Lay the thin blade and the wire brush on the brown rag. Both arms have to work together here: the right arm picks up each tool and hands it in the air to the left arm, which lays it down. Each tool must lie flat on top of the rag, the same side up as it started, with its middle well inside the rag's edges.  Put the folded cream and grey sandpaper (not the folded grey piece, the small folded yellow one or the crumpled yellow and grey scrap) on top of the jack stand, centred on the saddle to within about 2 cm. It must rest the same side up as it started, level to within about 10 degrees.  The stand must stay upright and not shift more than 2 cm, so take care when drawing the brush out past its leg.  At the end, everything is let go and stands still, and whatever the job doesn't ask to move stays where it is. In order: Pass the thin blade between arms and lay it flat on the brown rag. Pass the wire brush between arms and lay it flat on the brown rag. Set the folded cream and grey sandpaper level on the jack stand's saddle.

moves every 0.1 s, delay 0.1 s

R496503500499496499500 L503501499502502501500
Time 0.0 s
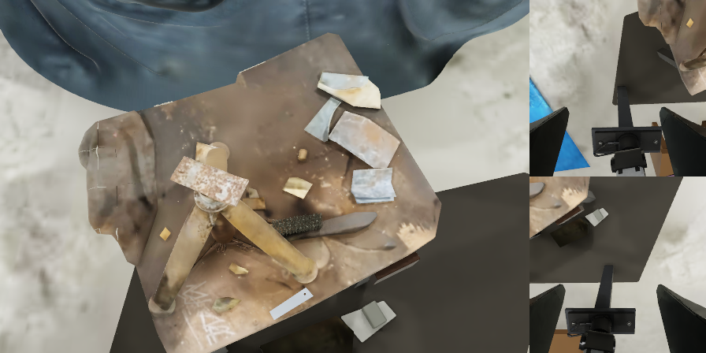C570 R586664288504588547600500492087 L410663297506588547600498491087

R492507500498492499500 L506503497503504502500
R486512499497485499487 L512503495506507502493
R480515500497479499487 L517500491510510501493
R475516500498475499483 L519500489512512500491
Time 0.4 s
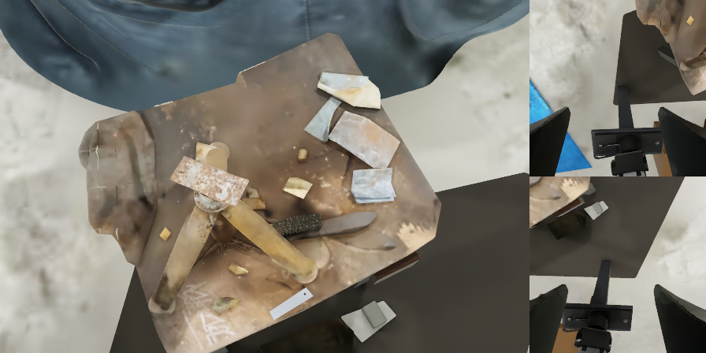C570 R583669287500591542600499503074 L412666297507587548599499487080

R473514501499473499490 L520501488511514499495
R473513500500473499486 L522502489510515498493
R473511500501472499491 L523503491510516497495
R473511498501472499487 L523503491510516497493
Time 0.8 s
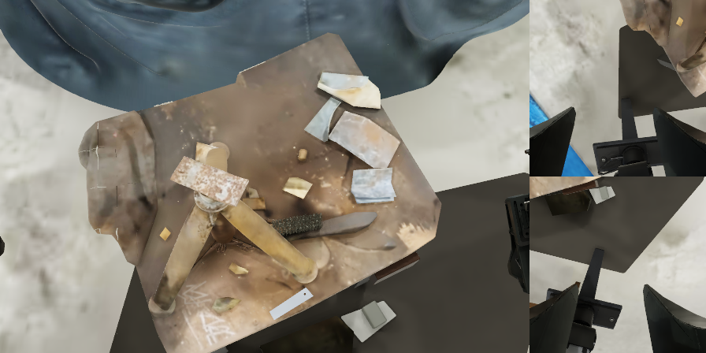C570 R575676287490593534596499529056 L418669294513582556597501476072

R472511498501472499492 L524503490510516496495
R472511498501472499489 L524503490510516496494
R472512498501473499493 L524503490510516495500
R473513497501473499491 L525503490510517495500
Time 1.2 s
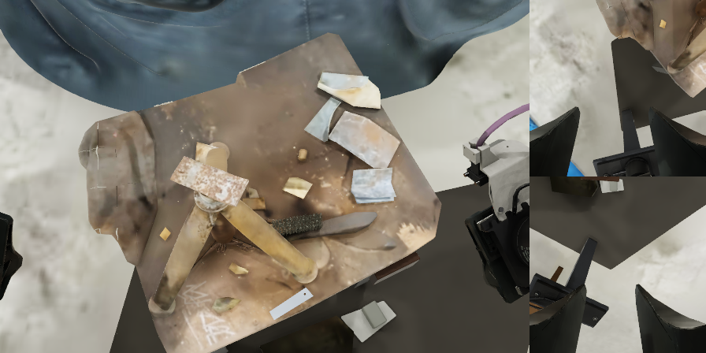C570 R567682286484595526584500554042 L423671291523576560593500464064

R473514496501473499495 L525503489510517495500
R472514496501473499493 L525503489510517495500
R472514496501473499500 L525503489510517495500
R472515496501473499495 L525503490509517494500
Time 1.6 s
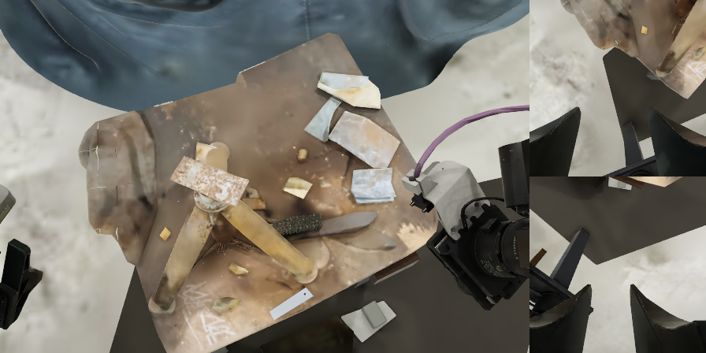C570 R559689285480596518567500575033 L429674288535569563587500451064

R472516495501473499500 L525503490509517494500
R472517495500473499500 L525503489509517494500
R472518494500473499500 L525503488509517494500
R473519495500473498500 L525503488509517493500
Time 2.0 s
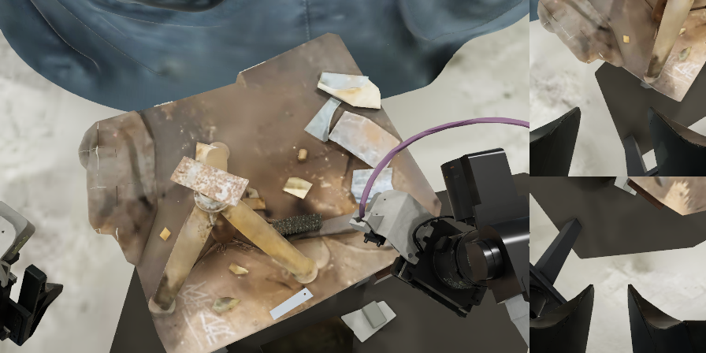C570 R551695282479597511544499590031 L435677285547562563580500440064

R473521494500473498500 L525503489508517493500
R473522494500473497500 L525504488508517493500
R474522494500474497500 L525503488508517492500
R475522496500474496500 L525504487508517492500
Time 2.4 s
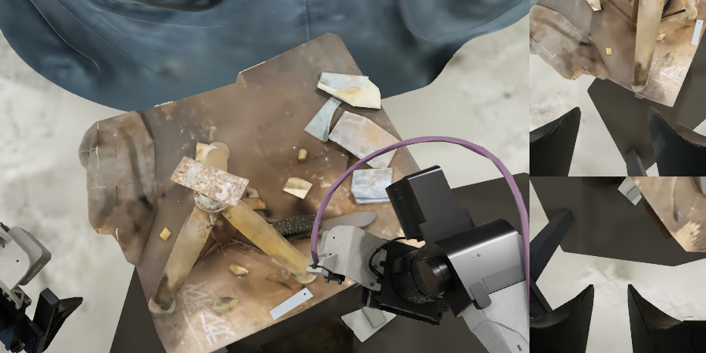C570 R542702279479598504517500599031 L441680283558554560572500431064

R476522497501474496500 L525503486508518492500
R476522499501474495500 L525503486507518492500
R476522501501474495500 L524503486507518492500
R475523504502474495500 L524503486507518491500
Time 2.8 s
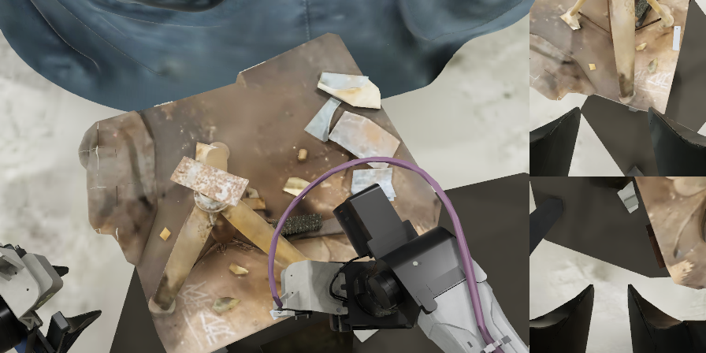C570 R534709278484599498490500599031 L447683280570546555562500422064

R475523506502474494500 L524503485507518491500
R475523508503474494500 L524503484506518491500
R475523511503474494500 L524503484506517491500
R474521515504474495500 L523503484506517491500
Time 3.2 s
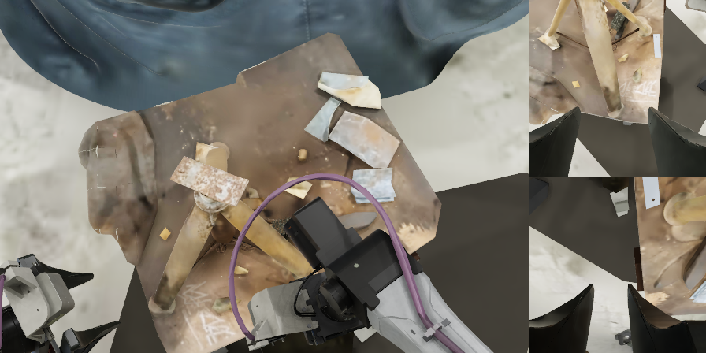C570 R526718280491599495464501593031 L453686278580536547551501414064

R472519518505474495500 L523503483505517490500
R470515522507474496500 L522503483503516490500
R471511523507476497500 L520503483502515491500
R476507520507481499500 L516501485500513492500
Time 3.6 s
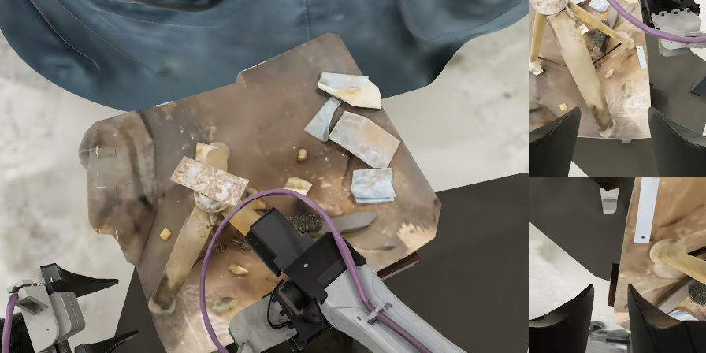C570 R519726283499600495442503581031 L459689276588527538539503408064

R480506516506486500500 L511499488500509495500
R483506511505490501500 L507497490499507496500
R484506509504492501500 L505497492499505498500
R487506507503494500500 L504497494500504498500
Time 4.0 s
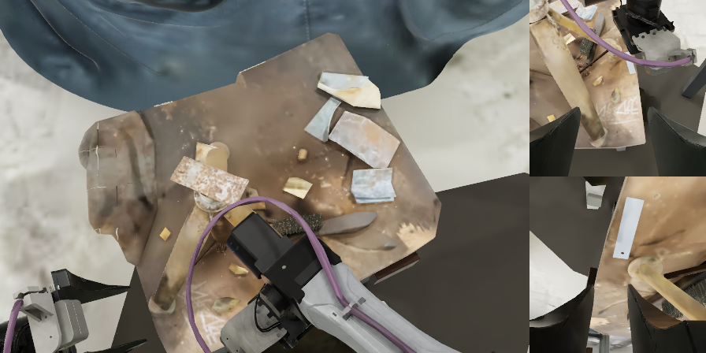C570 R515730285500600498433501574031 L461689274591524533534502406064

R489506505502495500500 L504497495500503498500
R489505505502496500500 L504497495500503498500
R489505504502496501500 L503498496500503498500
R489506504503496501500 L502498497
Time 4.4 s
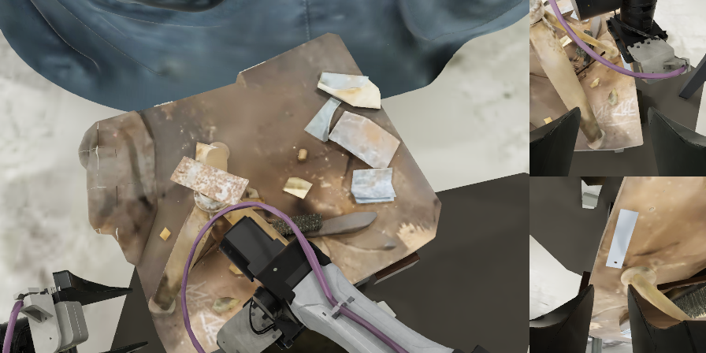C570 R514732286501600499431502572031 L461689273592523532532501405064

R490504504502496501500 L501499498
R494504501501497500500
R496503501
R496502501
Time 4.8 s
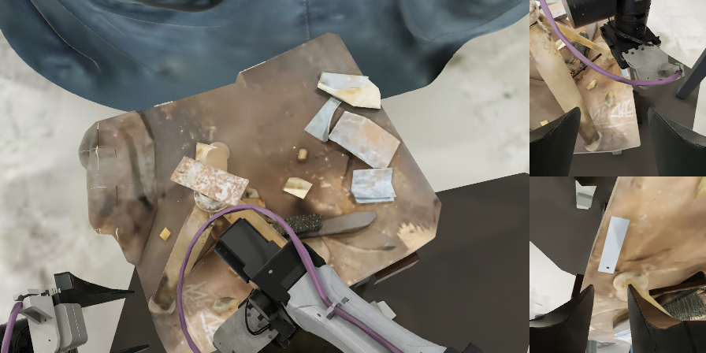C570 R512733286500600500430500571031 L462688273593522530531500405064

R496502501
R496502501
R497501501
R498500501
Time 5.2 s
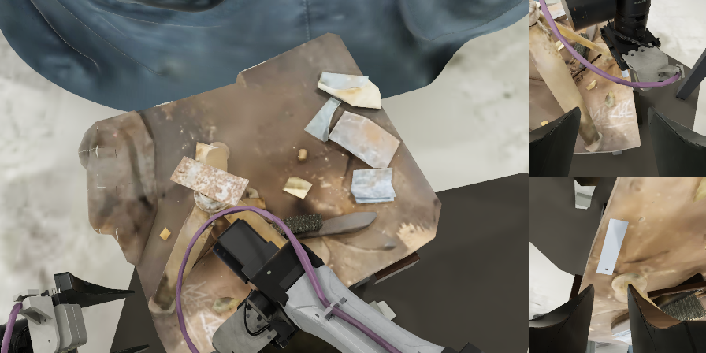C570 R512734286500600500429500570031 L462688273593522530531501405064

R498500501
R498499501
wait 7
R498500496
R498501492
R498506492
R502510493
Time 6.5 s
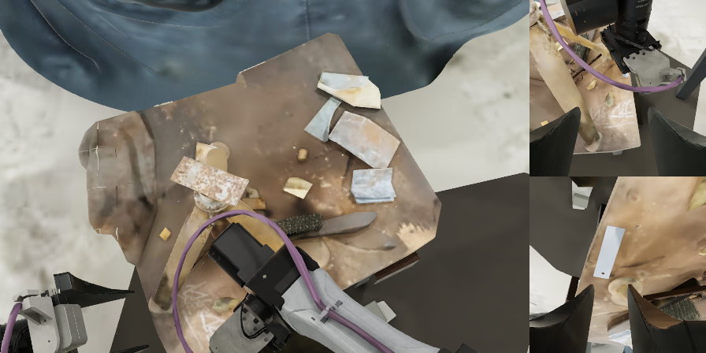C570 R509734286499600502427498568031 L462688273593522530531501405064

R506514493
R508515493
R508513493498502498500
R508514493498502498500
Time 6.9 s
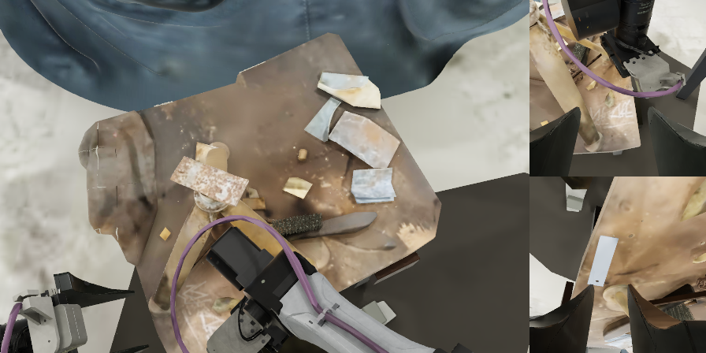C570 R509736286498600503427497568031 L462688273593522530531501405064

R508514493498502498500
R508513493498502498500
R509513492497502498500
R508513493497502498500
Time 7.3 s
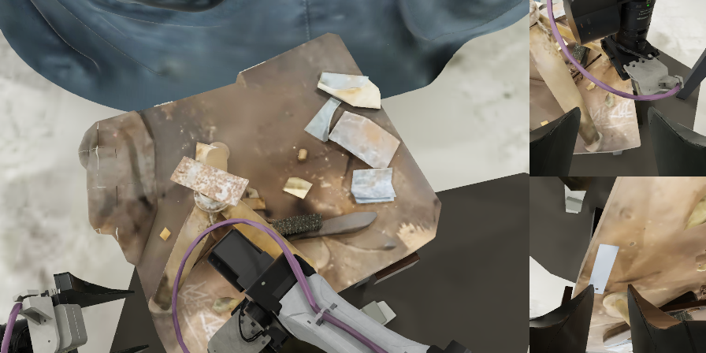C570 R509738286498600503427496568031 L462688273593522530531501405064

R508511493497502498500
R508509493497502498500
R508507493498502498500
R508507493498502498500
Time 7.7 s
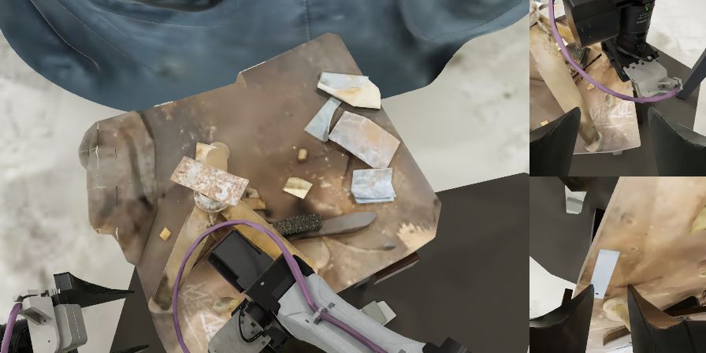C570 R509740286498600503427497568031 L462688273593522530531501405064

R508507493498502498500
R508507493498502498500
R508506493498502498500
R508506493497502498500
R508506493497502498500
R507506493497502499500
R507506493497502499500
R507506493497502498500
R507506493497501498500
R504501497497502499500
R500495500497502499500
R500494499
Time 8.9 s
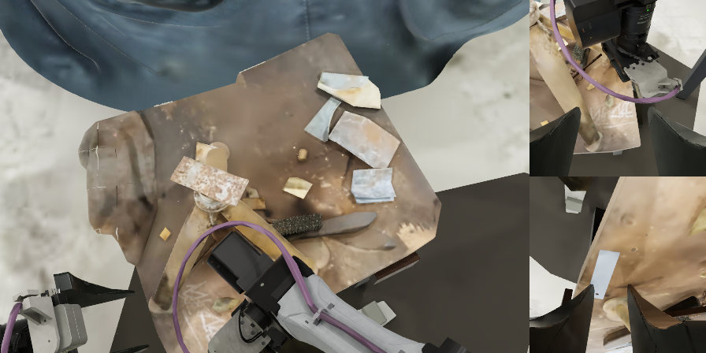C570 R509740286499600503427498568031 L462688273593522530531501405064

R500493499
R501493499
R502494496
R503494495
R503495496
R503497496
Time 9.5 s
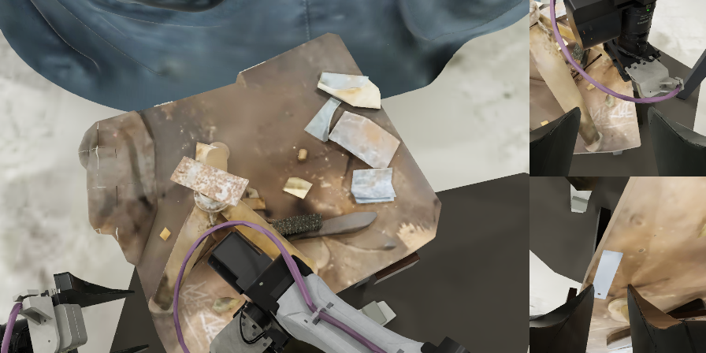C570 R510740285500600501427499568031 L462688273593522530531501405064

R503497496
R504498496
R503498496
R503498496
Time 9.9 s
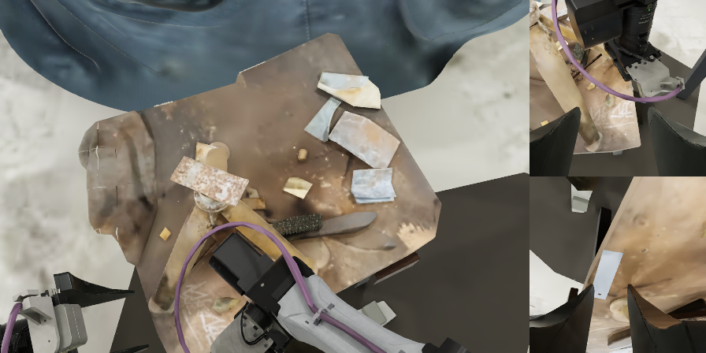C570 R510740285500600502427499568031 L462688273593522530531501405064

R503498496
R503498496
R502498497
R500498498
R499498498
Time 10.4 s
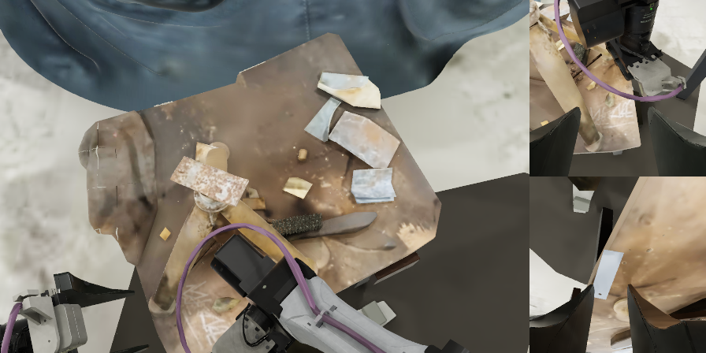C570 R511740284501600501428499569031 L462688273593522530531501405064

R499498499
R498498499
R498498500
R498498500
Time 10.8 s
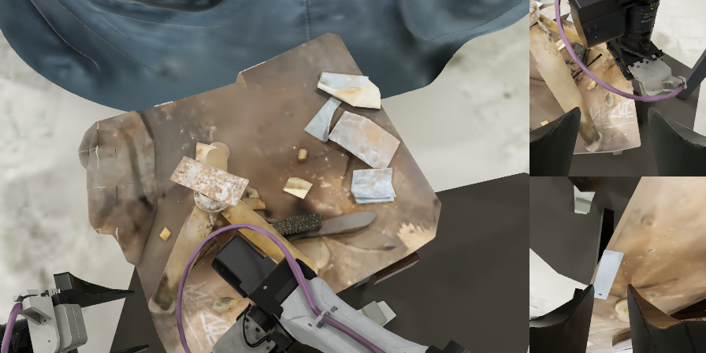C570 R511740284500600501428499569031 L462688273593522530531501405064

R498498501
R499498501
R499498501
R499498502
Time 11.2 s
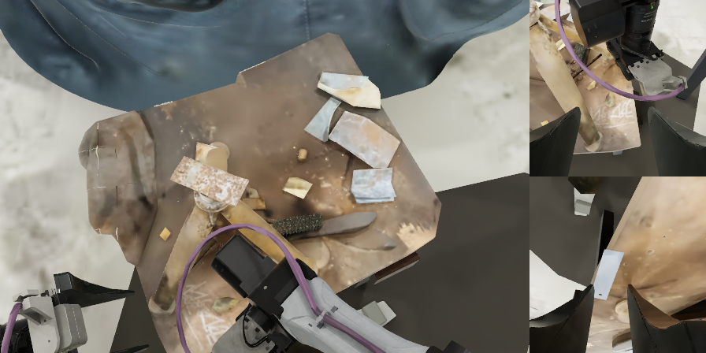C570 R511740283499600500428499569031 L462688273593522530531501405064

R499501503
R498504504501499500500
R497504503
R495504504
R493504504501499499492
R491504504501499499492
R492503505
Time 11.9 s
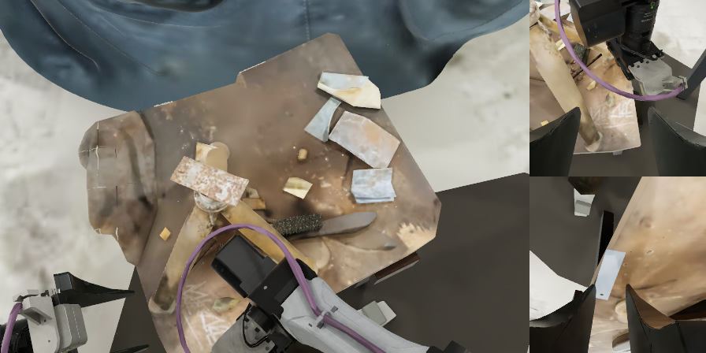C570 R511740283499600500428499569023 L462688273593522530531501405064

R491504505
R491500506
R491497506
R492494506
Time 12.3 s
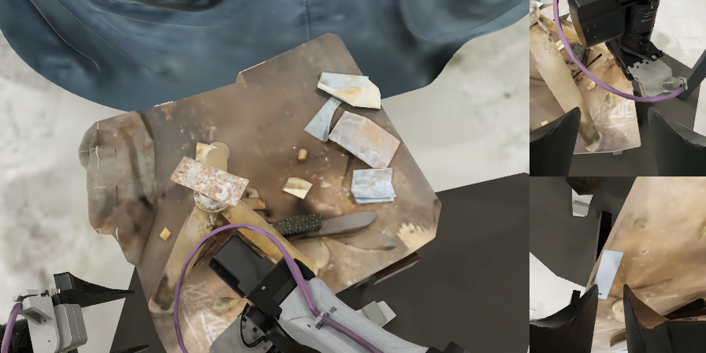C570 R509738284498600501428498569023 L462688273593522530531501405064

R494493504
R495493503
R495492504
R496494504
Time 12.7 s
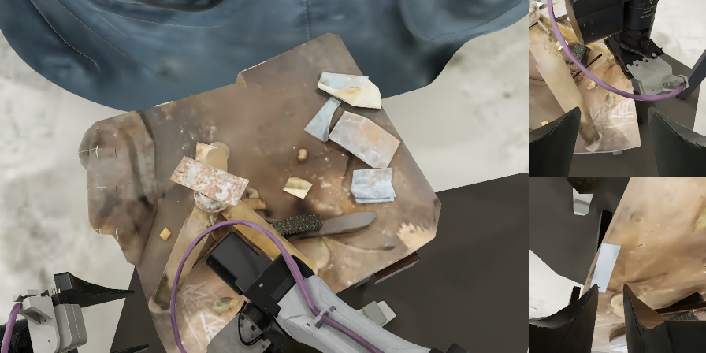C570 R509737284500600500428500569023 L462688273593522530531501405064

R496495504
R497495504502500501514
R498496504502500500514
R498496504502500500508
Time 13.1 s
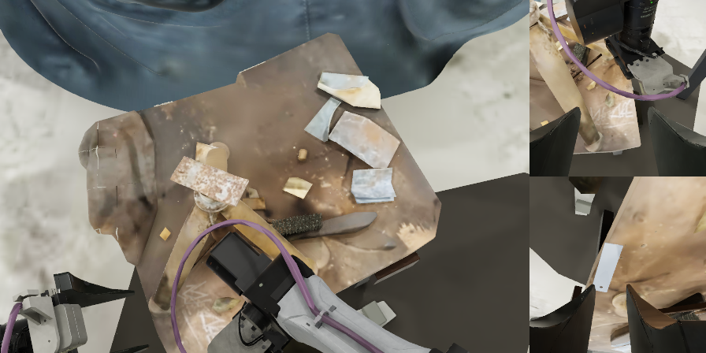C570 R509737283500600500428500569037 L462688273593522530531501405064

R498497504
R498497504
R498497504
R498497504
R498497504
R498497504
R498497504
R498497504
R498497504
R498497504
R499498502
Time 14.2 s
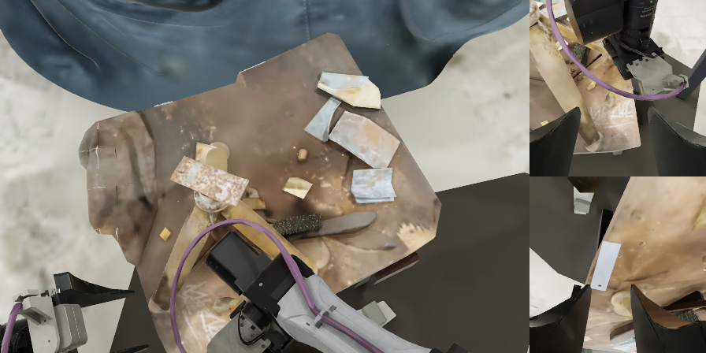C570 R509736284500600501428499569037 L462688273593522530531501405064

hold
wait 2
R502499499500502501500
R504499499500504501500
R507500497500506500500
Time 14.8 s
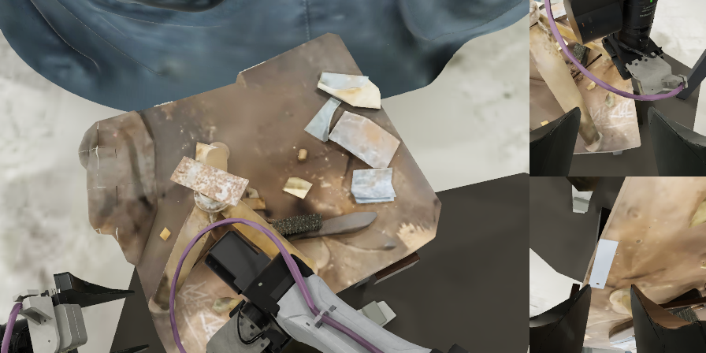C570 R509736284499600502429499570037 L462688273593522530531501405064

R510501496499507500500
R510504496499506499500
R510507495498504499500
R509510495498503498500
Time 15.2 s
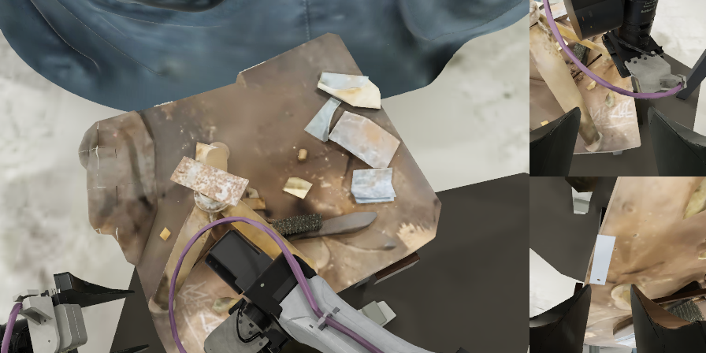C570 R509735284498600503432497573037 L462688273593522530531501405064

R509512495498502498500
R510513494498501498500
R511514493497501498500
R511514493497501497500
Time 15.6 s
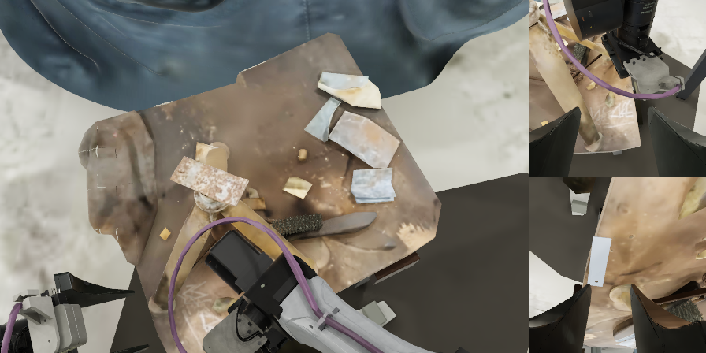C570 R509736285498600503432496574037 L462688273593522530531501405064

R510514494497501497500
R510514494497501497500
R511515494497501497500
R511516493497501497500
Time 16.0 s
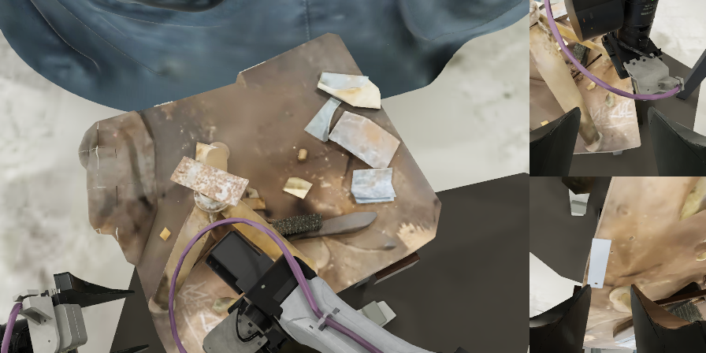C570 R508736285497600504433495574037 L462688273593522530531501405064

R511517493497501497500
R512516493496501496500
R512516493496501496500
R512516493496501496500
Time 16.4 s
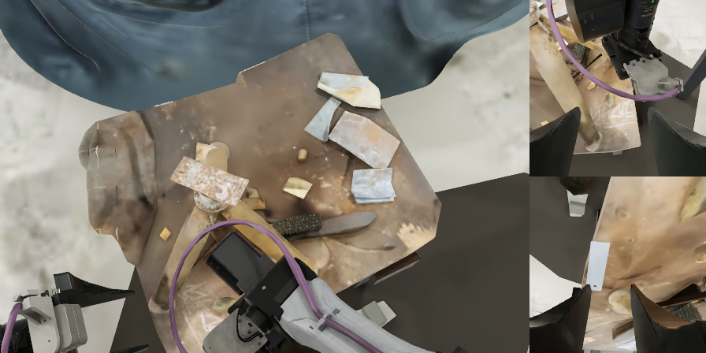C570 R508737285496600505433494574037 L462688273593522530531501405064

R512517493496501496500
R512517493496501496500
R512517492496501496500
R512517492496501496500
R512517492496501496500
R510514494496501497500
R507510497497501498500
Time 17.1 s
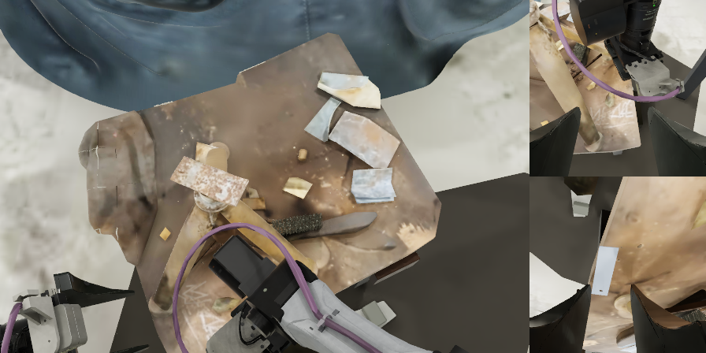C570 R510739283499600502433497574037 L462688273593522530531501405064

R504506499
R502503499
R501502499
R501502499
R501502499
R501502499
R501502499
R501502499
R501502499
R501502499
R501502499
R501502499499500500463
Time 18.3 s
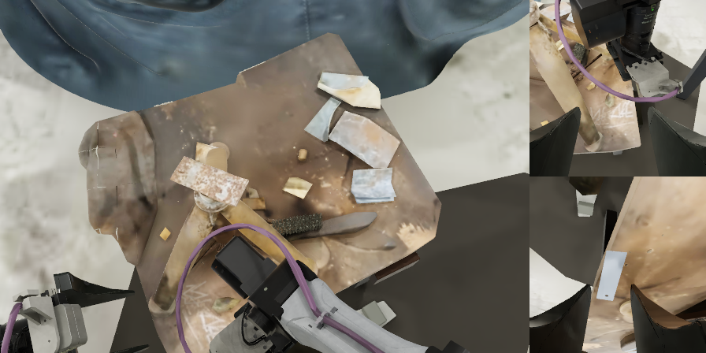C570 R511740283499600502433498574037 L462688273593522530531501405064

R501502499499500500463
R500502499499500500484
R501502498499500500485
R501502498499500500485
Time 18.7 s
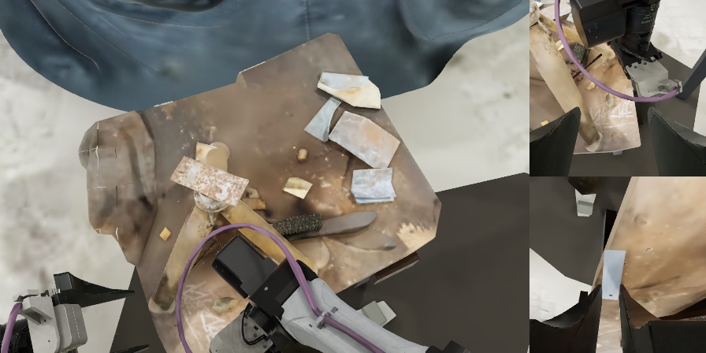C570 R511740284499600502433498574016 L462688273593522530531501405064

R501502498499500500485
R501502498
R501502498
R501502498
R501502498
R501502498
R501502498
R501502498
R501502498
R500502498
R501502498
R501502498
R501502498
R501502499
R501495498501499501490
R501488498502499502490
R500478497502500506490
R498469497503501511490
R494463497498503516490
R490459497493505519490
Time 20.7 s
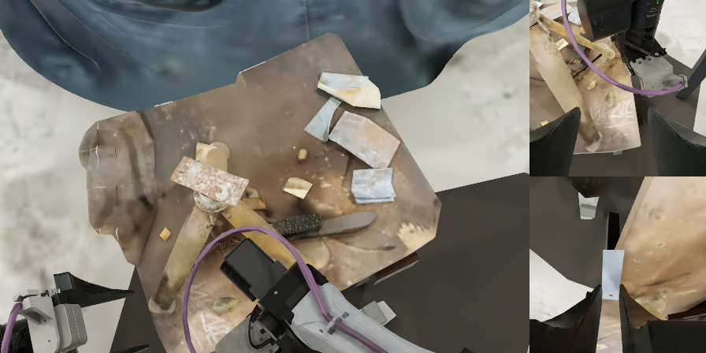C570 R513737281494600500435496576016 L462688273593522530531501405064

R487459496489505520490 L507502500
R480456499488505522490 L514504501
R472447504490504525490 L525511501498497500500
R468442506491504526490 L532519503495494501500
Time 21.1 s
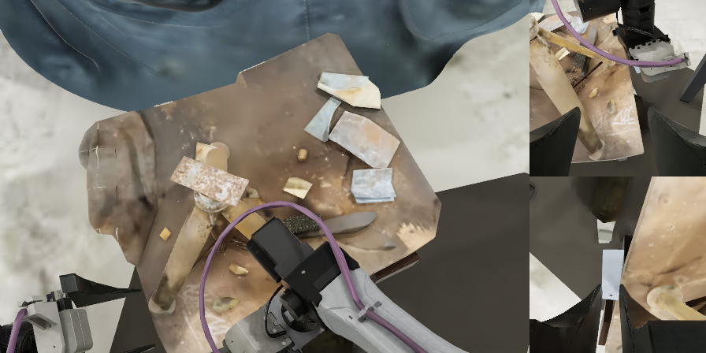C570 R514731278480596482443504582016 L467687272594519528528506404064

R468441506492504527490 L534524504492491501500
R468442506492503527490 L533526507492489502500
R470445505492503527490 L531525510493489502500
R471447506493503528490 L529522511494490503500
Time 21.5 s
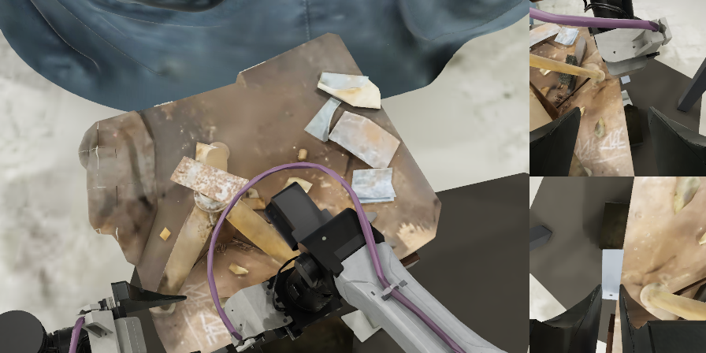C570 R509720278460587471450506586016 L481691271594518529528504404064

R473452504493502529490 L526520513494491503500
R475455504494502528490 L523515513496492502500
R478462503498500522490 L515507511497494501500
R482468503501499515490 L513500510499495500500
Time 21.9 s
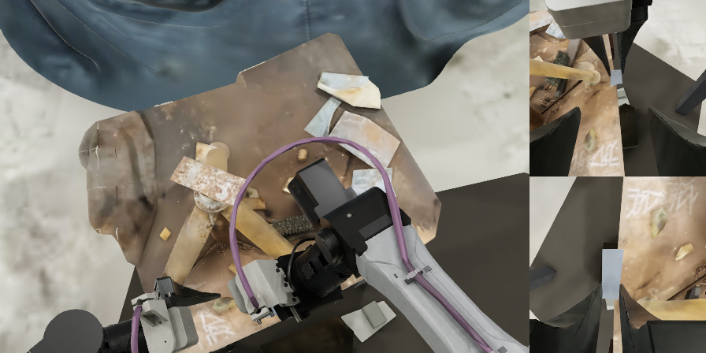C570 R504713278440572465454505589016 L488699274592524532533500406064

R486473504504498510490 L515494510500497499500
R489476505505498508490 L517492510
R491478506505498506490 L514489508501498498500
R492479506506498506490 L512488507502498498500
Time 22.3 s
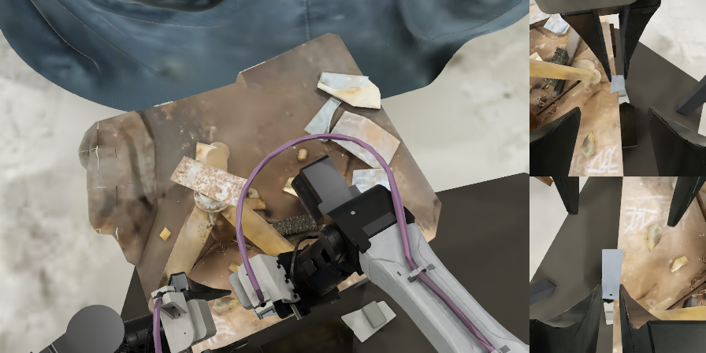C570 R502710278437569464454505589016 L492701276591526533534499406064

R494483505505499505490 L512488507502499497500
R497489502504499503490 L513488508502499497500
R498490502503499502490 L514490507
R499492501503500501490 L514490507
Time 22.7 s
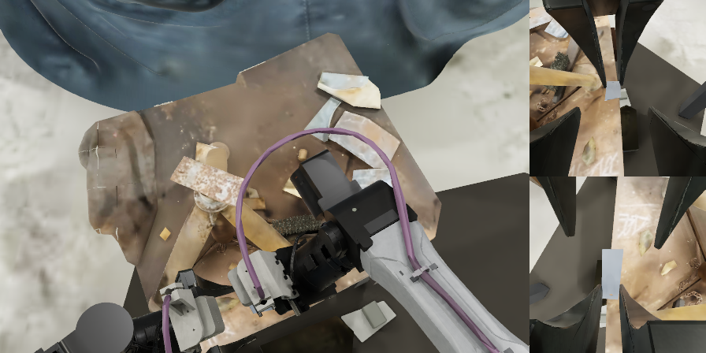C570 R501707279435567465453500588016 L494701277591525533534500406064

R499495500 L513489506
R500498499 L509489505
L507488504
R500503499 L507488505
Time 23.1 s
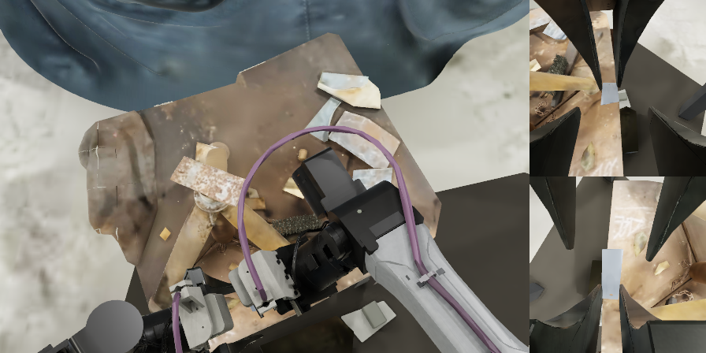C570 R501705279434567466453498588016 L496701277591525533535499406064

R500503500 L507488504
R501503499 L507488504
R501502499 L504491503
R502503499 L502496502
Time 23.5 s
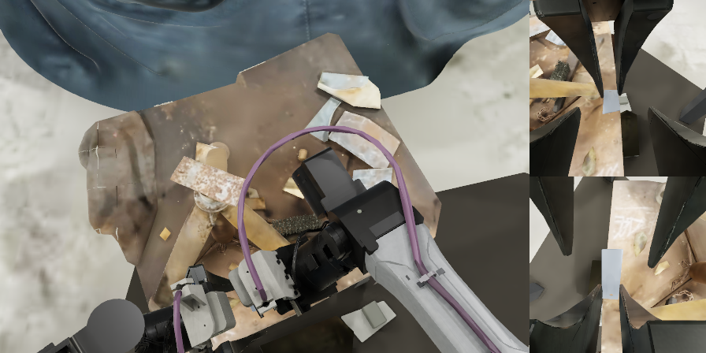C570 R501705279434567466453498588016 L497699278591523534535500406064

R501502500
R501502500
R501502500
R501502500
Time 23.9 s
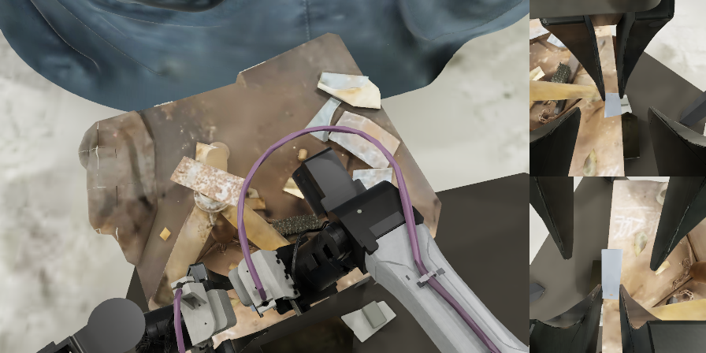C570 R501705279434567466453498588015 L497698278591523534535500406064

R501502500
R501502500
L499496500500496500500
L499493501501493499500
L498493502501493499500
L496494503501495499500
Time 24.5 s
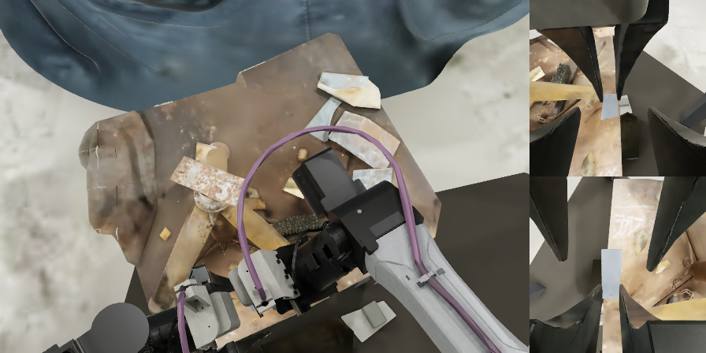C570 R501706280435568467453498588015 L498698278590523537538500408064

L496495503500497499460
L497496501500498499460
L497496500500499499460
L497496500501499499475
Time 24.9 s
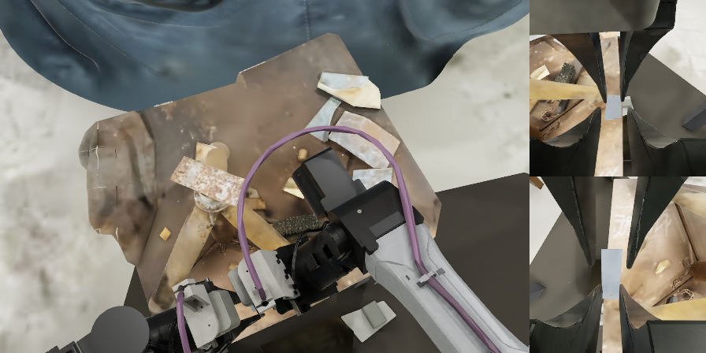C570 R501706280434568467453498588015 L498698279589522539540500409015

L498497500501499499485
L498497500501500499485
L498498500500500500485
L498498500
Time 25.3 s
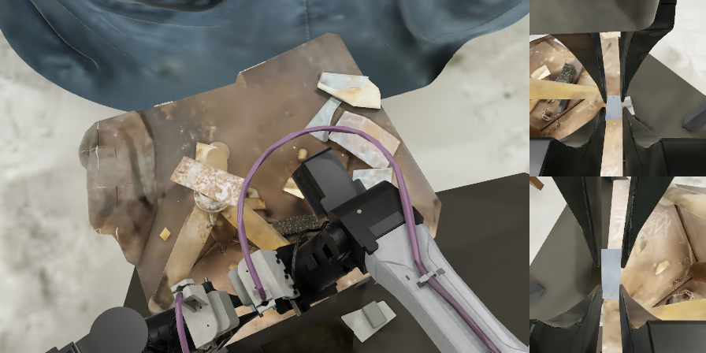C570 R501705279434567466453498588015 L497697278589522540541500409015

R501502500 L499498500
R501503500
R501502500
R502503500
R502502500
R502502500
R502502500
R501502501
R501502500
R501502500
R501502500
R502502500
R502502500500500500534
R501502500500499500534
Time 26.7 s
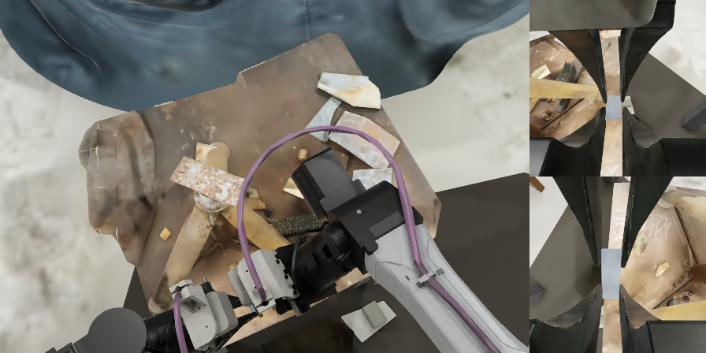C570 R501706279435568466453499588022 L497697278589522539541500409015

R500500499500499500526
R495494500500499504500 L501504501
R494494500499500504500 L501506501
R494494500499500504500 L501505501
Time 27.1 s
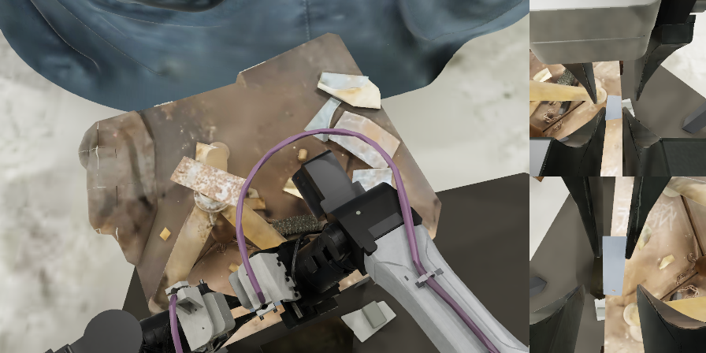C570 R502707279437570467453499588049 L497695278589521540541500409015

R494494499499500504500 L501505501
R495495500499500503500 L501504501
R497495500 L501503501
R503495505 L494501498
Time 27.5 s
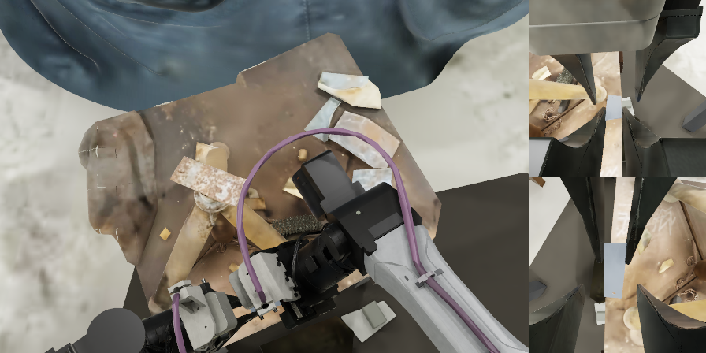C570 R501707279435568466453499588049 L497697278589522539541500409015

R510494509 L487500495
R520497518501502501500 L473497494501497499490
R527502527502504501500 L460497493500494499490
R525505527502503500500 L460504493499494501490
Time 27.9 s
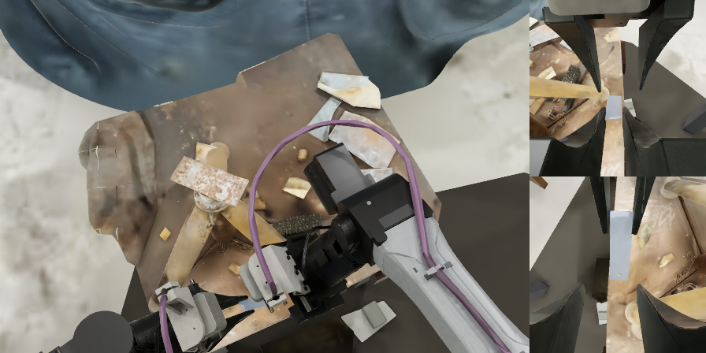C570 R507705282434567467455500590049 L491693278588520543544501410015

R522512528502504500500 L461504499499491501490
R520518530503505500500 L460504505498488501490
R522523533502507500500 L456503508498485501490
R517518525502505500500 L467505507498488501490
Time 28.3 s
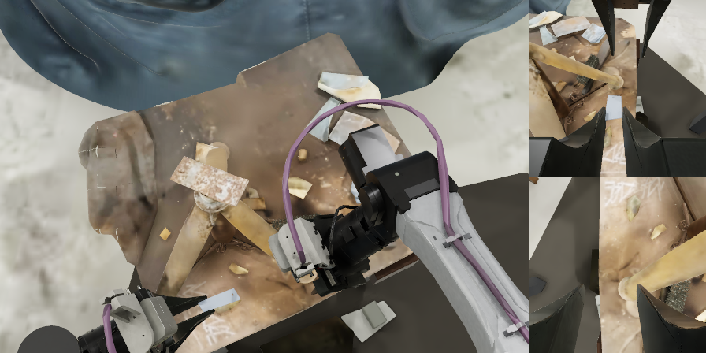C570 R514710291431567471461500592049 L479688278583518552553501415015

R518518524501505499500 L470507509498488501490
R520518526501504499500 L468510512497486502490
R525522532502505499500 L463508515497484501490
R521518526502504499500 L472507511498487500490
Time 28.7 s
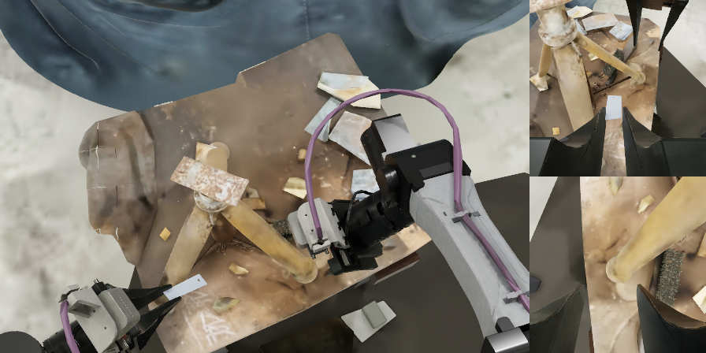C570 R520717298430567474467502594049 L469687282575518563564501424015

R521515526503504499500 L475507514499487500490
R523513530503505499500 L475511517498486501490
R528516535503507499500 L472515522497484501490
R523514527502506499500 L478515516497488501490
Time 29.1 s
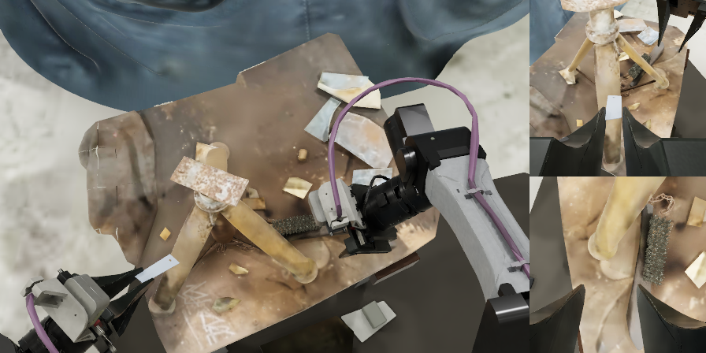C570 R527721307428566479473501596049 L461684288566515574575501434015

R517518523502505499500 L481521521497486500490
R512521522502506499500 L481527528497484500490
R511522521501506499500 L479534529495483502490
R509515512499505499500 L478541531493481503490
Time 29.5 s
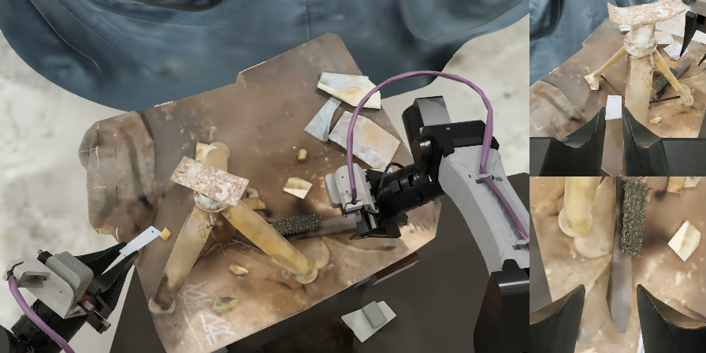C570 R530728314427567485478498598049 L457685296555512583584501445015

R507508506498504498500 L478538532495480501490
R504502504499503499500 L478538531495481501490
R504502504499503499500 L475541530494480502490
R504502503 L474542530494479502490
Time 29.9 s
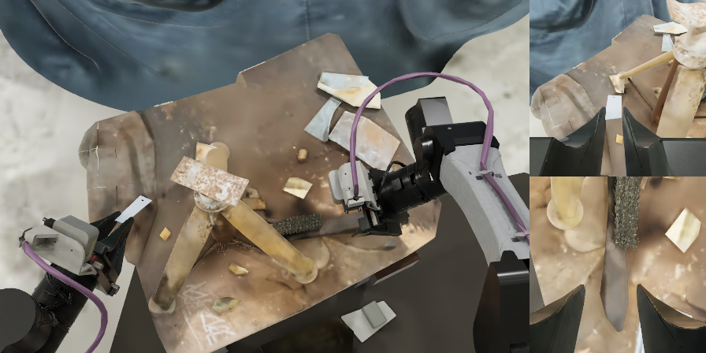C570 R531729314427567486480499598049 L453691309539512591592500461015

R504502503 L474538528495480501490
R503502502 L472539528495479501490
R503502501 L472536528496479501490
R502501501 L473533527496480501490
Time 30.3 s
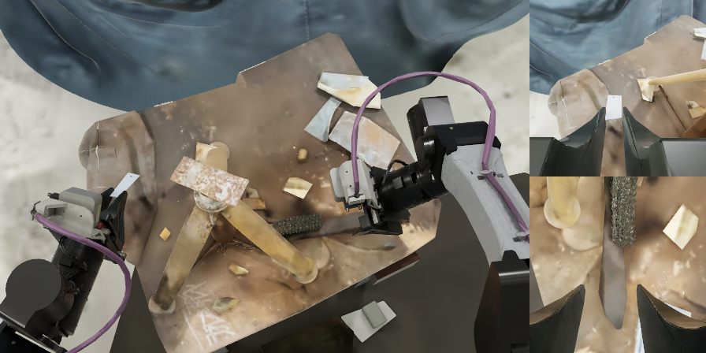C570 R532729315427567487482499598049 L447700320521513597598500479015

R501502501 L473528529497480500490
L475519531500480499490
L476517528500481499490
L480515519499485500490
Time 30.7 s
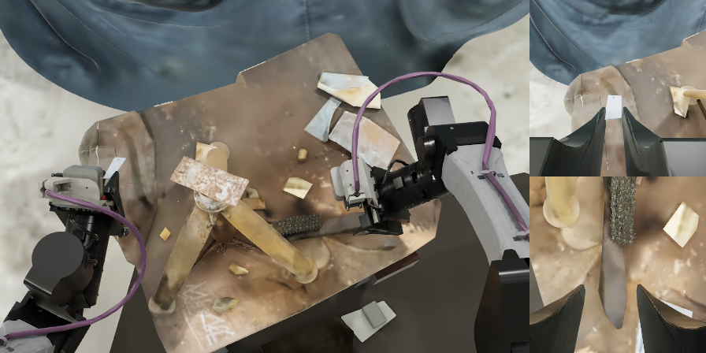C570 R532730315427567487482500598049 L442708330503514599600500497015

L483515514499489500490
L486514511500491499490
L488516509499493500490
L490516506499494500490
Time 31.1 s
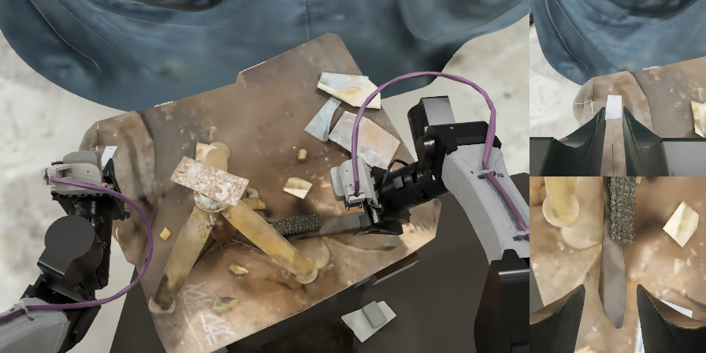C570 R532730315427567487482500598049 L439712335494514599600500506015

L491512505499495500490
L492511505499496500490
L491511505499496500490
L492511504499496500490
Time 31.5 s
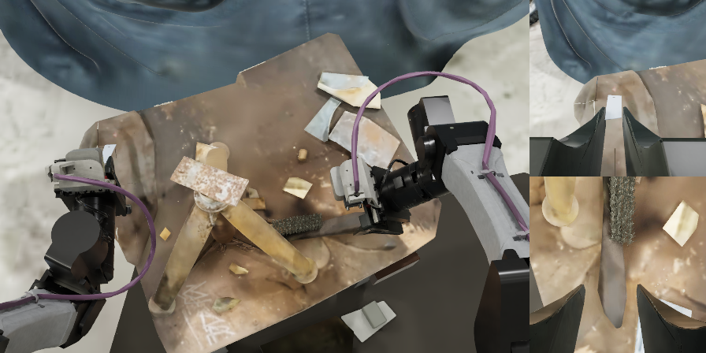C570 R532730315427567487482500598049 L438714337491513599600500509015

L492512503499497500490
L493509502499497500490
L494507500
L495505499
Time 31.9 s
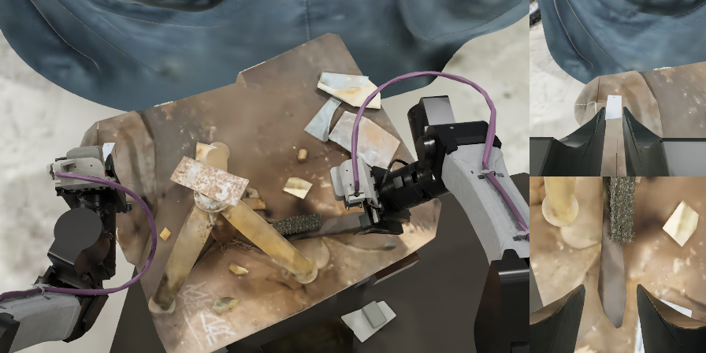C570 R532730315427567487482500598049 L437716338490513599599500510015

L495504499
L495505499
L495505499
L495505499
L497504498
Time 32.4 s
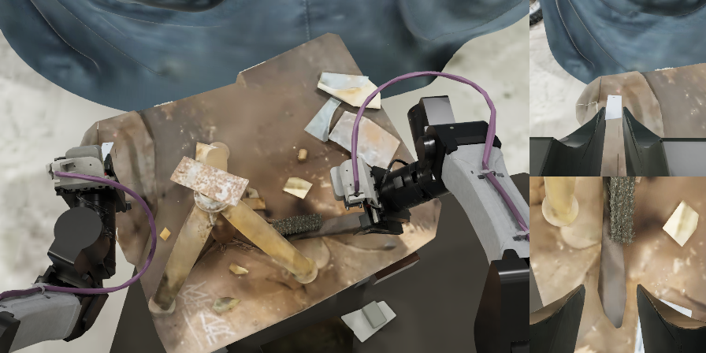C570 R532730315427567487482500598049 L436717338489513598599500511015

L498503498
L499503498
L499503498
L499503498
L499503498
L499503498
L500503498
L500503498
L500502498
L500502498
L500502499
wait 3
R500503500 L499505500
R501507499 L499509501
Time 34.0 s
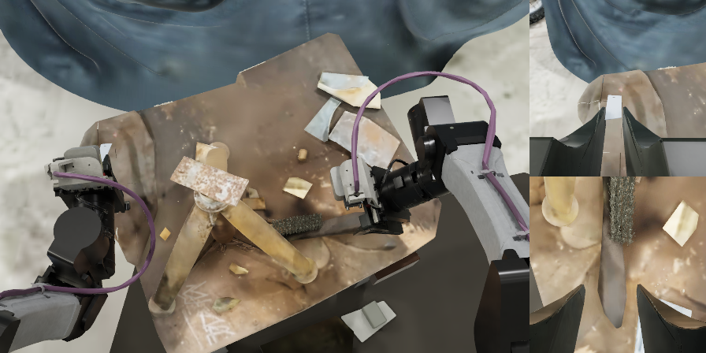C570 R532730315427567487482499598049 L436717338488514598599500512015

R501510498 L498511502
R501512496 L498510502
R501514493498501500500 L498508502500499500490
R501515491497501500500 L499508502
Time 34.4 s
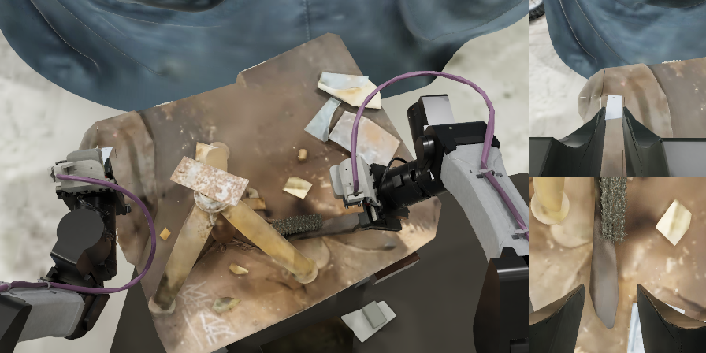C570 R532731318427567490482495598049 L435722338487515598599501513015

R501513488495501499500 L499504503
R501512489495501499500 L499504503
R502514489495502499500 L499505502
R502516488494502499500 L499505502
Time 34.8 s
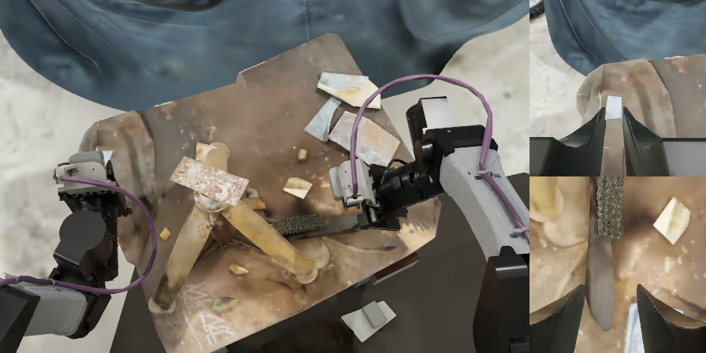C570 R532733318427567491482494598049 L435724338487514598599501513015

R502516487493501499500 L499506502
R501514488494501499500 L499505501
R501514488495501499500 L499505501
R502514488495501499500 L499504501
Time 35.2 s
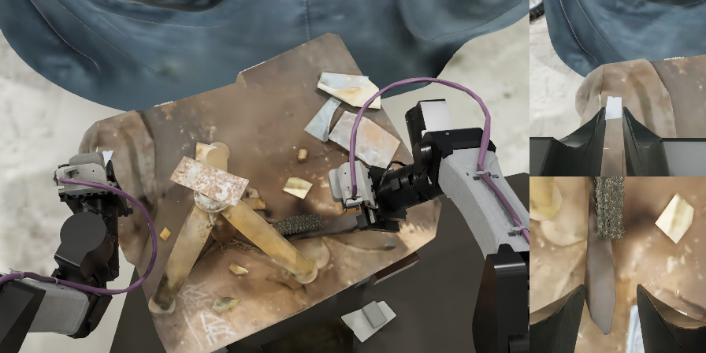C570 R532734318427567491483495598049 L435724339487514598599500513015

R502514488495501499500 L499504501
R502514488495500499500 L499504501
R502514487495500499500 L499504501
R503514488495500499500 L500504501
R502514488495500499500 L500503501
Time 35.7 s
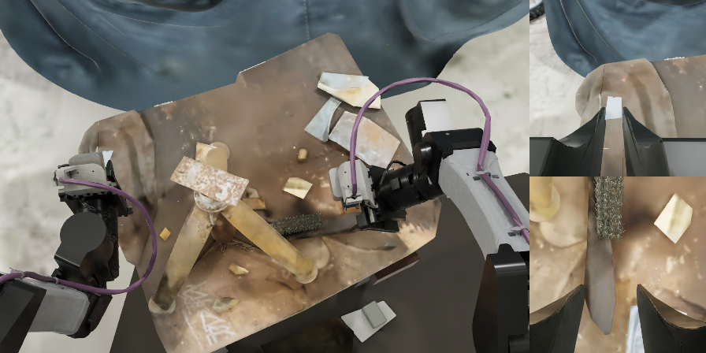C570 R532734318426566491484495599049 L435724339487513598599500513015

R503513488495500498500 L500503501
R503513488495500498500 L500503501
R502504495 L500502500
R501500497
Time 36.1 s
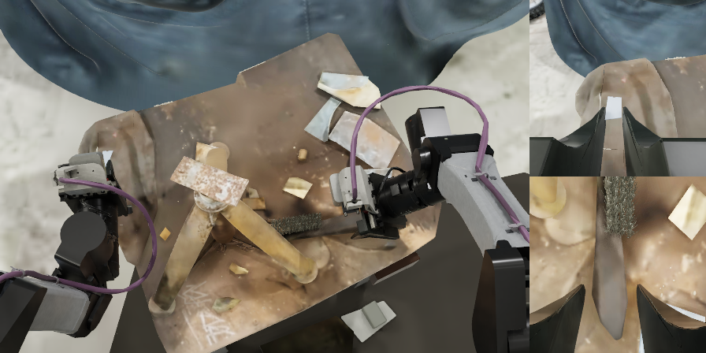C570 R532737316427567489484499599048 L435725339487514598599500514015

R501500497
R500500498
R500500497
R501500498
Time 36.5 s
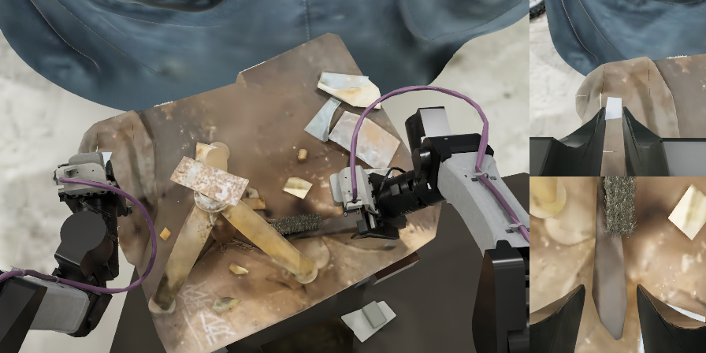C570 R532737316426567489484499599048 L435725339486514598599500514015

R501501498
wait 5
R501501499500500499460 L500499500500500500529
R501500499500500499460 L500499500500500500529
R501501499500500499470 L501497501501500499523
R500499499500499499471 L501494502
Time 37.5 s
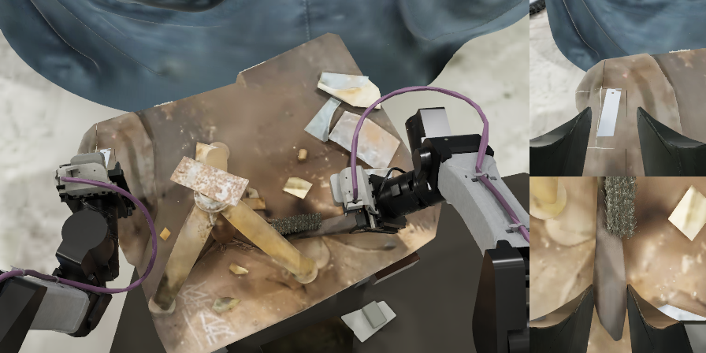C570 R532737316426566489484499599030 L435726338486516598599502514044

R501499499500500499471 L501494502
R501500500500500499471 L501495502
L501495502
L500496501
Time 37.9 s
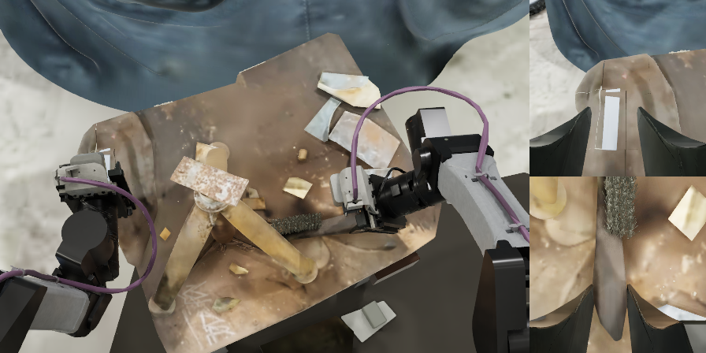C570 R532737316426566489484499599030 L435726339486516598599501514044

L500497501
L501497501
L501497501
L500498501
L500498501
L500498501
L500498501
L501498501
L500498500
L500498501
L500498501
L500498500
R500497500501500500490 L500498500
R500494501
R500492502502500500490
R500489503503500500490
R500487503504500501490
R500484503505500501490
R500481503505500501490
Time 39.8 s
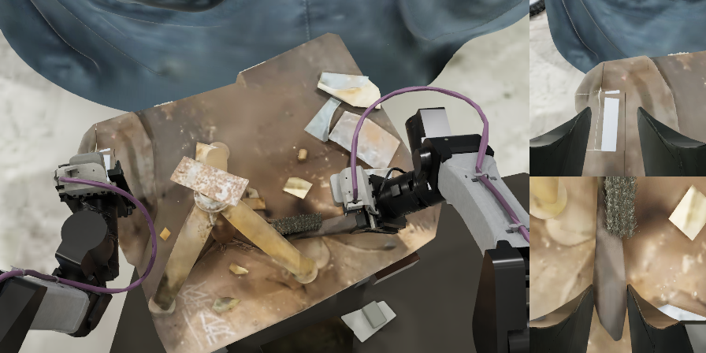C570 R533737315427567489484499599030 L435726339486515598599501514044

R499479504506500502490
R498475506507500503490 L501489497500502500500
R497472506508500504490 L503479494499504500500
R498470509508501506490 L507475483498510500507
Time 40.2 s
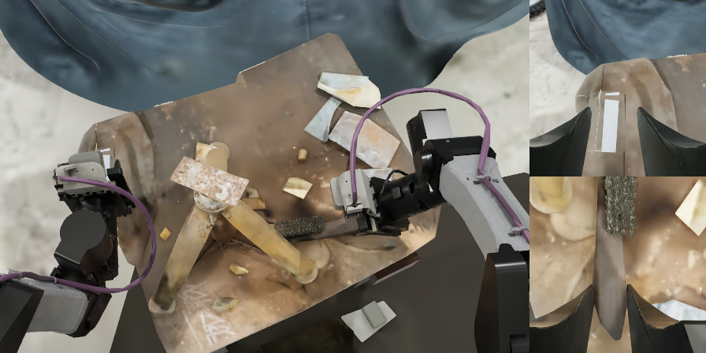C570 R534737314429570489484499599030 L435722339487515598599500513044

R499468511508503507490 L510479472496516500507
R502466514506505508490 L512489464493520502510
R507465517504507508490 L513491463493522502506
R516461518503511510490 L516491463493523502508
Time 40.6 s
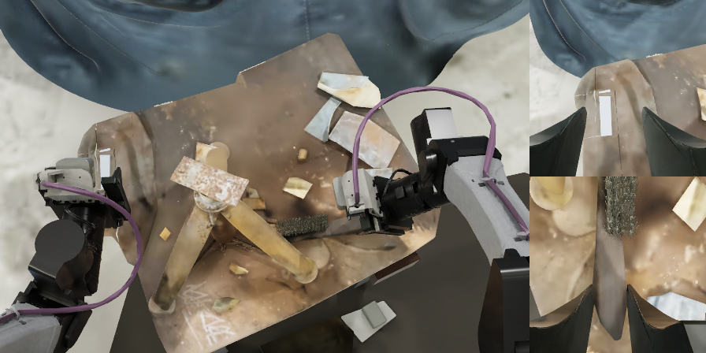C570 R536735314429570490486500599030 L438712329503519598600499497056

R523455521505513511490 L518491463493524503505
R521446512506511511490 L520494465494523504505
R515436505508508510490 L520496467495520504500
R507431501510504510490 L519501468494518504500
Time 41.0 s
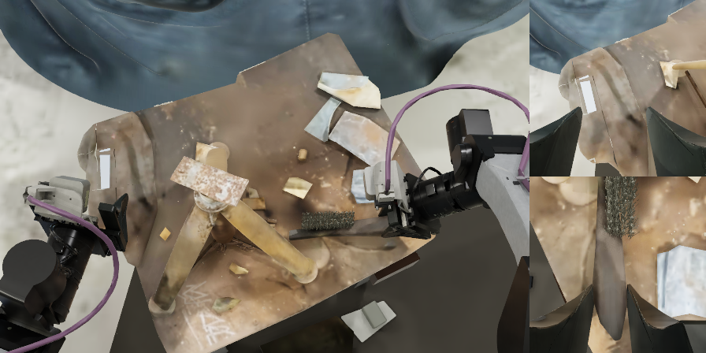C570 R546730312428569493498507600030 L443706319523524594597498476062

R499432495510501510490 L521503466493518505500
R495437492510499510490 L525502464493518505500
R493443494511498510490 L525500467495517505500
R481450493512495510490 L525497468496517504500
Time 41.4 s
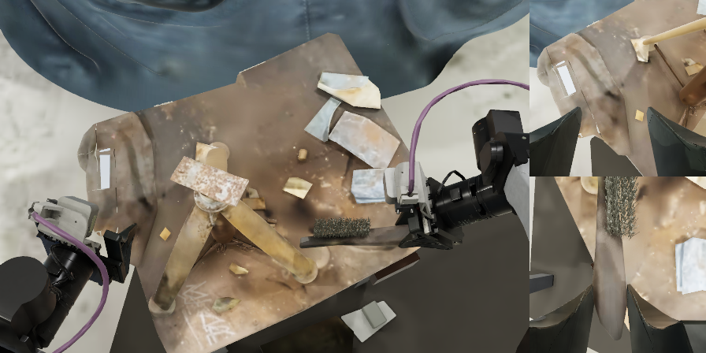C570 R548717304427568491497511599030 L448704307537531587592498461062

R471457492513492510490 L526495468496517505500
R467463491511492510490 L524494472497516504500
R458470486509489511490 L525489474499516503500
R454475485507489511490 L526488472500517503500
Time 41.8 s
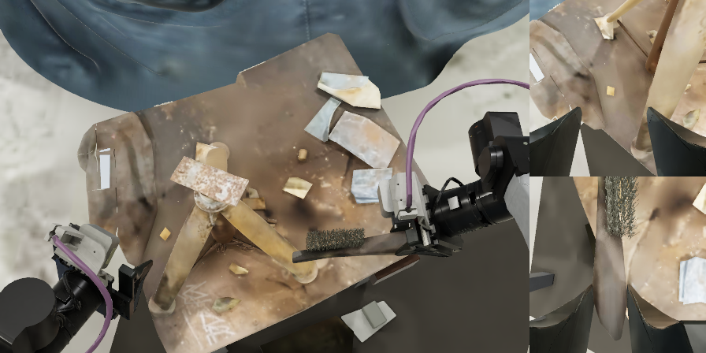C570 R542711300427567487488506599030 L455704297549538579585498448062

R457477487506490511490 L524490475500516503500
R456477488506490511490 L523491475500516503500
R455476487506490511490 L523493472499517503500
R457477488506491511490 L522493474499516503500
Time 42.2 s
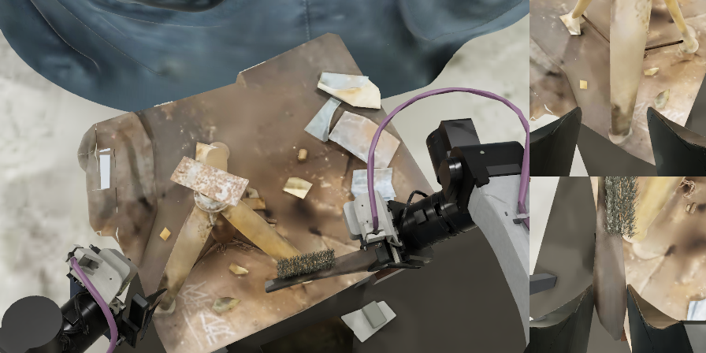C570 R531711293429566477474507596030 L462703287560541569576498435062

R455476487505491511490 L523492474500516503500
R454476486505491512490 L524492472500517503500
R457476488504492512490 L521493474500515503500
R456476486503492512490 L523493475500515503500
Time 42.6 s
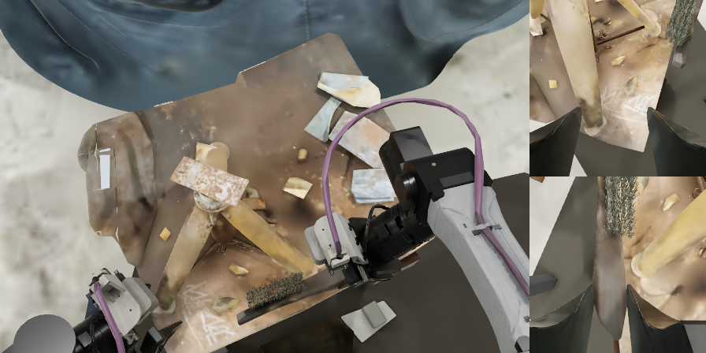C570 R520711287432566467461505592030 L468702277569544557564498423062

R454476486502492511490 L527494475500515504500
R456476488502493511490 L525495478500514504500
R467476496502496511490 L526497490500510504500
R478476504503500512490 L525502499500507504500
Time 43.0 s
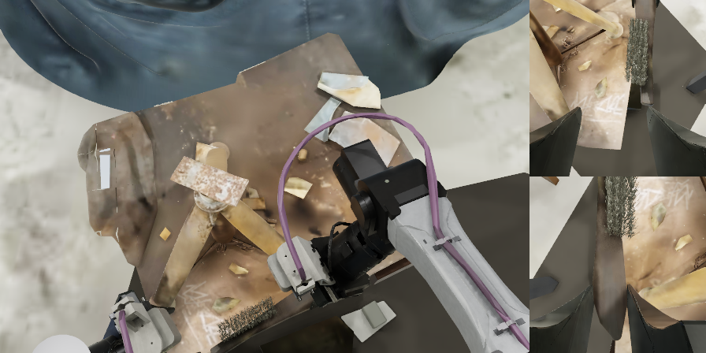C570 R511711280436565459451507587030 L476699270577544546552498415062

R482477509504502512490 L525503503501505503500
R484478509503502512490 L519502503501504503500
R485478508502502511490 L515500504501502503500
R485478508502502511490 L515497506
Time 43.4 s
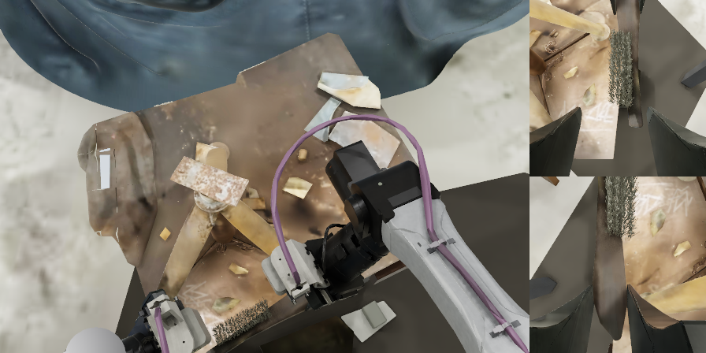C570 R510710281435565460451505587030 L482701270578547542548498412062

R486480507502502510490 L514498507
R489484503501502508490 L512500507
R493489501501501506490 L511500507
R496491500501500504490 L512500506
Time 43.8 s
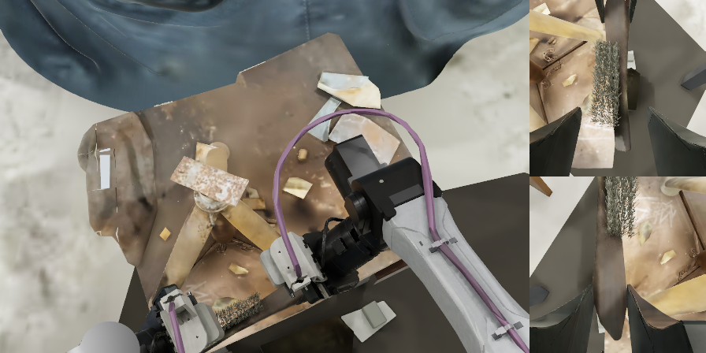C570 R507707282430560461453502588030 L485701272578547542548498412062

R498493500 L512500506
R499495501 L510500505
R500498501 L507500504
L505499503
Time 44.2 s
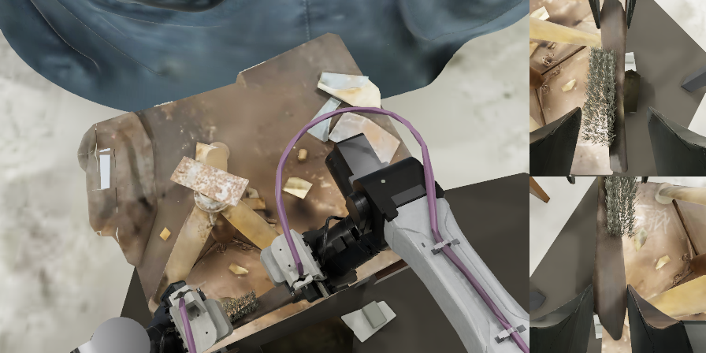C570 R506705283428559462453500588030 L487702272578547542548499412062

L505499503
L505499503
L504500502
L502500501
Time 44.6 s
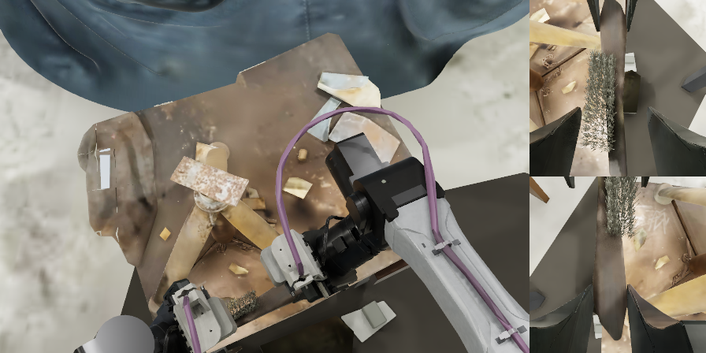C570 R506705283428559462453499588030 L488701273577548542548499412062

hold
hold
hold
hold
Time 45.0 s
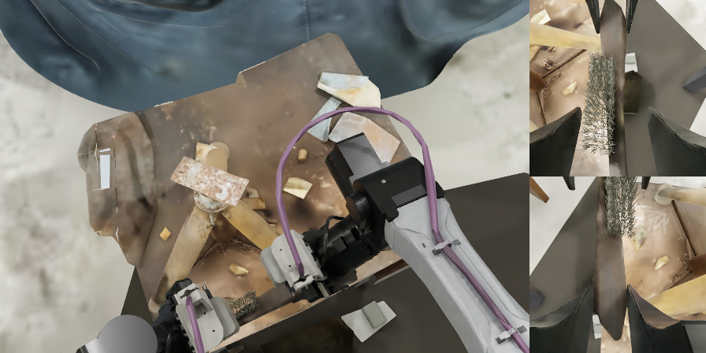C570 R506705283428559462453499588030 L488701273577548542548500412062

hold
L499500501500502500500
L498500503500504500500
L498500503500504500500
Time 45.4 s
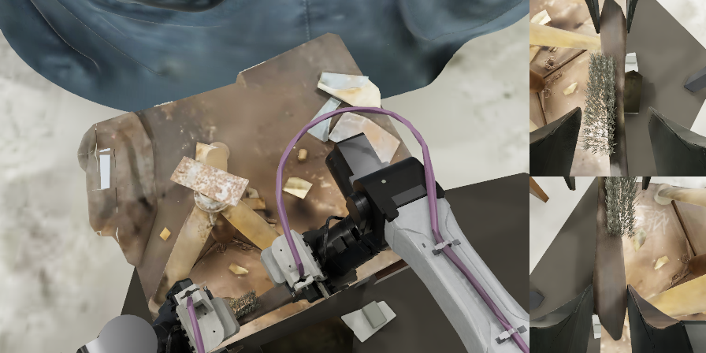C570 R506705283429559462453499588030 L488701273577548542547501412062

L499500501500503499500
L499500500499502499460
L499501500499501499460
L498502500499501500460
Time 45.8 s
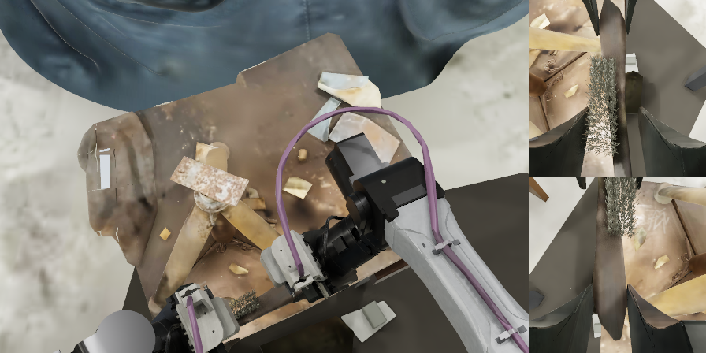C570 R506705283429559463453498588030 L489701273579547539544501410023

L498502501499500500476
L497502502499499500480
L497502502500499500480
L497502502500499500480
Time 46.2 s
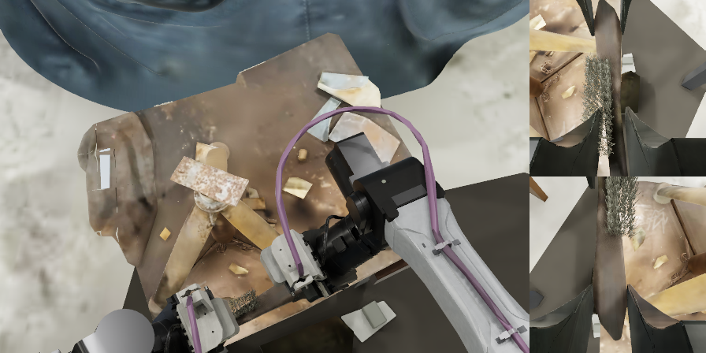C570 R506705283429559463453499588030 L489701273579547538544500410020

L497502502
L498502501
L498502501
L498502501
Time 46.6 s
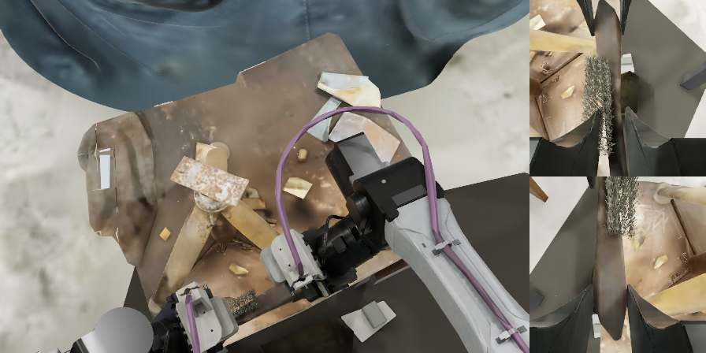C570 R506705283428559463453499588030 L489701273580547538543499410020

L498502501
L498502501
L498502501
L498502500
L498502500
L498502500
L498502500
L499502500
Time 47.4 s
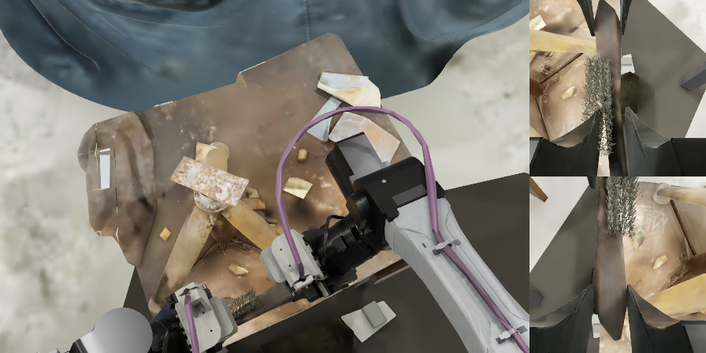C570 R506705283428559463453498588030 L489701273580546538543500410020

L499502501
R501501499499501499540 L499502500
R501501499499501499540 L499502500
R501501499499501499540
R501500499499501499511 L503498496
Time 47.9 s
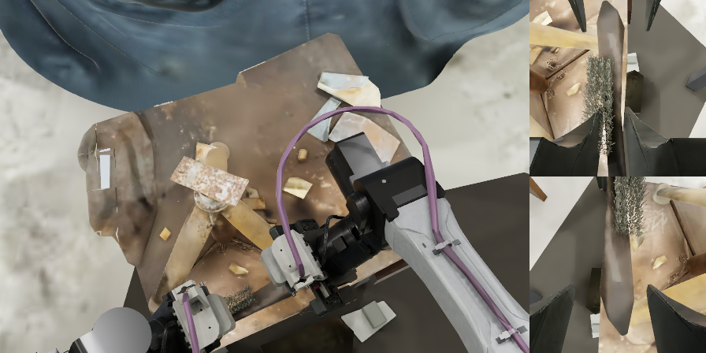C570 R506705283428559463452498588072 L487702275578547542547501412020

R501500499499501499506 L504498495499503500490
L504498495499503499490
L504496496499503499490
L504496497
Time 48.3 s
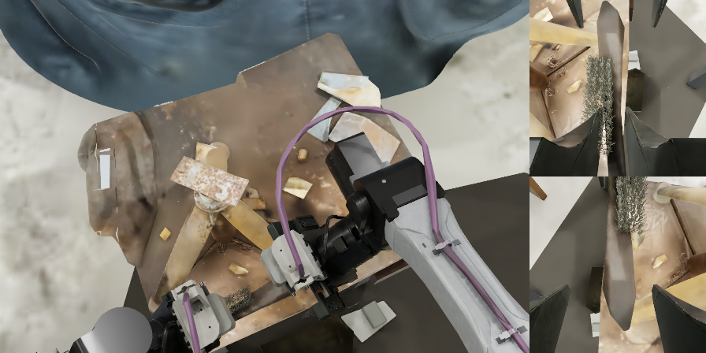C570 R506705283429559463452498588078 L487702274577548541546501411020

L504496497
L504496499
L503496500
R506499503 L496496498
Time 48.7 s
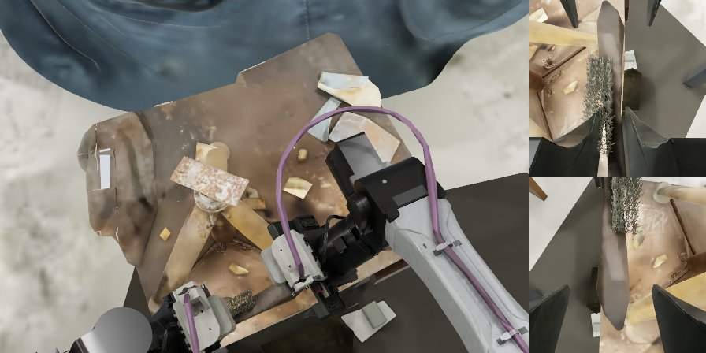C570 R506705283429559463453498588078 L487702273578548539545500411020

R512497506 L490496495
R519497518500502501500 L478491490501498498490
R524497534503504502500 L467489487502495498490
R520502536504504502500 L467495488501494499490
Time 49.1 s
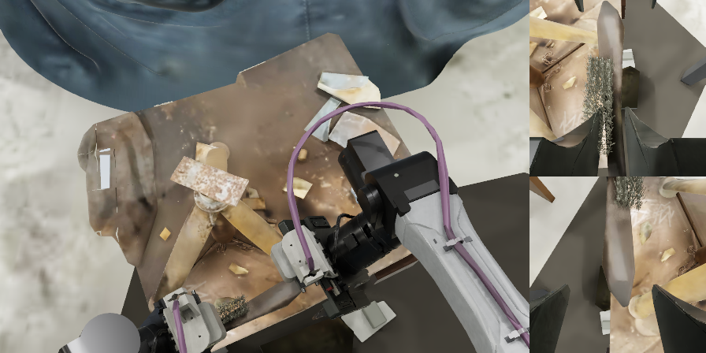C570 R512702285428559464457501590078 L482698270579547539544500410020

R515512538502506502500 L467496491500490500490
R510516541501509502500 L465495492499486500490
R510518547500512503500 L461490492499483499490
R507514536498510502500 L472490496500485498490
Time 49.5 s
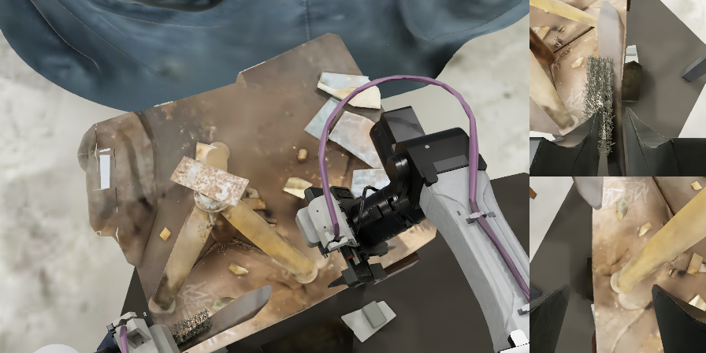C570 R517705297424559473465497594078 L471695264576547545551501414020

R506513535496511503500 L474488500500484498490
R506513540497513504500 L471486502500482498490
R508515546497516504500 L466478502501480496490
R507514534495513503500 L475476505503483494490
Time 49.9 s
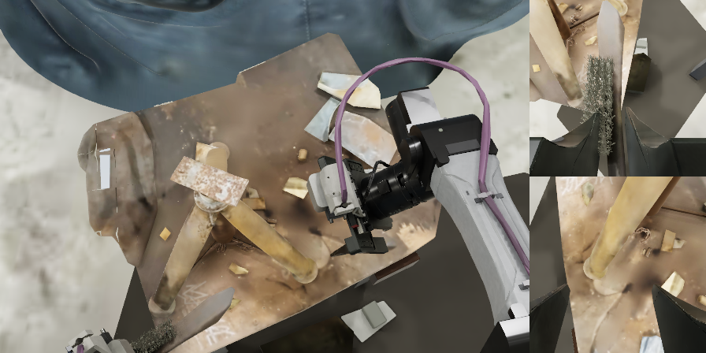C570 R520708309420558484477495597078 L461692262569548554561501421020

R507514533494513504500 L478481513503482494490
R507514538495513504500 L476490518502481496490
R511516544495515505500 L473493521501480497490
R509515533494512504500 L478492518501483497490
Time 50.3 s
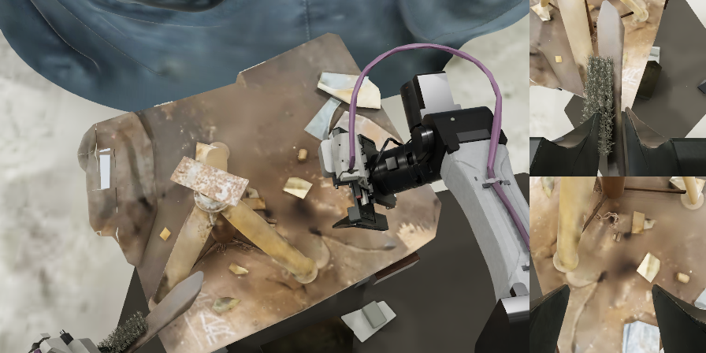C570 R523711320418557495491495599078 L455689265562544565572501430020

R509515532494512504500 L482497523502483497490
R509514538496513504500 L484502530502483496490
R512516544496515505500 L482508538502481497490
R511516532494512504500 L486518526499487501490
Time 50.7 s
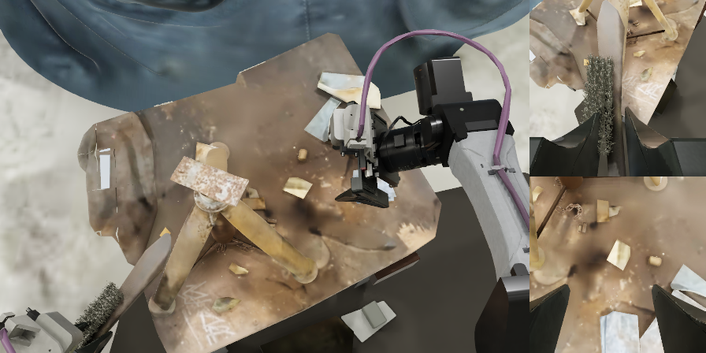C570 R526713332417555507504494600078 L449685274551536578584499446020

R511517531493513504500 L492528525497490503490
R511516537496513504500 L494529530498489502490
R513516543496515505500 L490533537497485503490
R513517531494512504500 L490532526496489504490
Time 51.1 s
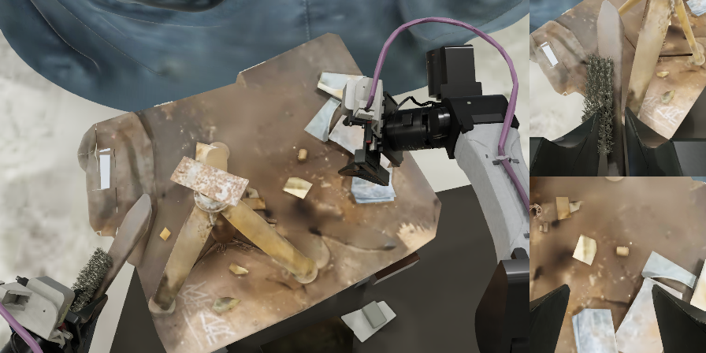C570 R529715343417552518518494598078 L448689285541535584590499456020

R514519531493513503500 L491532526496488503490
R514518537495514503500 L491531530498485501490
R516519544496516503500 L490536535498482502490
R515520532495514502500 L487536524495484503490
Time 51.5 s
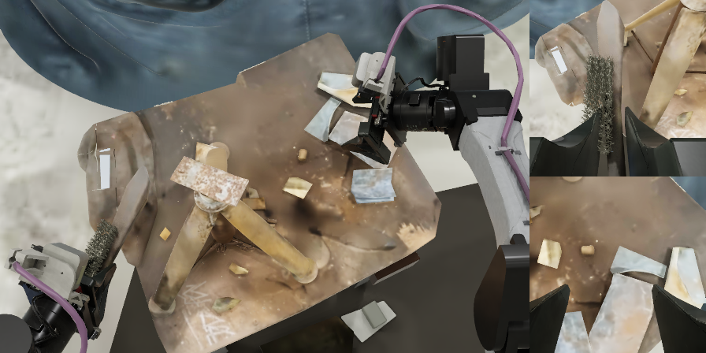C570 R532716354418549529530495595078 L449695295533534588594499465020

R516521533494514502500 L486535523496483502490
R517520538495515502500 L488533528498481500490
R519521545497517503500 L488535533498479500490
R517522533496514502500 L485535521496482501490
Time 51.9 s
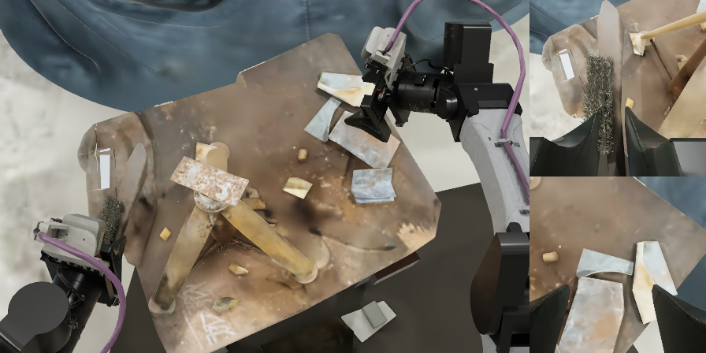C570 R536718365421547540543495590078 L449702306521534591597499477020

R513529526494512502500 L484535520496481501490
R509531525496510501500 L486527524500481499490
R506533525497509501500 L487532526499480500490
R506533521496508500500 L487526523499482500490
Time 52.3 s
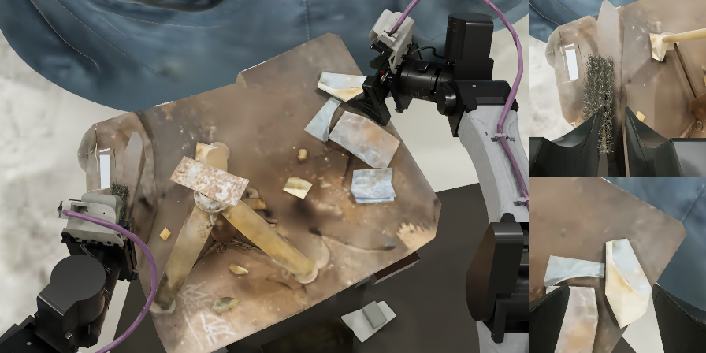C570 R538722372425546547552498585078 L449713313509537592600501491020

R504527514497505500500 L488516520501485499490
R503520510498503500500 L490508518502487498490
R502515507 L490507515502489498490
R502514507 L491507512502491499490
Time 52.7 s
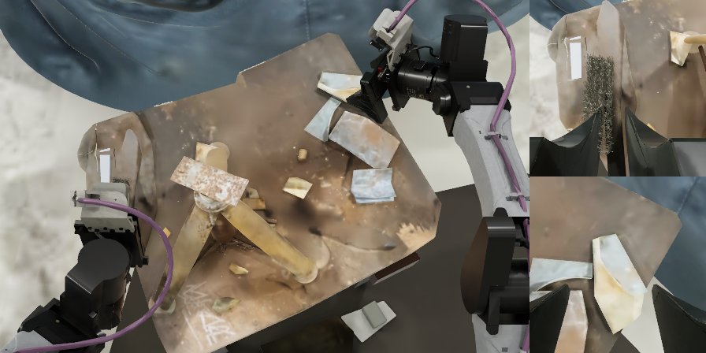C570 R539725375427547549556500583078 L448719318500538592600501499020

R502515506 L491506510502492499490
R502515506 L492505509502493499490
R502515503 L492505509502493499490
R502510502 L492505509501493499490
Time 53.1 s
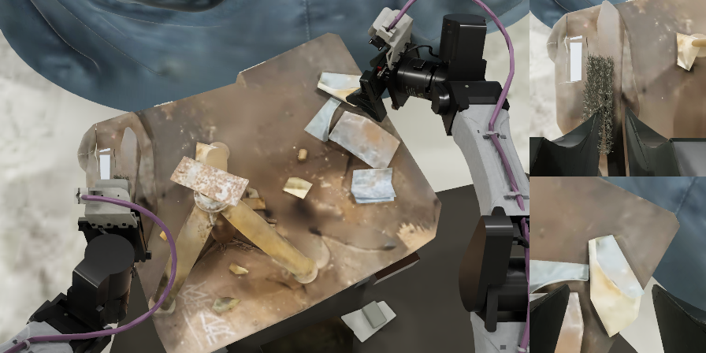C570 R539728375427548549556501583078 L448722320498537593600501501020

R501503502 L492505509501493499490
R501498502 L492502507501493498490
R501497501 L493500505502494498490
L493498504502494499490
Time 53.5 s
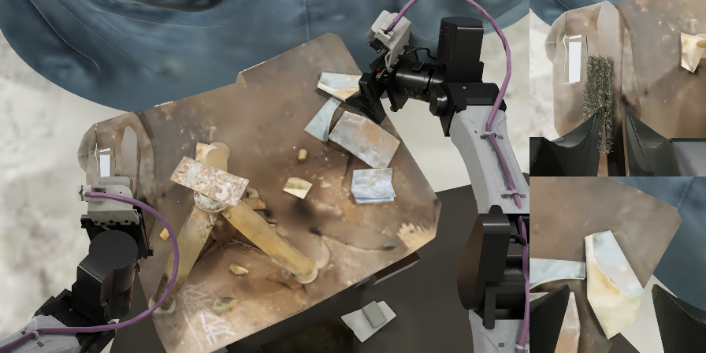C570 R539729376427548549556501583078 L447724321497538593600501502020

L492499504501494499490
L492500503501494499490
L492500503501494499490
L493500502501495499490
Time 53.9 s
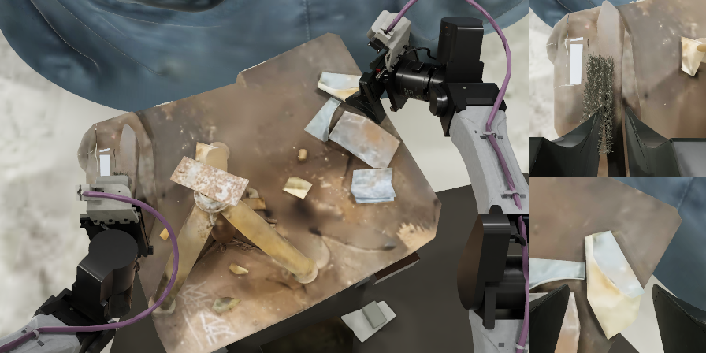C570 R539729376427548549556501583078 L447723321495537593600501505020

L496499502501497499490
L498498502
hold
hold
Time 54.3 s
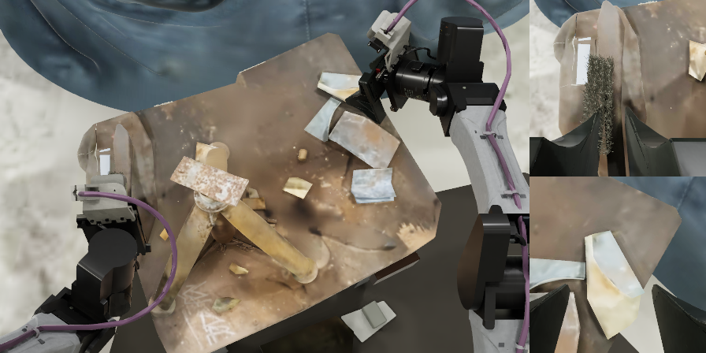C570 R539729376427548549556501583078 L445723322493536593600500508020

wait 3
R500502501500499500500 L501505500
R500506501501498500500 L501509501
R501508502501497500500 L500514500
R500513501500496500500 L499515498
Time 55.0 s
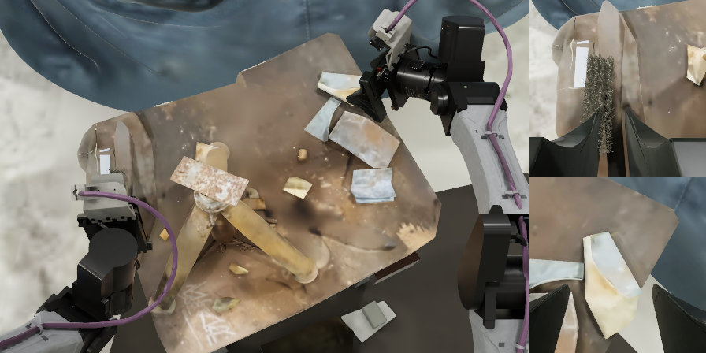C570 R540729377427547550556500583078 L446724323493535593600499508020

R500515501500495500500 L498515497
R499514500499494500500 L498515496498500502490
R498510499500495500500 L497514494497500502490
R498508500501496500500 L497514494497500502490
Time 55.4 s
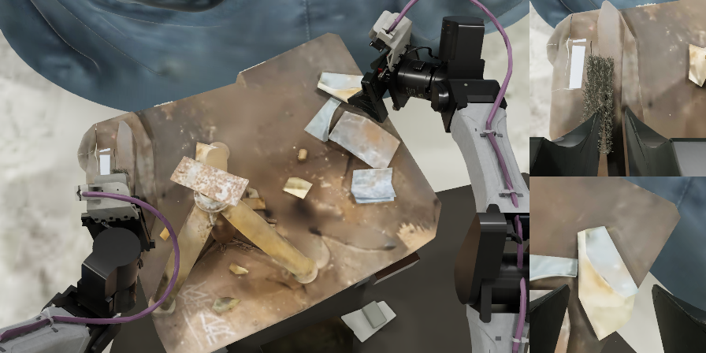C570 R540732377426548547554501584078 L446727324493535594600499508020

R498508499501496500500 L497513494
R498510499501496500500 L497515494
R498512498500497500500 L496515493497500502490
R498512497 L496513492497500502490
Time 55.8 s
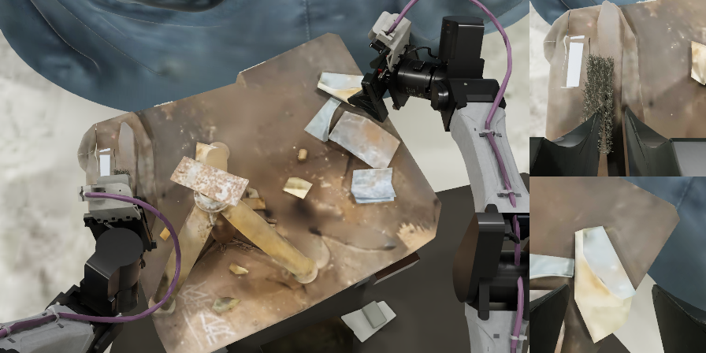C570 R540733378426548547553499585078 L447729325493534594600499508020

R498511497 L496510492497500502490
R498510497 L496509492
R498511496 L496508492
R498511496498497500500 L496509492
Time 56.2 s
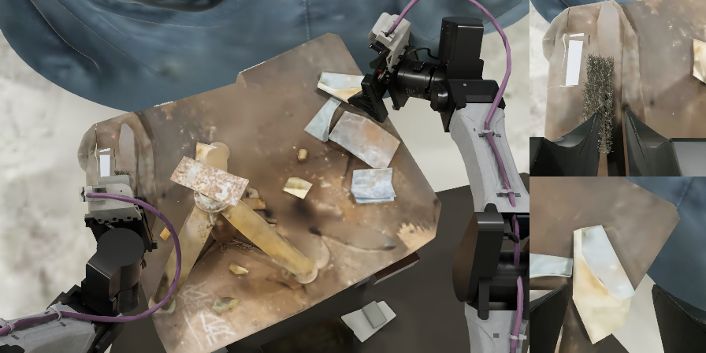C570 R540733378426547547553499585078 L447729325493535594600499508020

R498511496498497500500 L496508492
R498510497 L497507493
R498507497 L498504496
R498504498 L500502497
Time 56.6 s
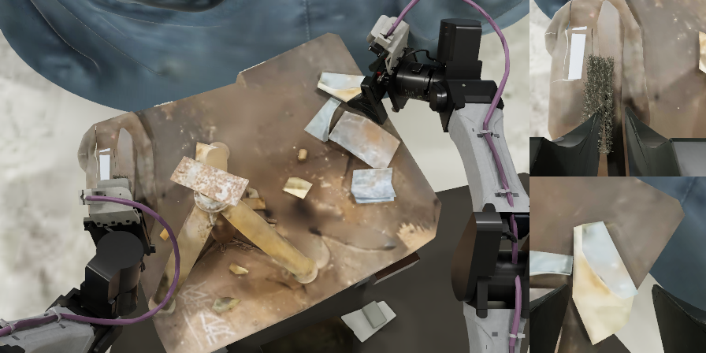C570 R540736378425548545552500586078 L446731323492536593600500509020

R498501499 L500502498
R499501499 L500502498
hold
hold
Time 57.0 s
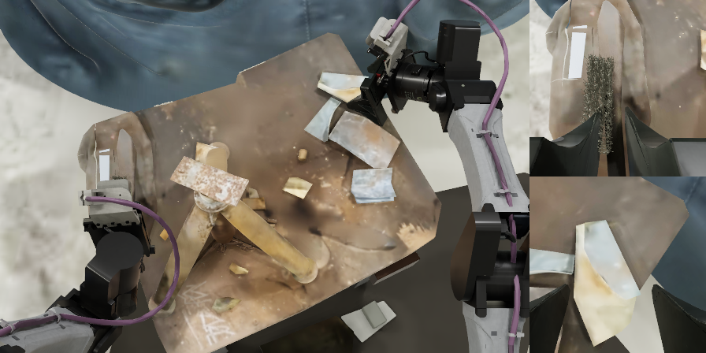C570 R540736377424548545551500586078 L445731323492536593600500509020

hold
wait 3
R500501499500501500460 L500500500500500500535
R500501499500501500460 L500500500500500500534
R500501498499501500460 L500500500500500500527
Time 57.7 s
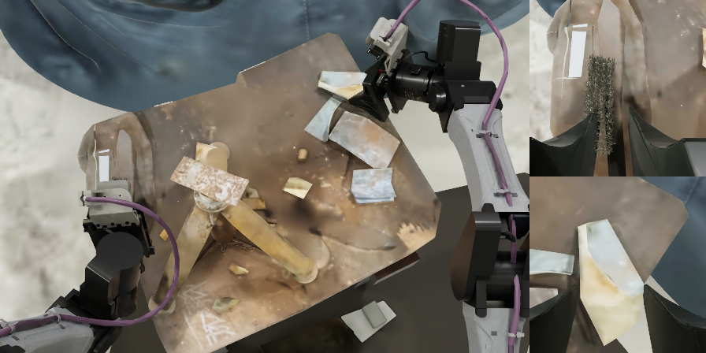C570 R540736378424547545550499587059 L445731323491537593600501509052

R500501498498501500460
R500501498498501499460
R500501499498501499460
hold
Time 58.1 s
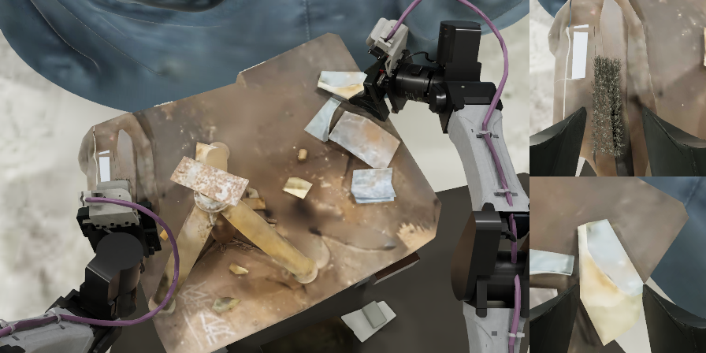C570 R540736378424547545550499587059 L445731323491537593600501509053

hold
hold
hold
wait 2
R501499502
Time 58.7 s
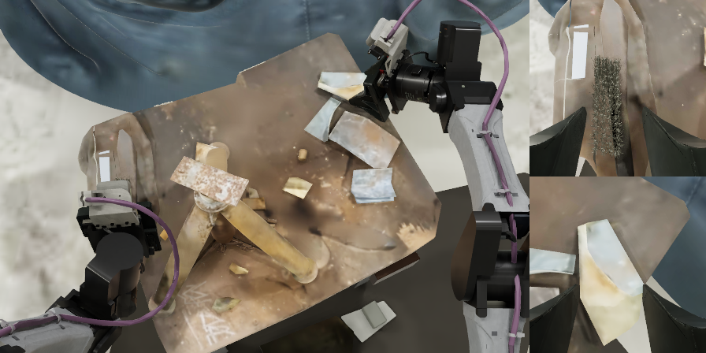C570 R540736377424547544550500587059 L445731323491537593600501509053

R501499502
R501499502
hold
hold
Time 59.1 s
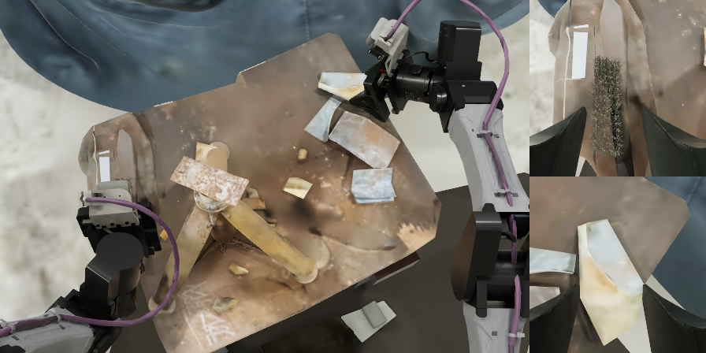C570 R540736377424548544550500586059 L445731323491537593600501509053

hold
R500492500502500501490 L501491501502501499500
R500484500 L501484500504501498500
R500475496503500501490 L501476500506501498500
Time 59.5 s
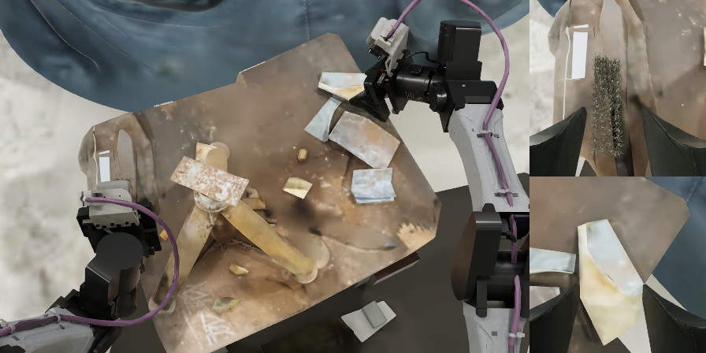C570 R540736377424548544551500586059 L445731323492536593600500509053

R500465492503500501490 L500471499508500497500
R493451482503500501490 L497468494505500499500
R485438475504499501490 L494467489501500501500
R478432474506498502490 L492467485
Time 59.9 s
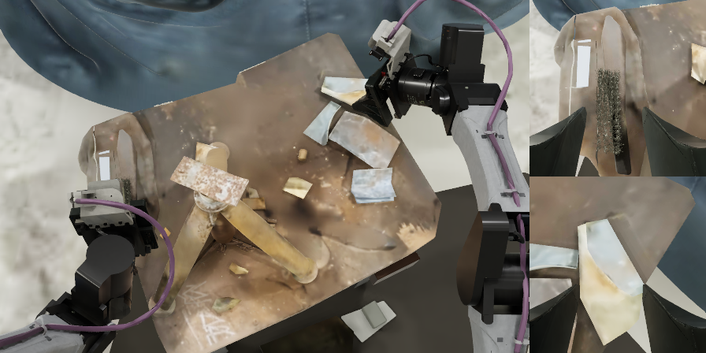C570 R541732372427552545554503584059 L444723321492535594600499509053

R470433476507498503490 L493468485
R466443474506497503490 L492474482501500500500
R473461478503497503490 L494484485
R476464478502498503490 L494482486
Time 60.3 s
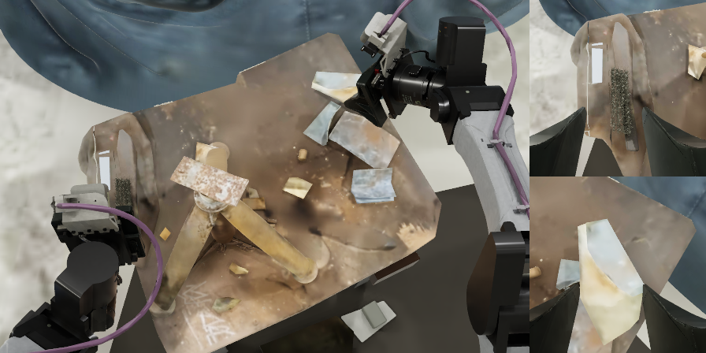C570 R533716365427550547554500584059 L442714316493534594600499508053

R477462477502499503490 L493483484500499501500
R474455474503499503490 L490480481
R476455480505498503490 L493481487
R476453480506497503490 L493480487502499499500
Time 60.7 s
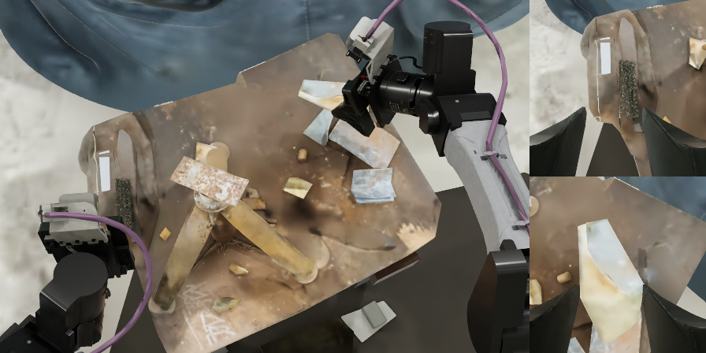C570 R527710359428551547555501583059 L440709311493535593600499508053

R476455477504497503490 L491484483
R474455473503498503490 L491477482501499499500
R477461477503497503490 L495479488502499499500
R477460476503497503490 L498484496503498499500
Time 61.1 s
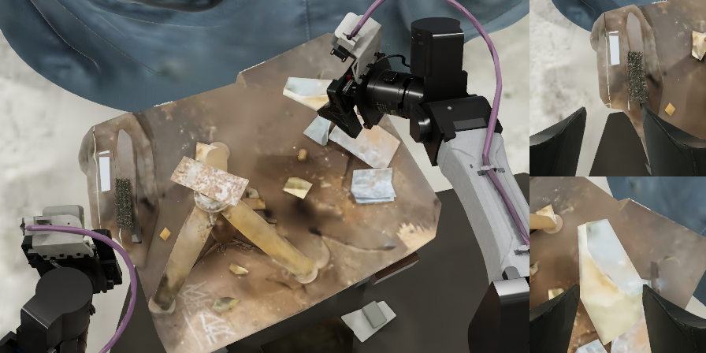C570 R521700354428550548555500583059 L436707304493539592600502507053

R478461474502498503490 L501487502504498498500
R476458470502498502490 L501487503503498499500
R479462475503497503490 L501487503503499499500
R479461474503498503490 L501487503503499499500
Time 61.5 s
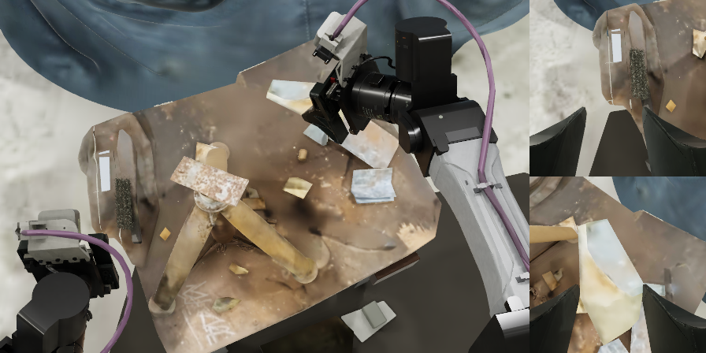C570 R515691348428550548555500583059 L436707304492539592600502508053

R479462472502499503490 L501487504504499498500
R476461468502500502490 L501490503503499499500
R479465473503499503490 L501494501
R481465472503500503490 L501496501
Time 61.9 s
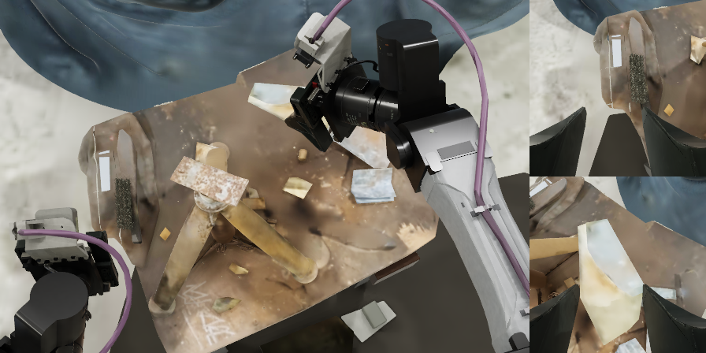C570 R508682341428550549556499583059 L437704304492537593600501509053

R482468469501502503490
R479467464501503502490
R482471470501501503490
R483470470502503503490
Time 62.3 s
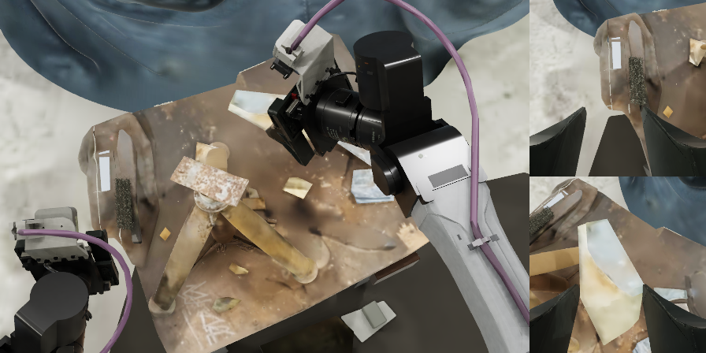C570 R502675333430549551559499581059 L437704304491536593600501509053

R484472467501505503490
R482472462501507502490
R485474468501504503490
R487474470502506503490
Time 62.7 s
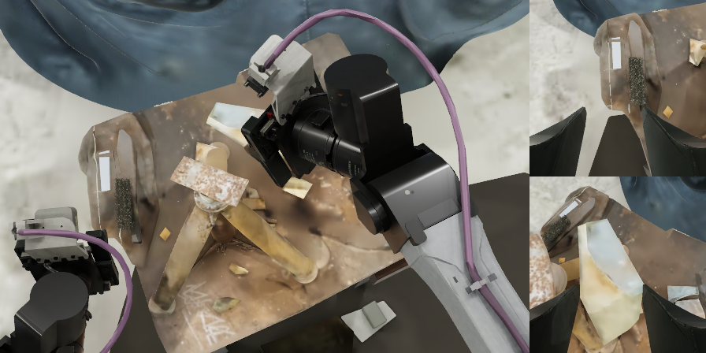C570 R496668324433549555563499578059 L437704304491536593600501509053

R488478471501507502490
R488480470501507502490
R489479472501506502490
R494482479501505503490
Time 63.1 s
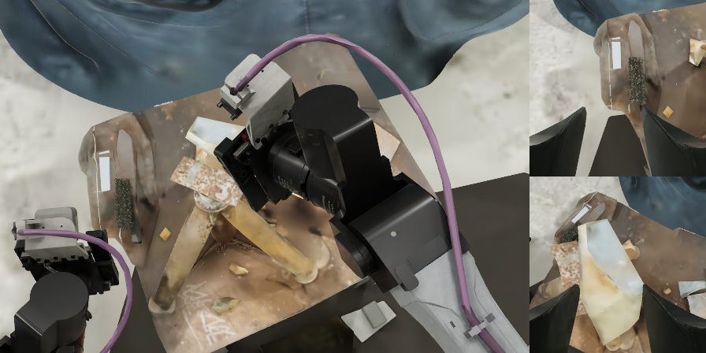C570 R491664316437550560568499573059 L437704304491536593600501509053

R494487485502504503490
R492490489502503503490
R491492489502502503490
R491493490502501503490
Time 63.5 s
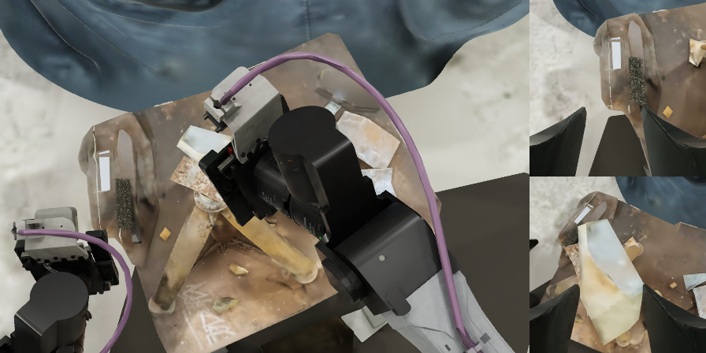C570 R489664314441550563572499569059 L437704304491536593600501509053

R491495491502501503490
R491495491502500503490
R491496491502500503490
R492496492502499503490
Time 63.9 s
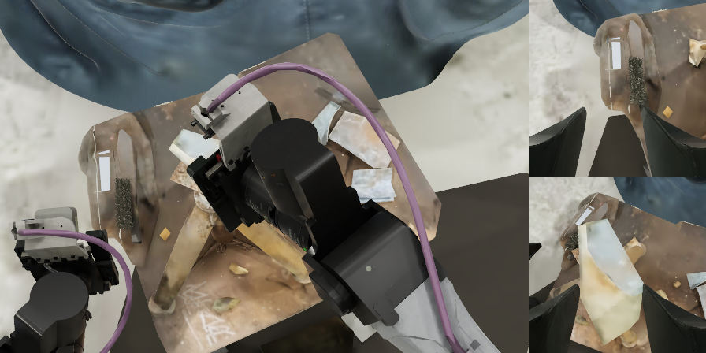C570 R487664313442550565574499567059 L437703304491536593600501509053

R495496493502499502490
R496495494502498502490
R497494494502498502490
R497494494502497503490
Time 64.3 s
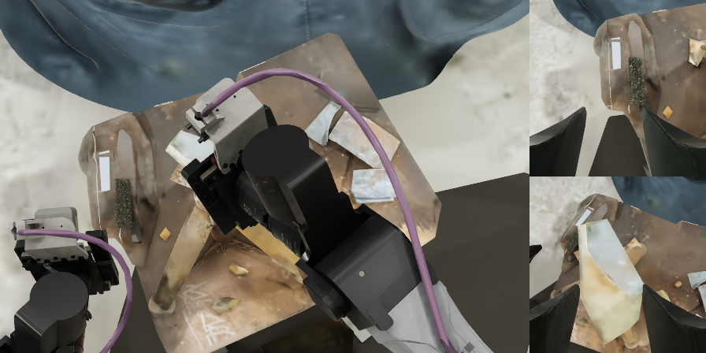C570 R486664313444550566575499566059 L437703304491536593600501509053

R496494494502497503490
R496494493501497503490
R497493493501497502490
R498492494501497502490
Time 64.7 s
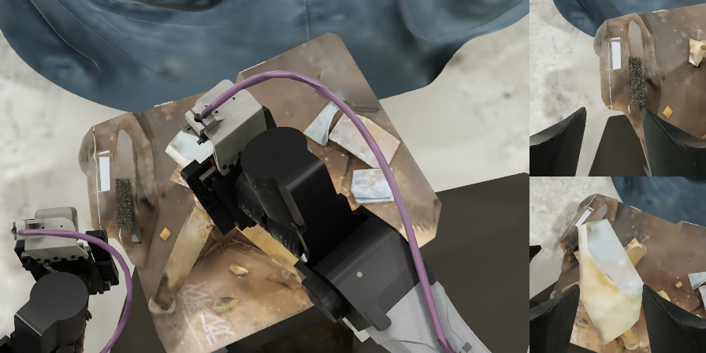C570 R486664312443549566575499566059 L437703304491536593600501509053

R499494496501498502490
R498497497
R499501499
R499502500
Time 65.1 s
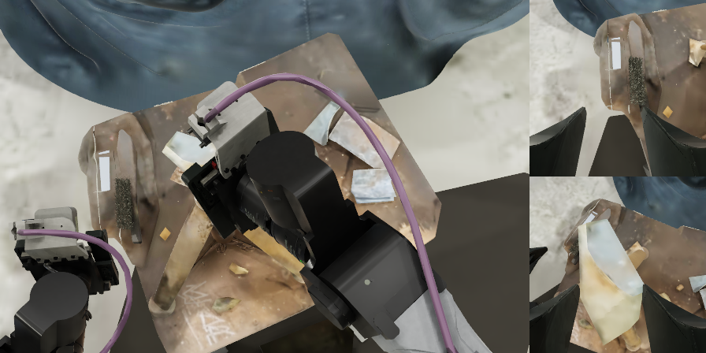C570 R485662311441547566574499567059 L437703304491536593600501509053

R499502500
R500502501
R500502501
R500502501
R500502501
R500502501
R500502501
R500502501
R500508500
R500513500
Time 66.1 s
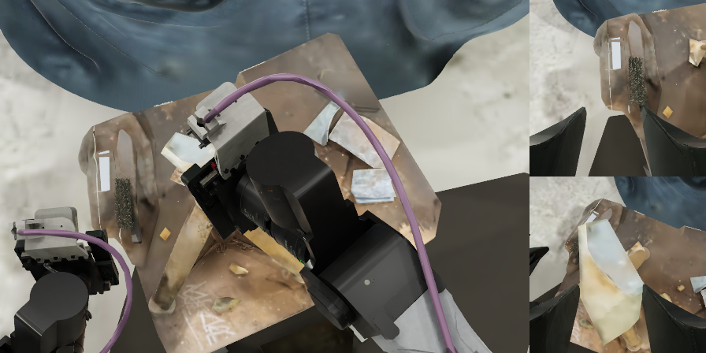C570 R485663311441547565574500567059 L437703304491536593600501509053

R501512499
R501507498
R501502498
R501502498
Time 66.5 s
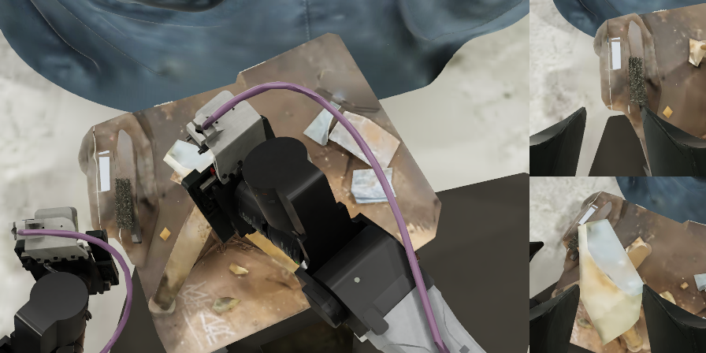C570 R485669311441549564574500567059 L437703304491536593600501509053

R502498497
R502498497
R501498498
R501498498
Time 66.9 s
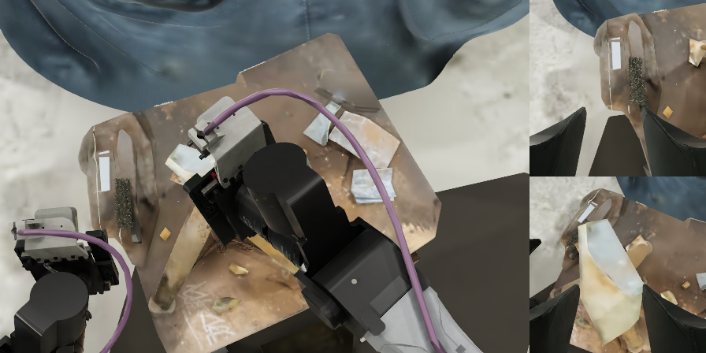C570 R485671311441549565574500567059 L437703304491536593600501509053

R501497498
R501497498
R501497498
R501497498
R501497498
R501497498
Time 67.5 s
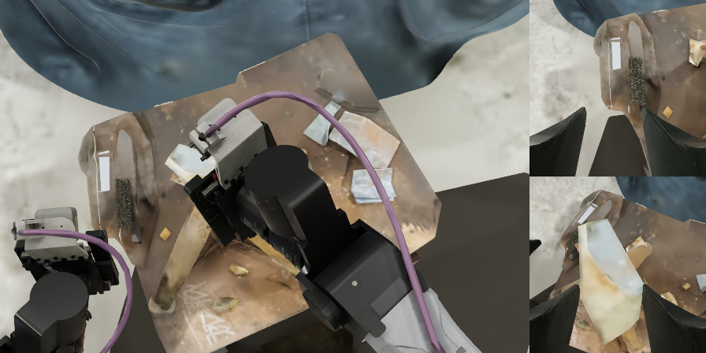C570 R485671311441548565574500568059 L437703304491536593600501509053

R501497499
R501497499
R501497500
R501498500
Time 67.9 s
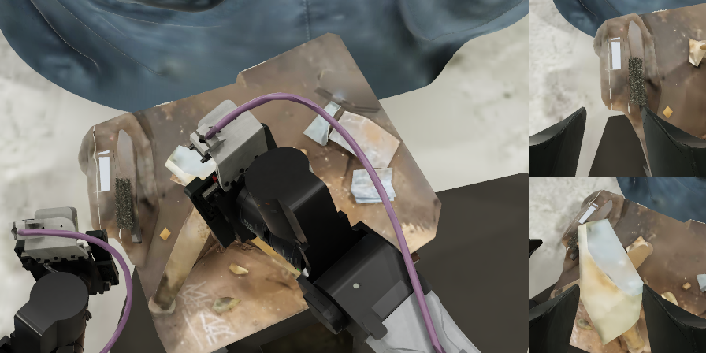C570 R485670310441548565574500568059 L437703304491536593600501509053

hold
hold
hold
R500500500500500500529
R500500500500500500529
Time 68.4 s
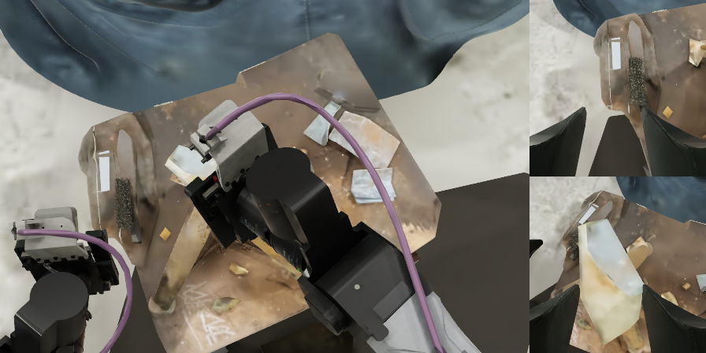C570 R485670310441548565574500568061 L437703304491536593600501509053

R500500500500500500525
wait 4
R500493500501500501500
R500486500503500502500
R503478497504500503500
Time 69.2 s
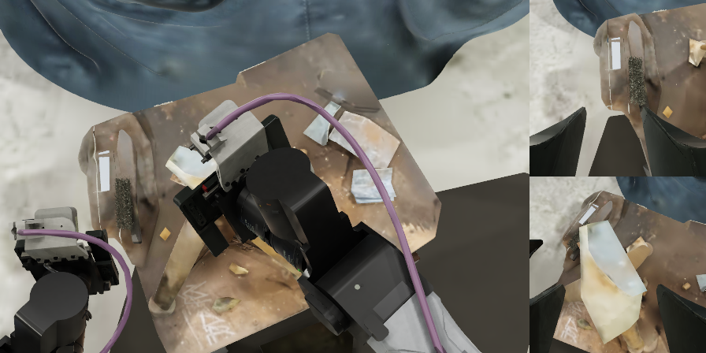C570 R485670310441547565574500568087 L437703304491536593600501509053

R506471493505500505500
R515470484504500503500
R522475476501500501500
R519487480
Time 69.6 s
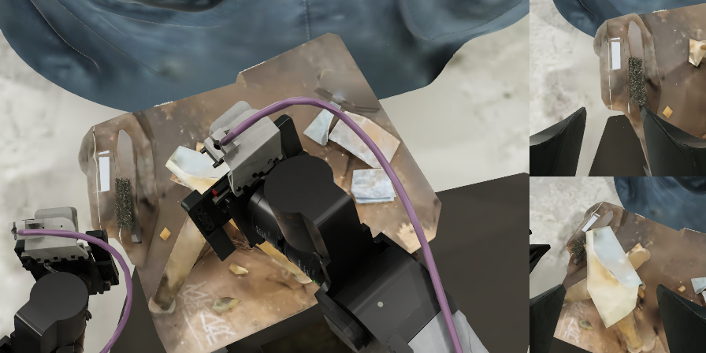C570 R490660305439542567574499568087 L437703304491536593600500509053

R519494481498500498500
R518501482497500497500
R519502482497500497500
R513499489
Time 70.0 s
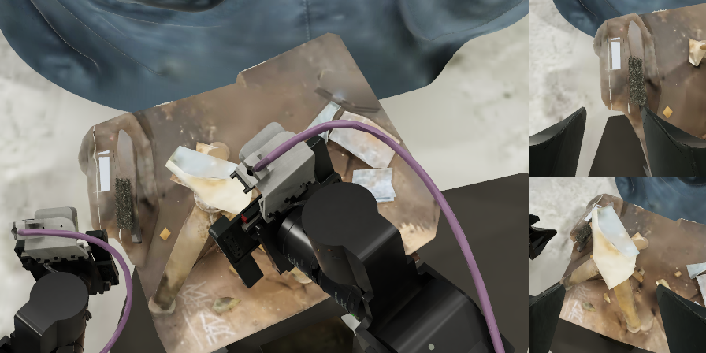C570 R496657298439544566574499568087 L437703304491536593600500509053

R511499491498500498500
R510503492497500497500
R509503493498500497500
R508499494
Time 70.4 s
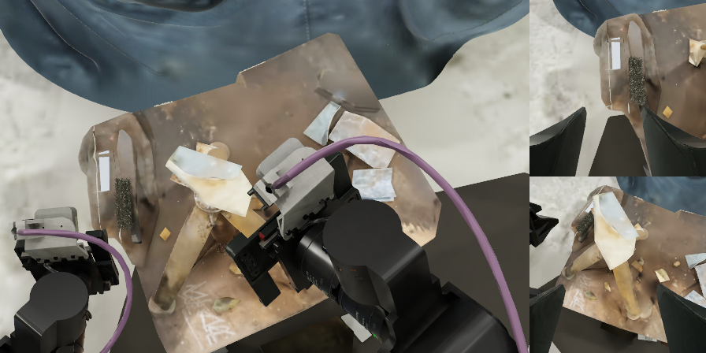C570 R499656295440546566574500568087 L437703304491536593600500509053

R508499494
R508502494
R507504495498500497500
R506505496497500497500
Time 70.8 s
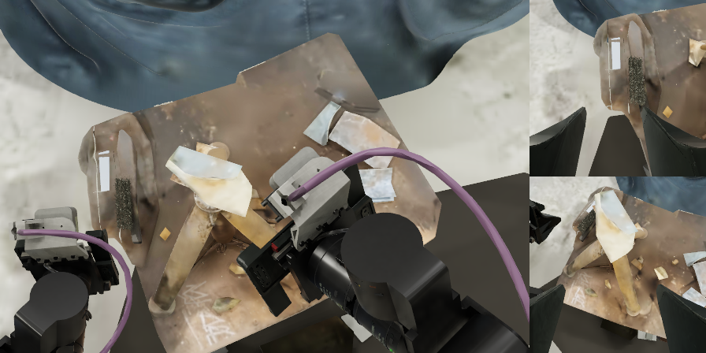C570 R502654292440545566574499568087 L437703304491536593600500509053

R505504498
R503501500
R502499500
hold
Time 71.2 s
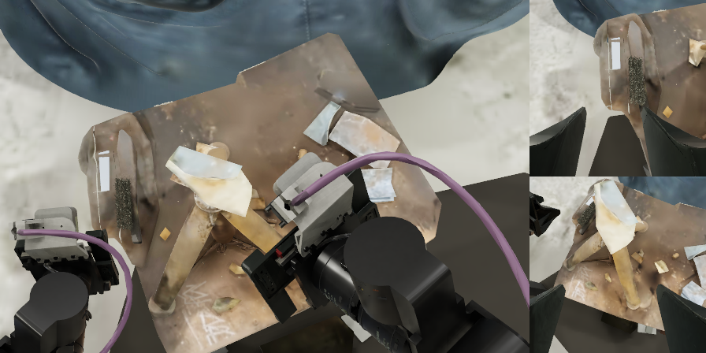C570 R503655291440547565574500568087 L437703304492536593600500509053

hold
R501501502
hold
hold
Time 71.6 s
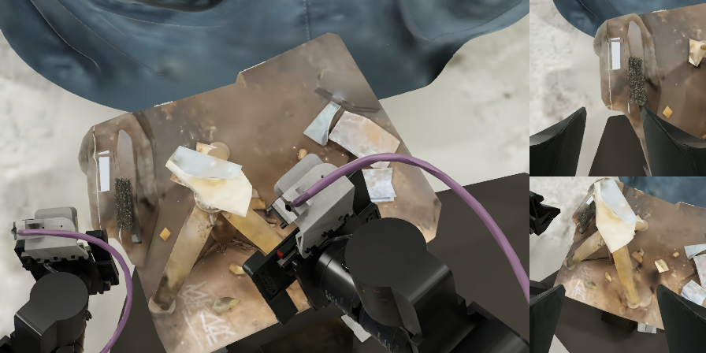C570 R503655290440547565574500568087 L437703304492536593600500509053

R500499502
R500499503
R500498503
R500498503
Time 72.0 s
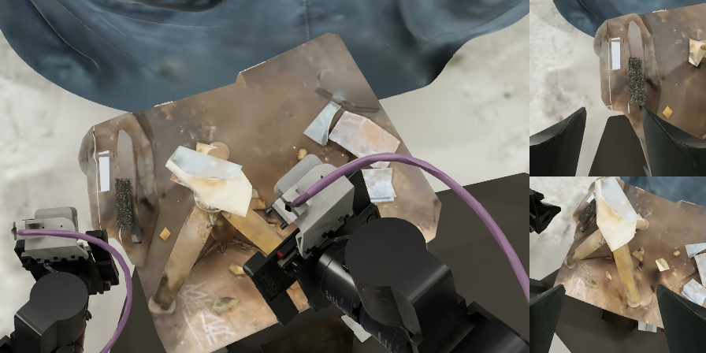C570 R503655290440548565574500568087 L437703304492536593600500509053

R499498502
R499499502
R499501502
R499501501
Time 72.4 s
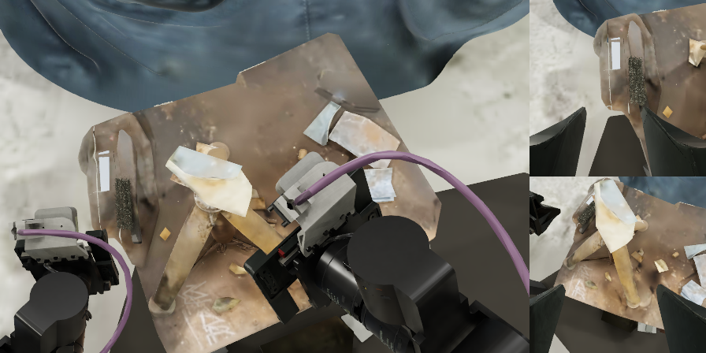C570 R503655291440547565573500568087 L437703304492536593600500509053

hold
hold
hold
hold
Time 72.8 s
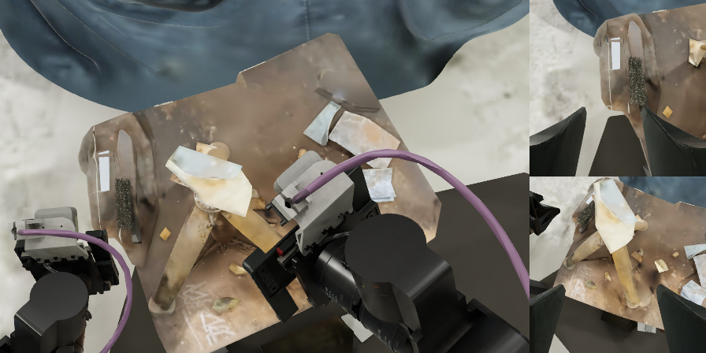C570 R503655291440547565573500568087 L437703304492536593600500509053

hold
hold
hold
hold
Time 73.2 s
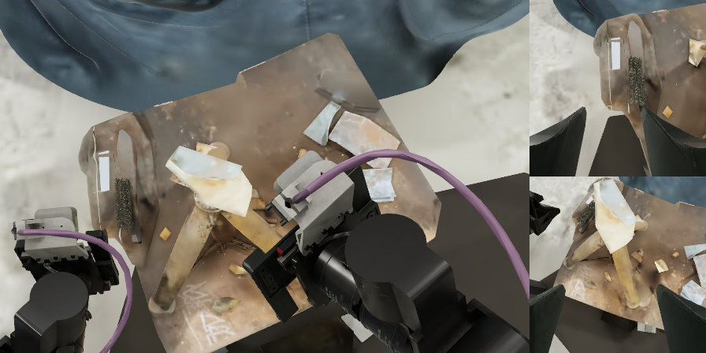C570 R503655291440547565573500568087 L437703304492536593600500509053

hold
hold
hold
hold
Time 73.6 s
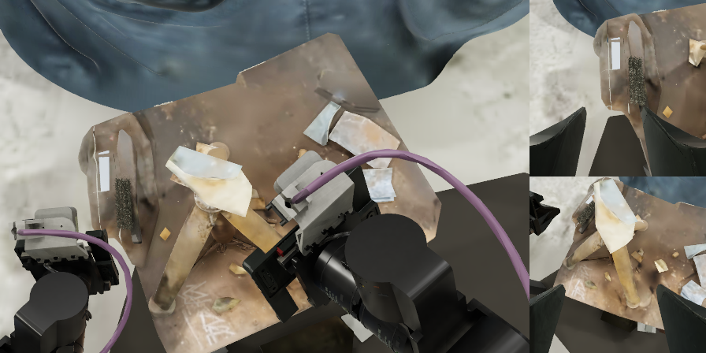C570 R503655291440547565573500568087 L437703304492536593600500509053

hold
hold
hold
hold
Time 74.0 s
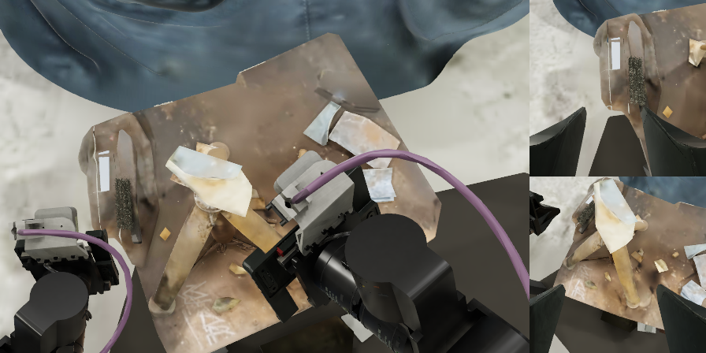C570 R503655291440547565573500568087 L437703304492536593600500509053

done
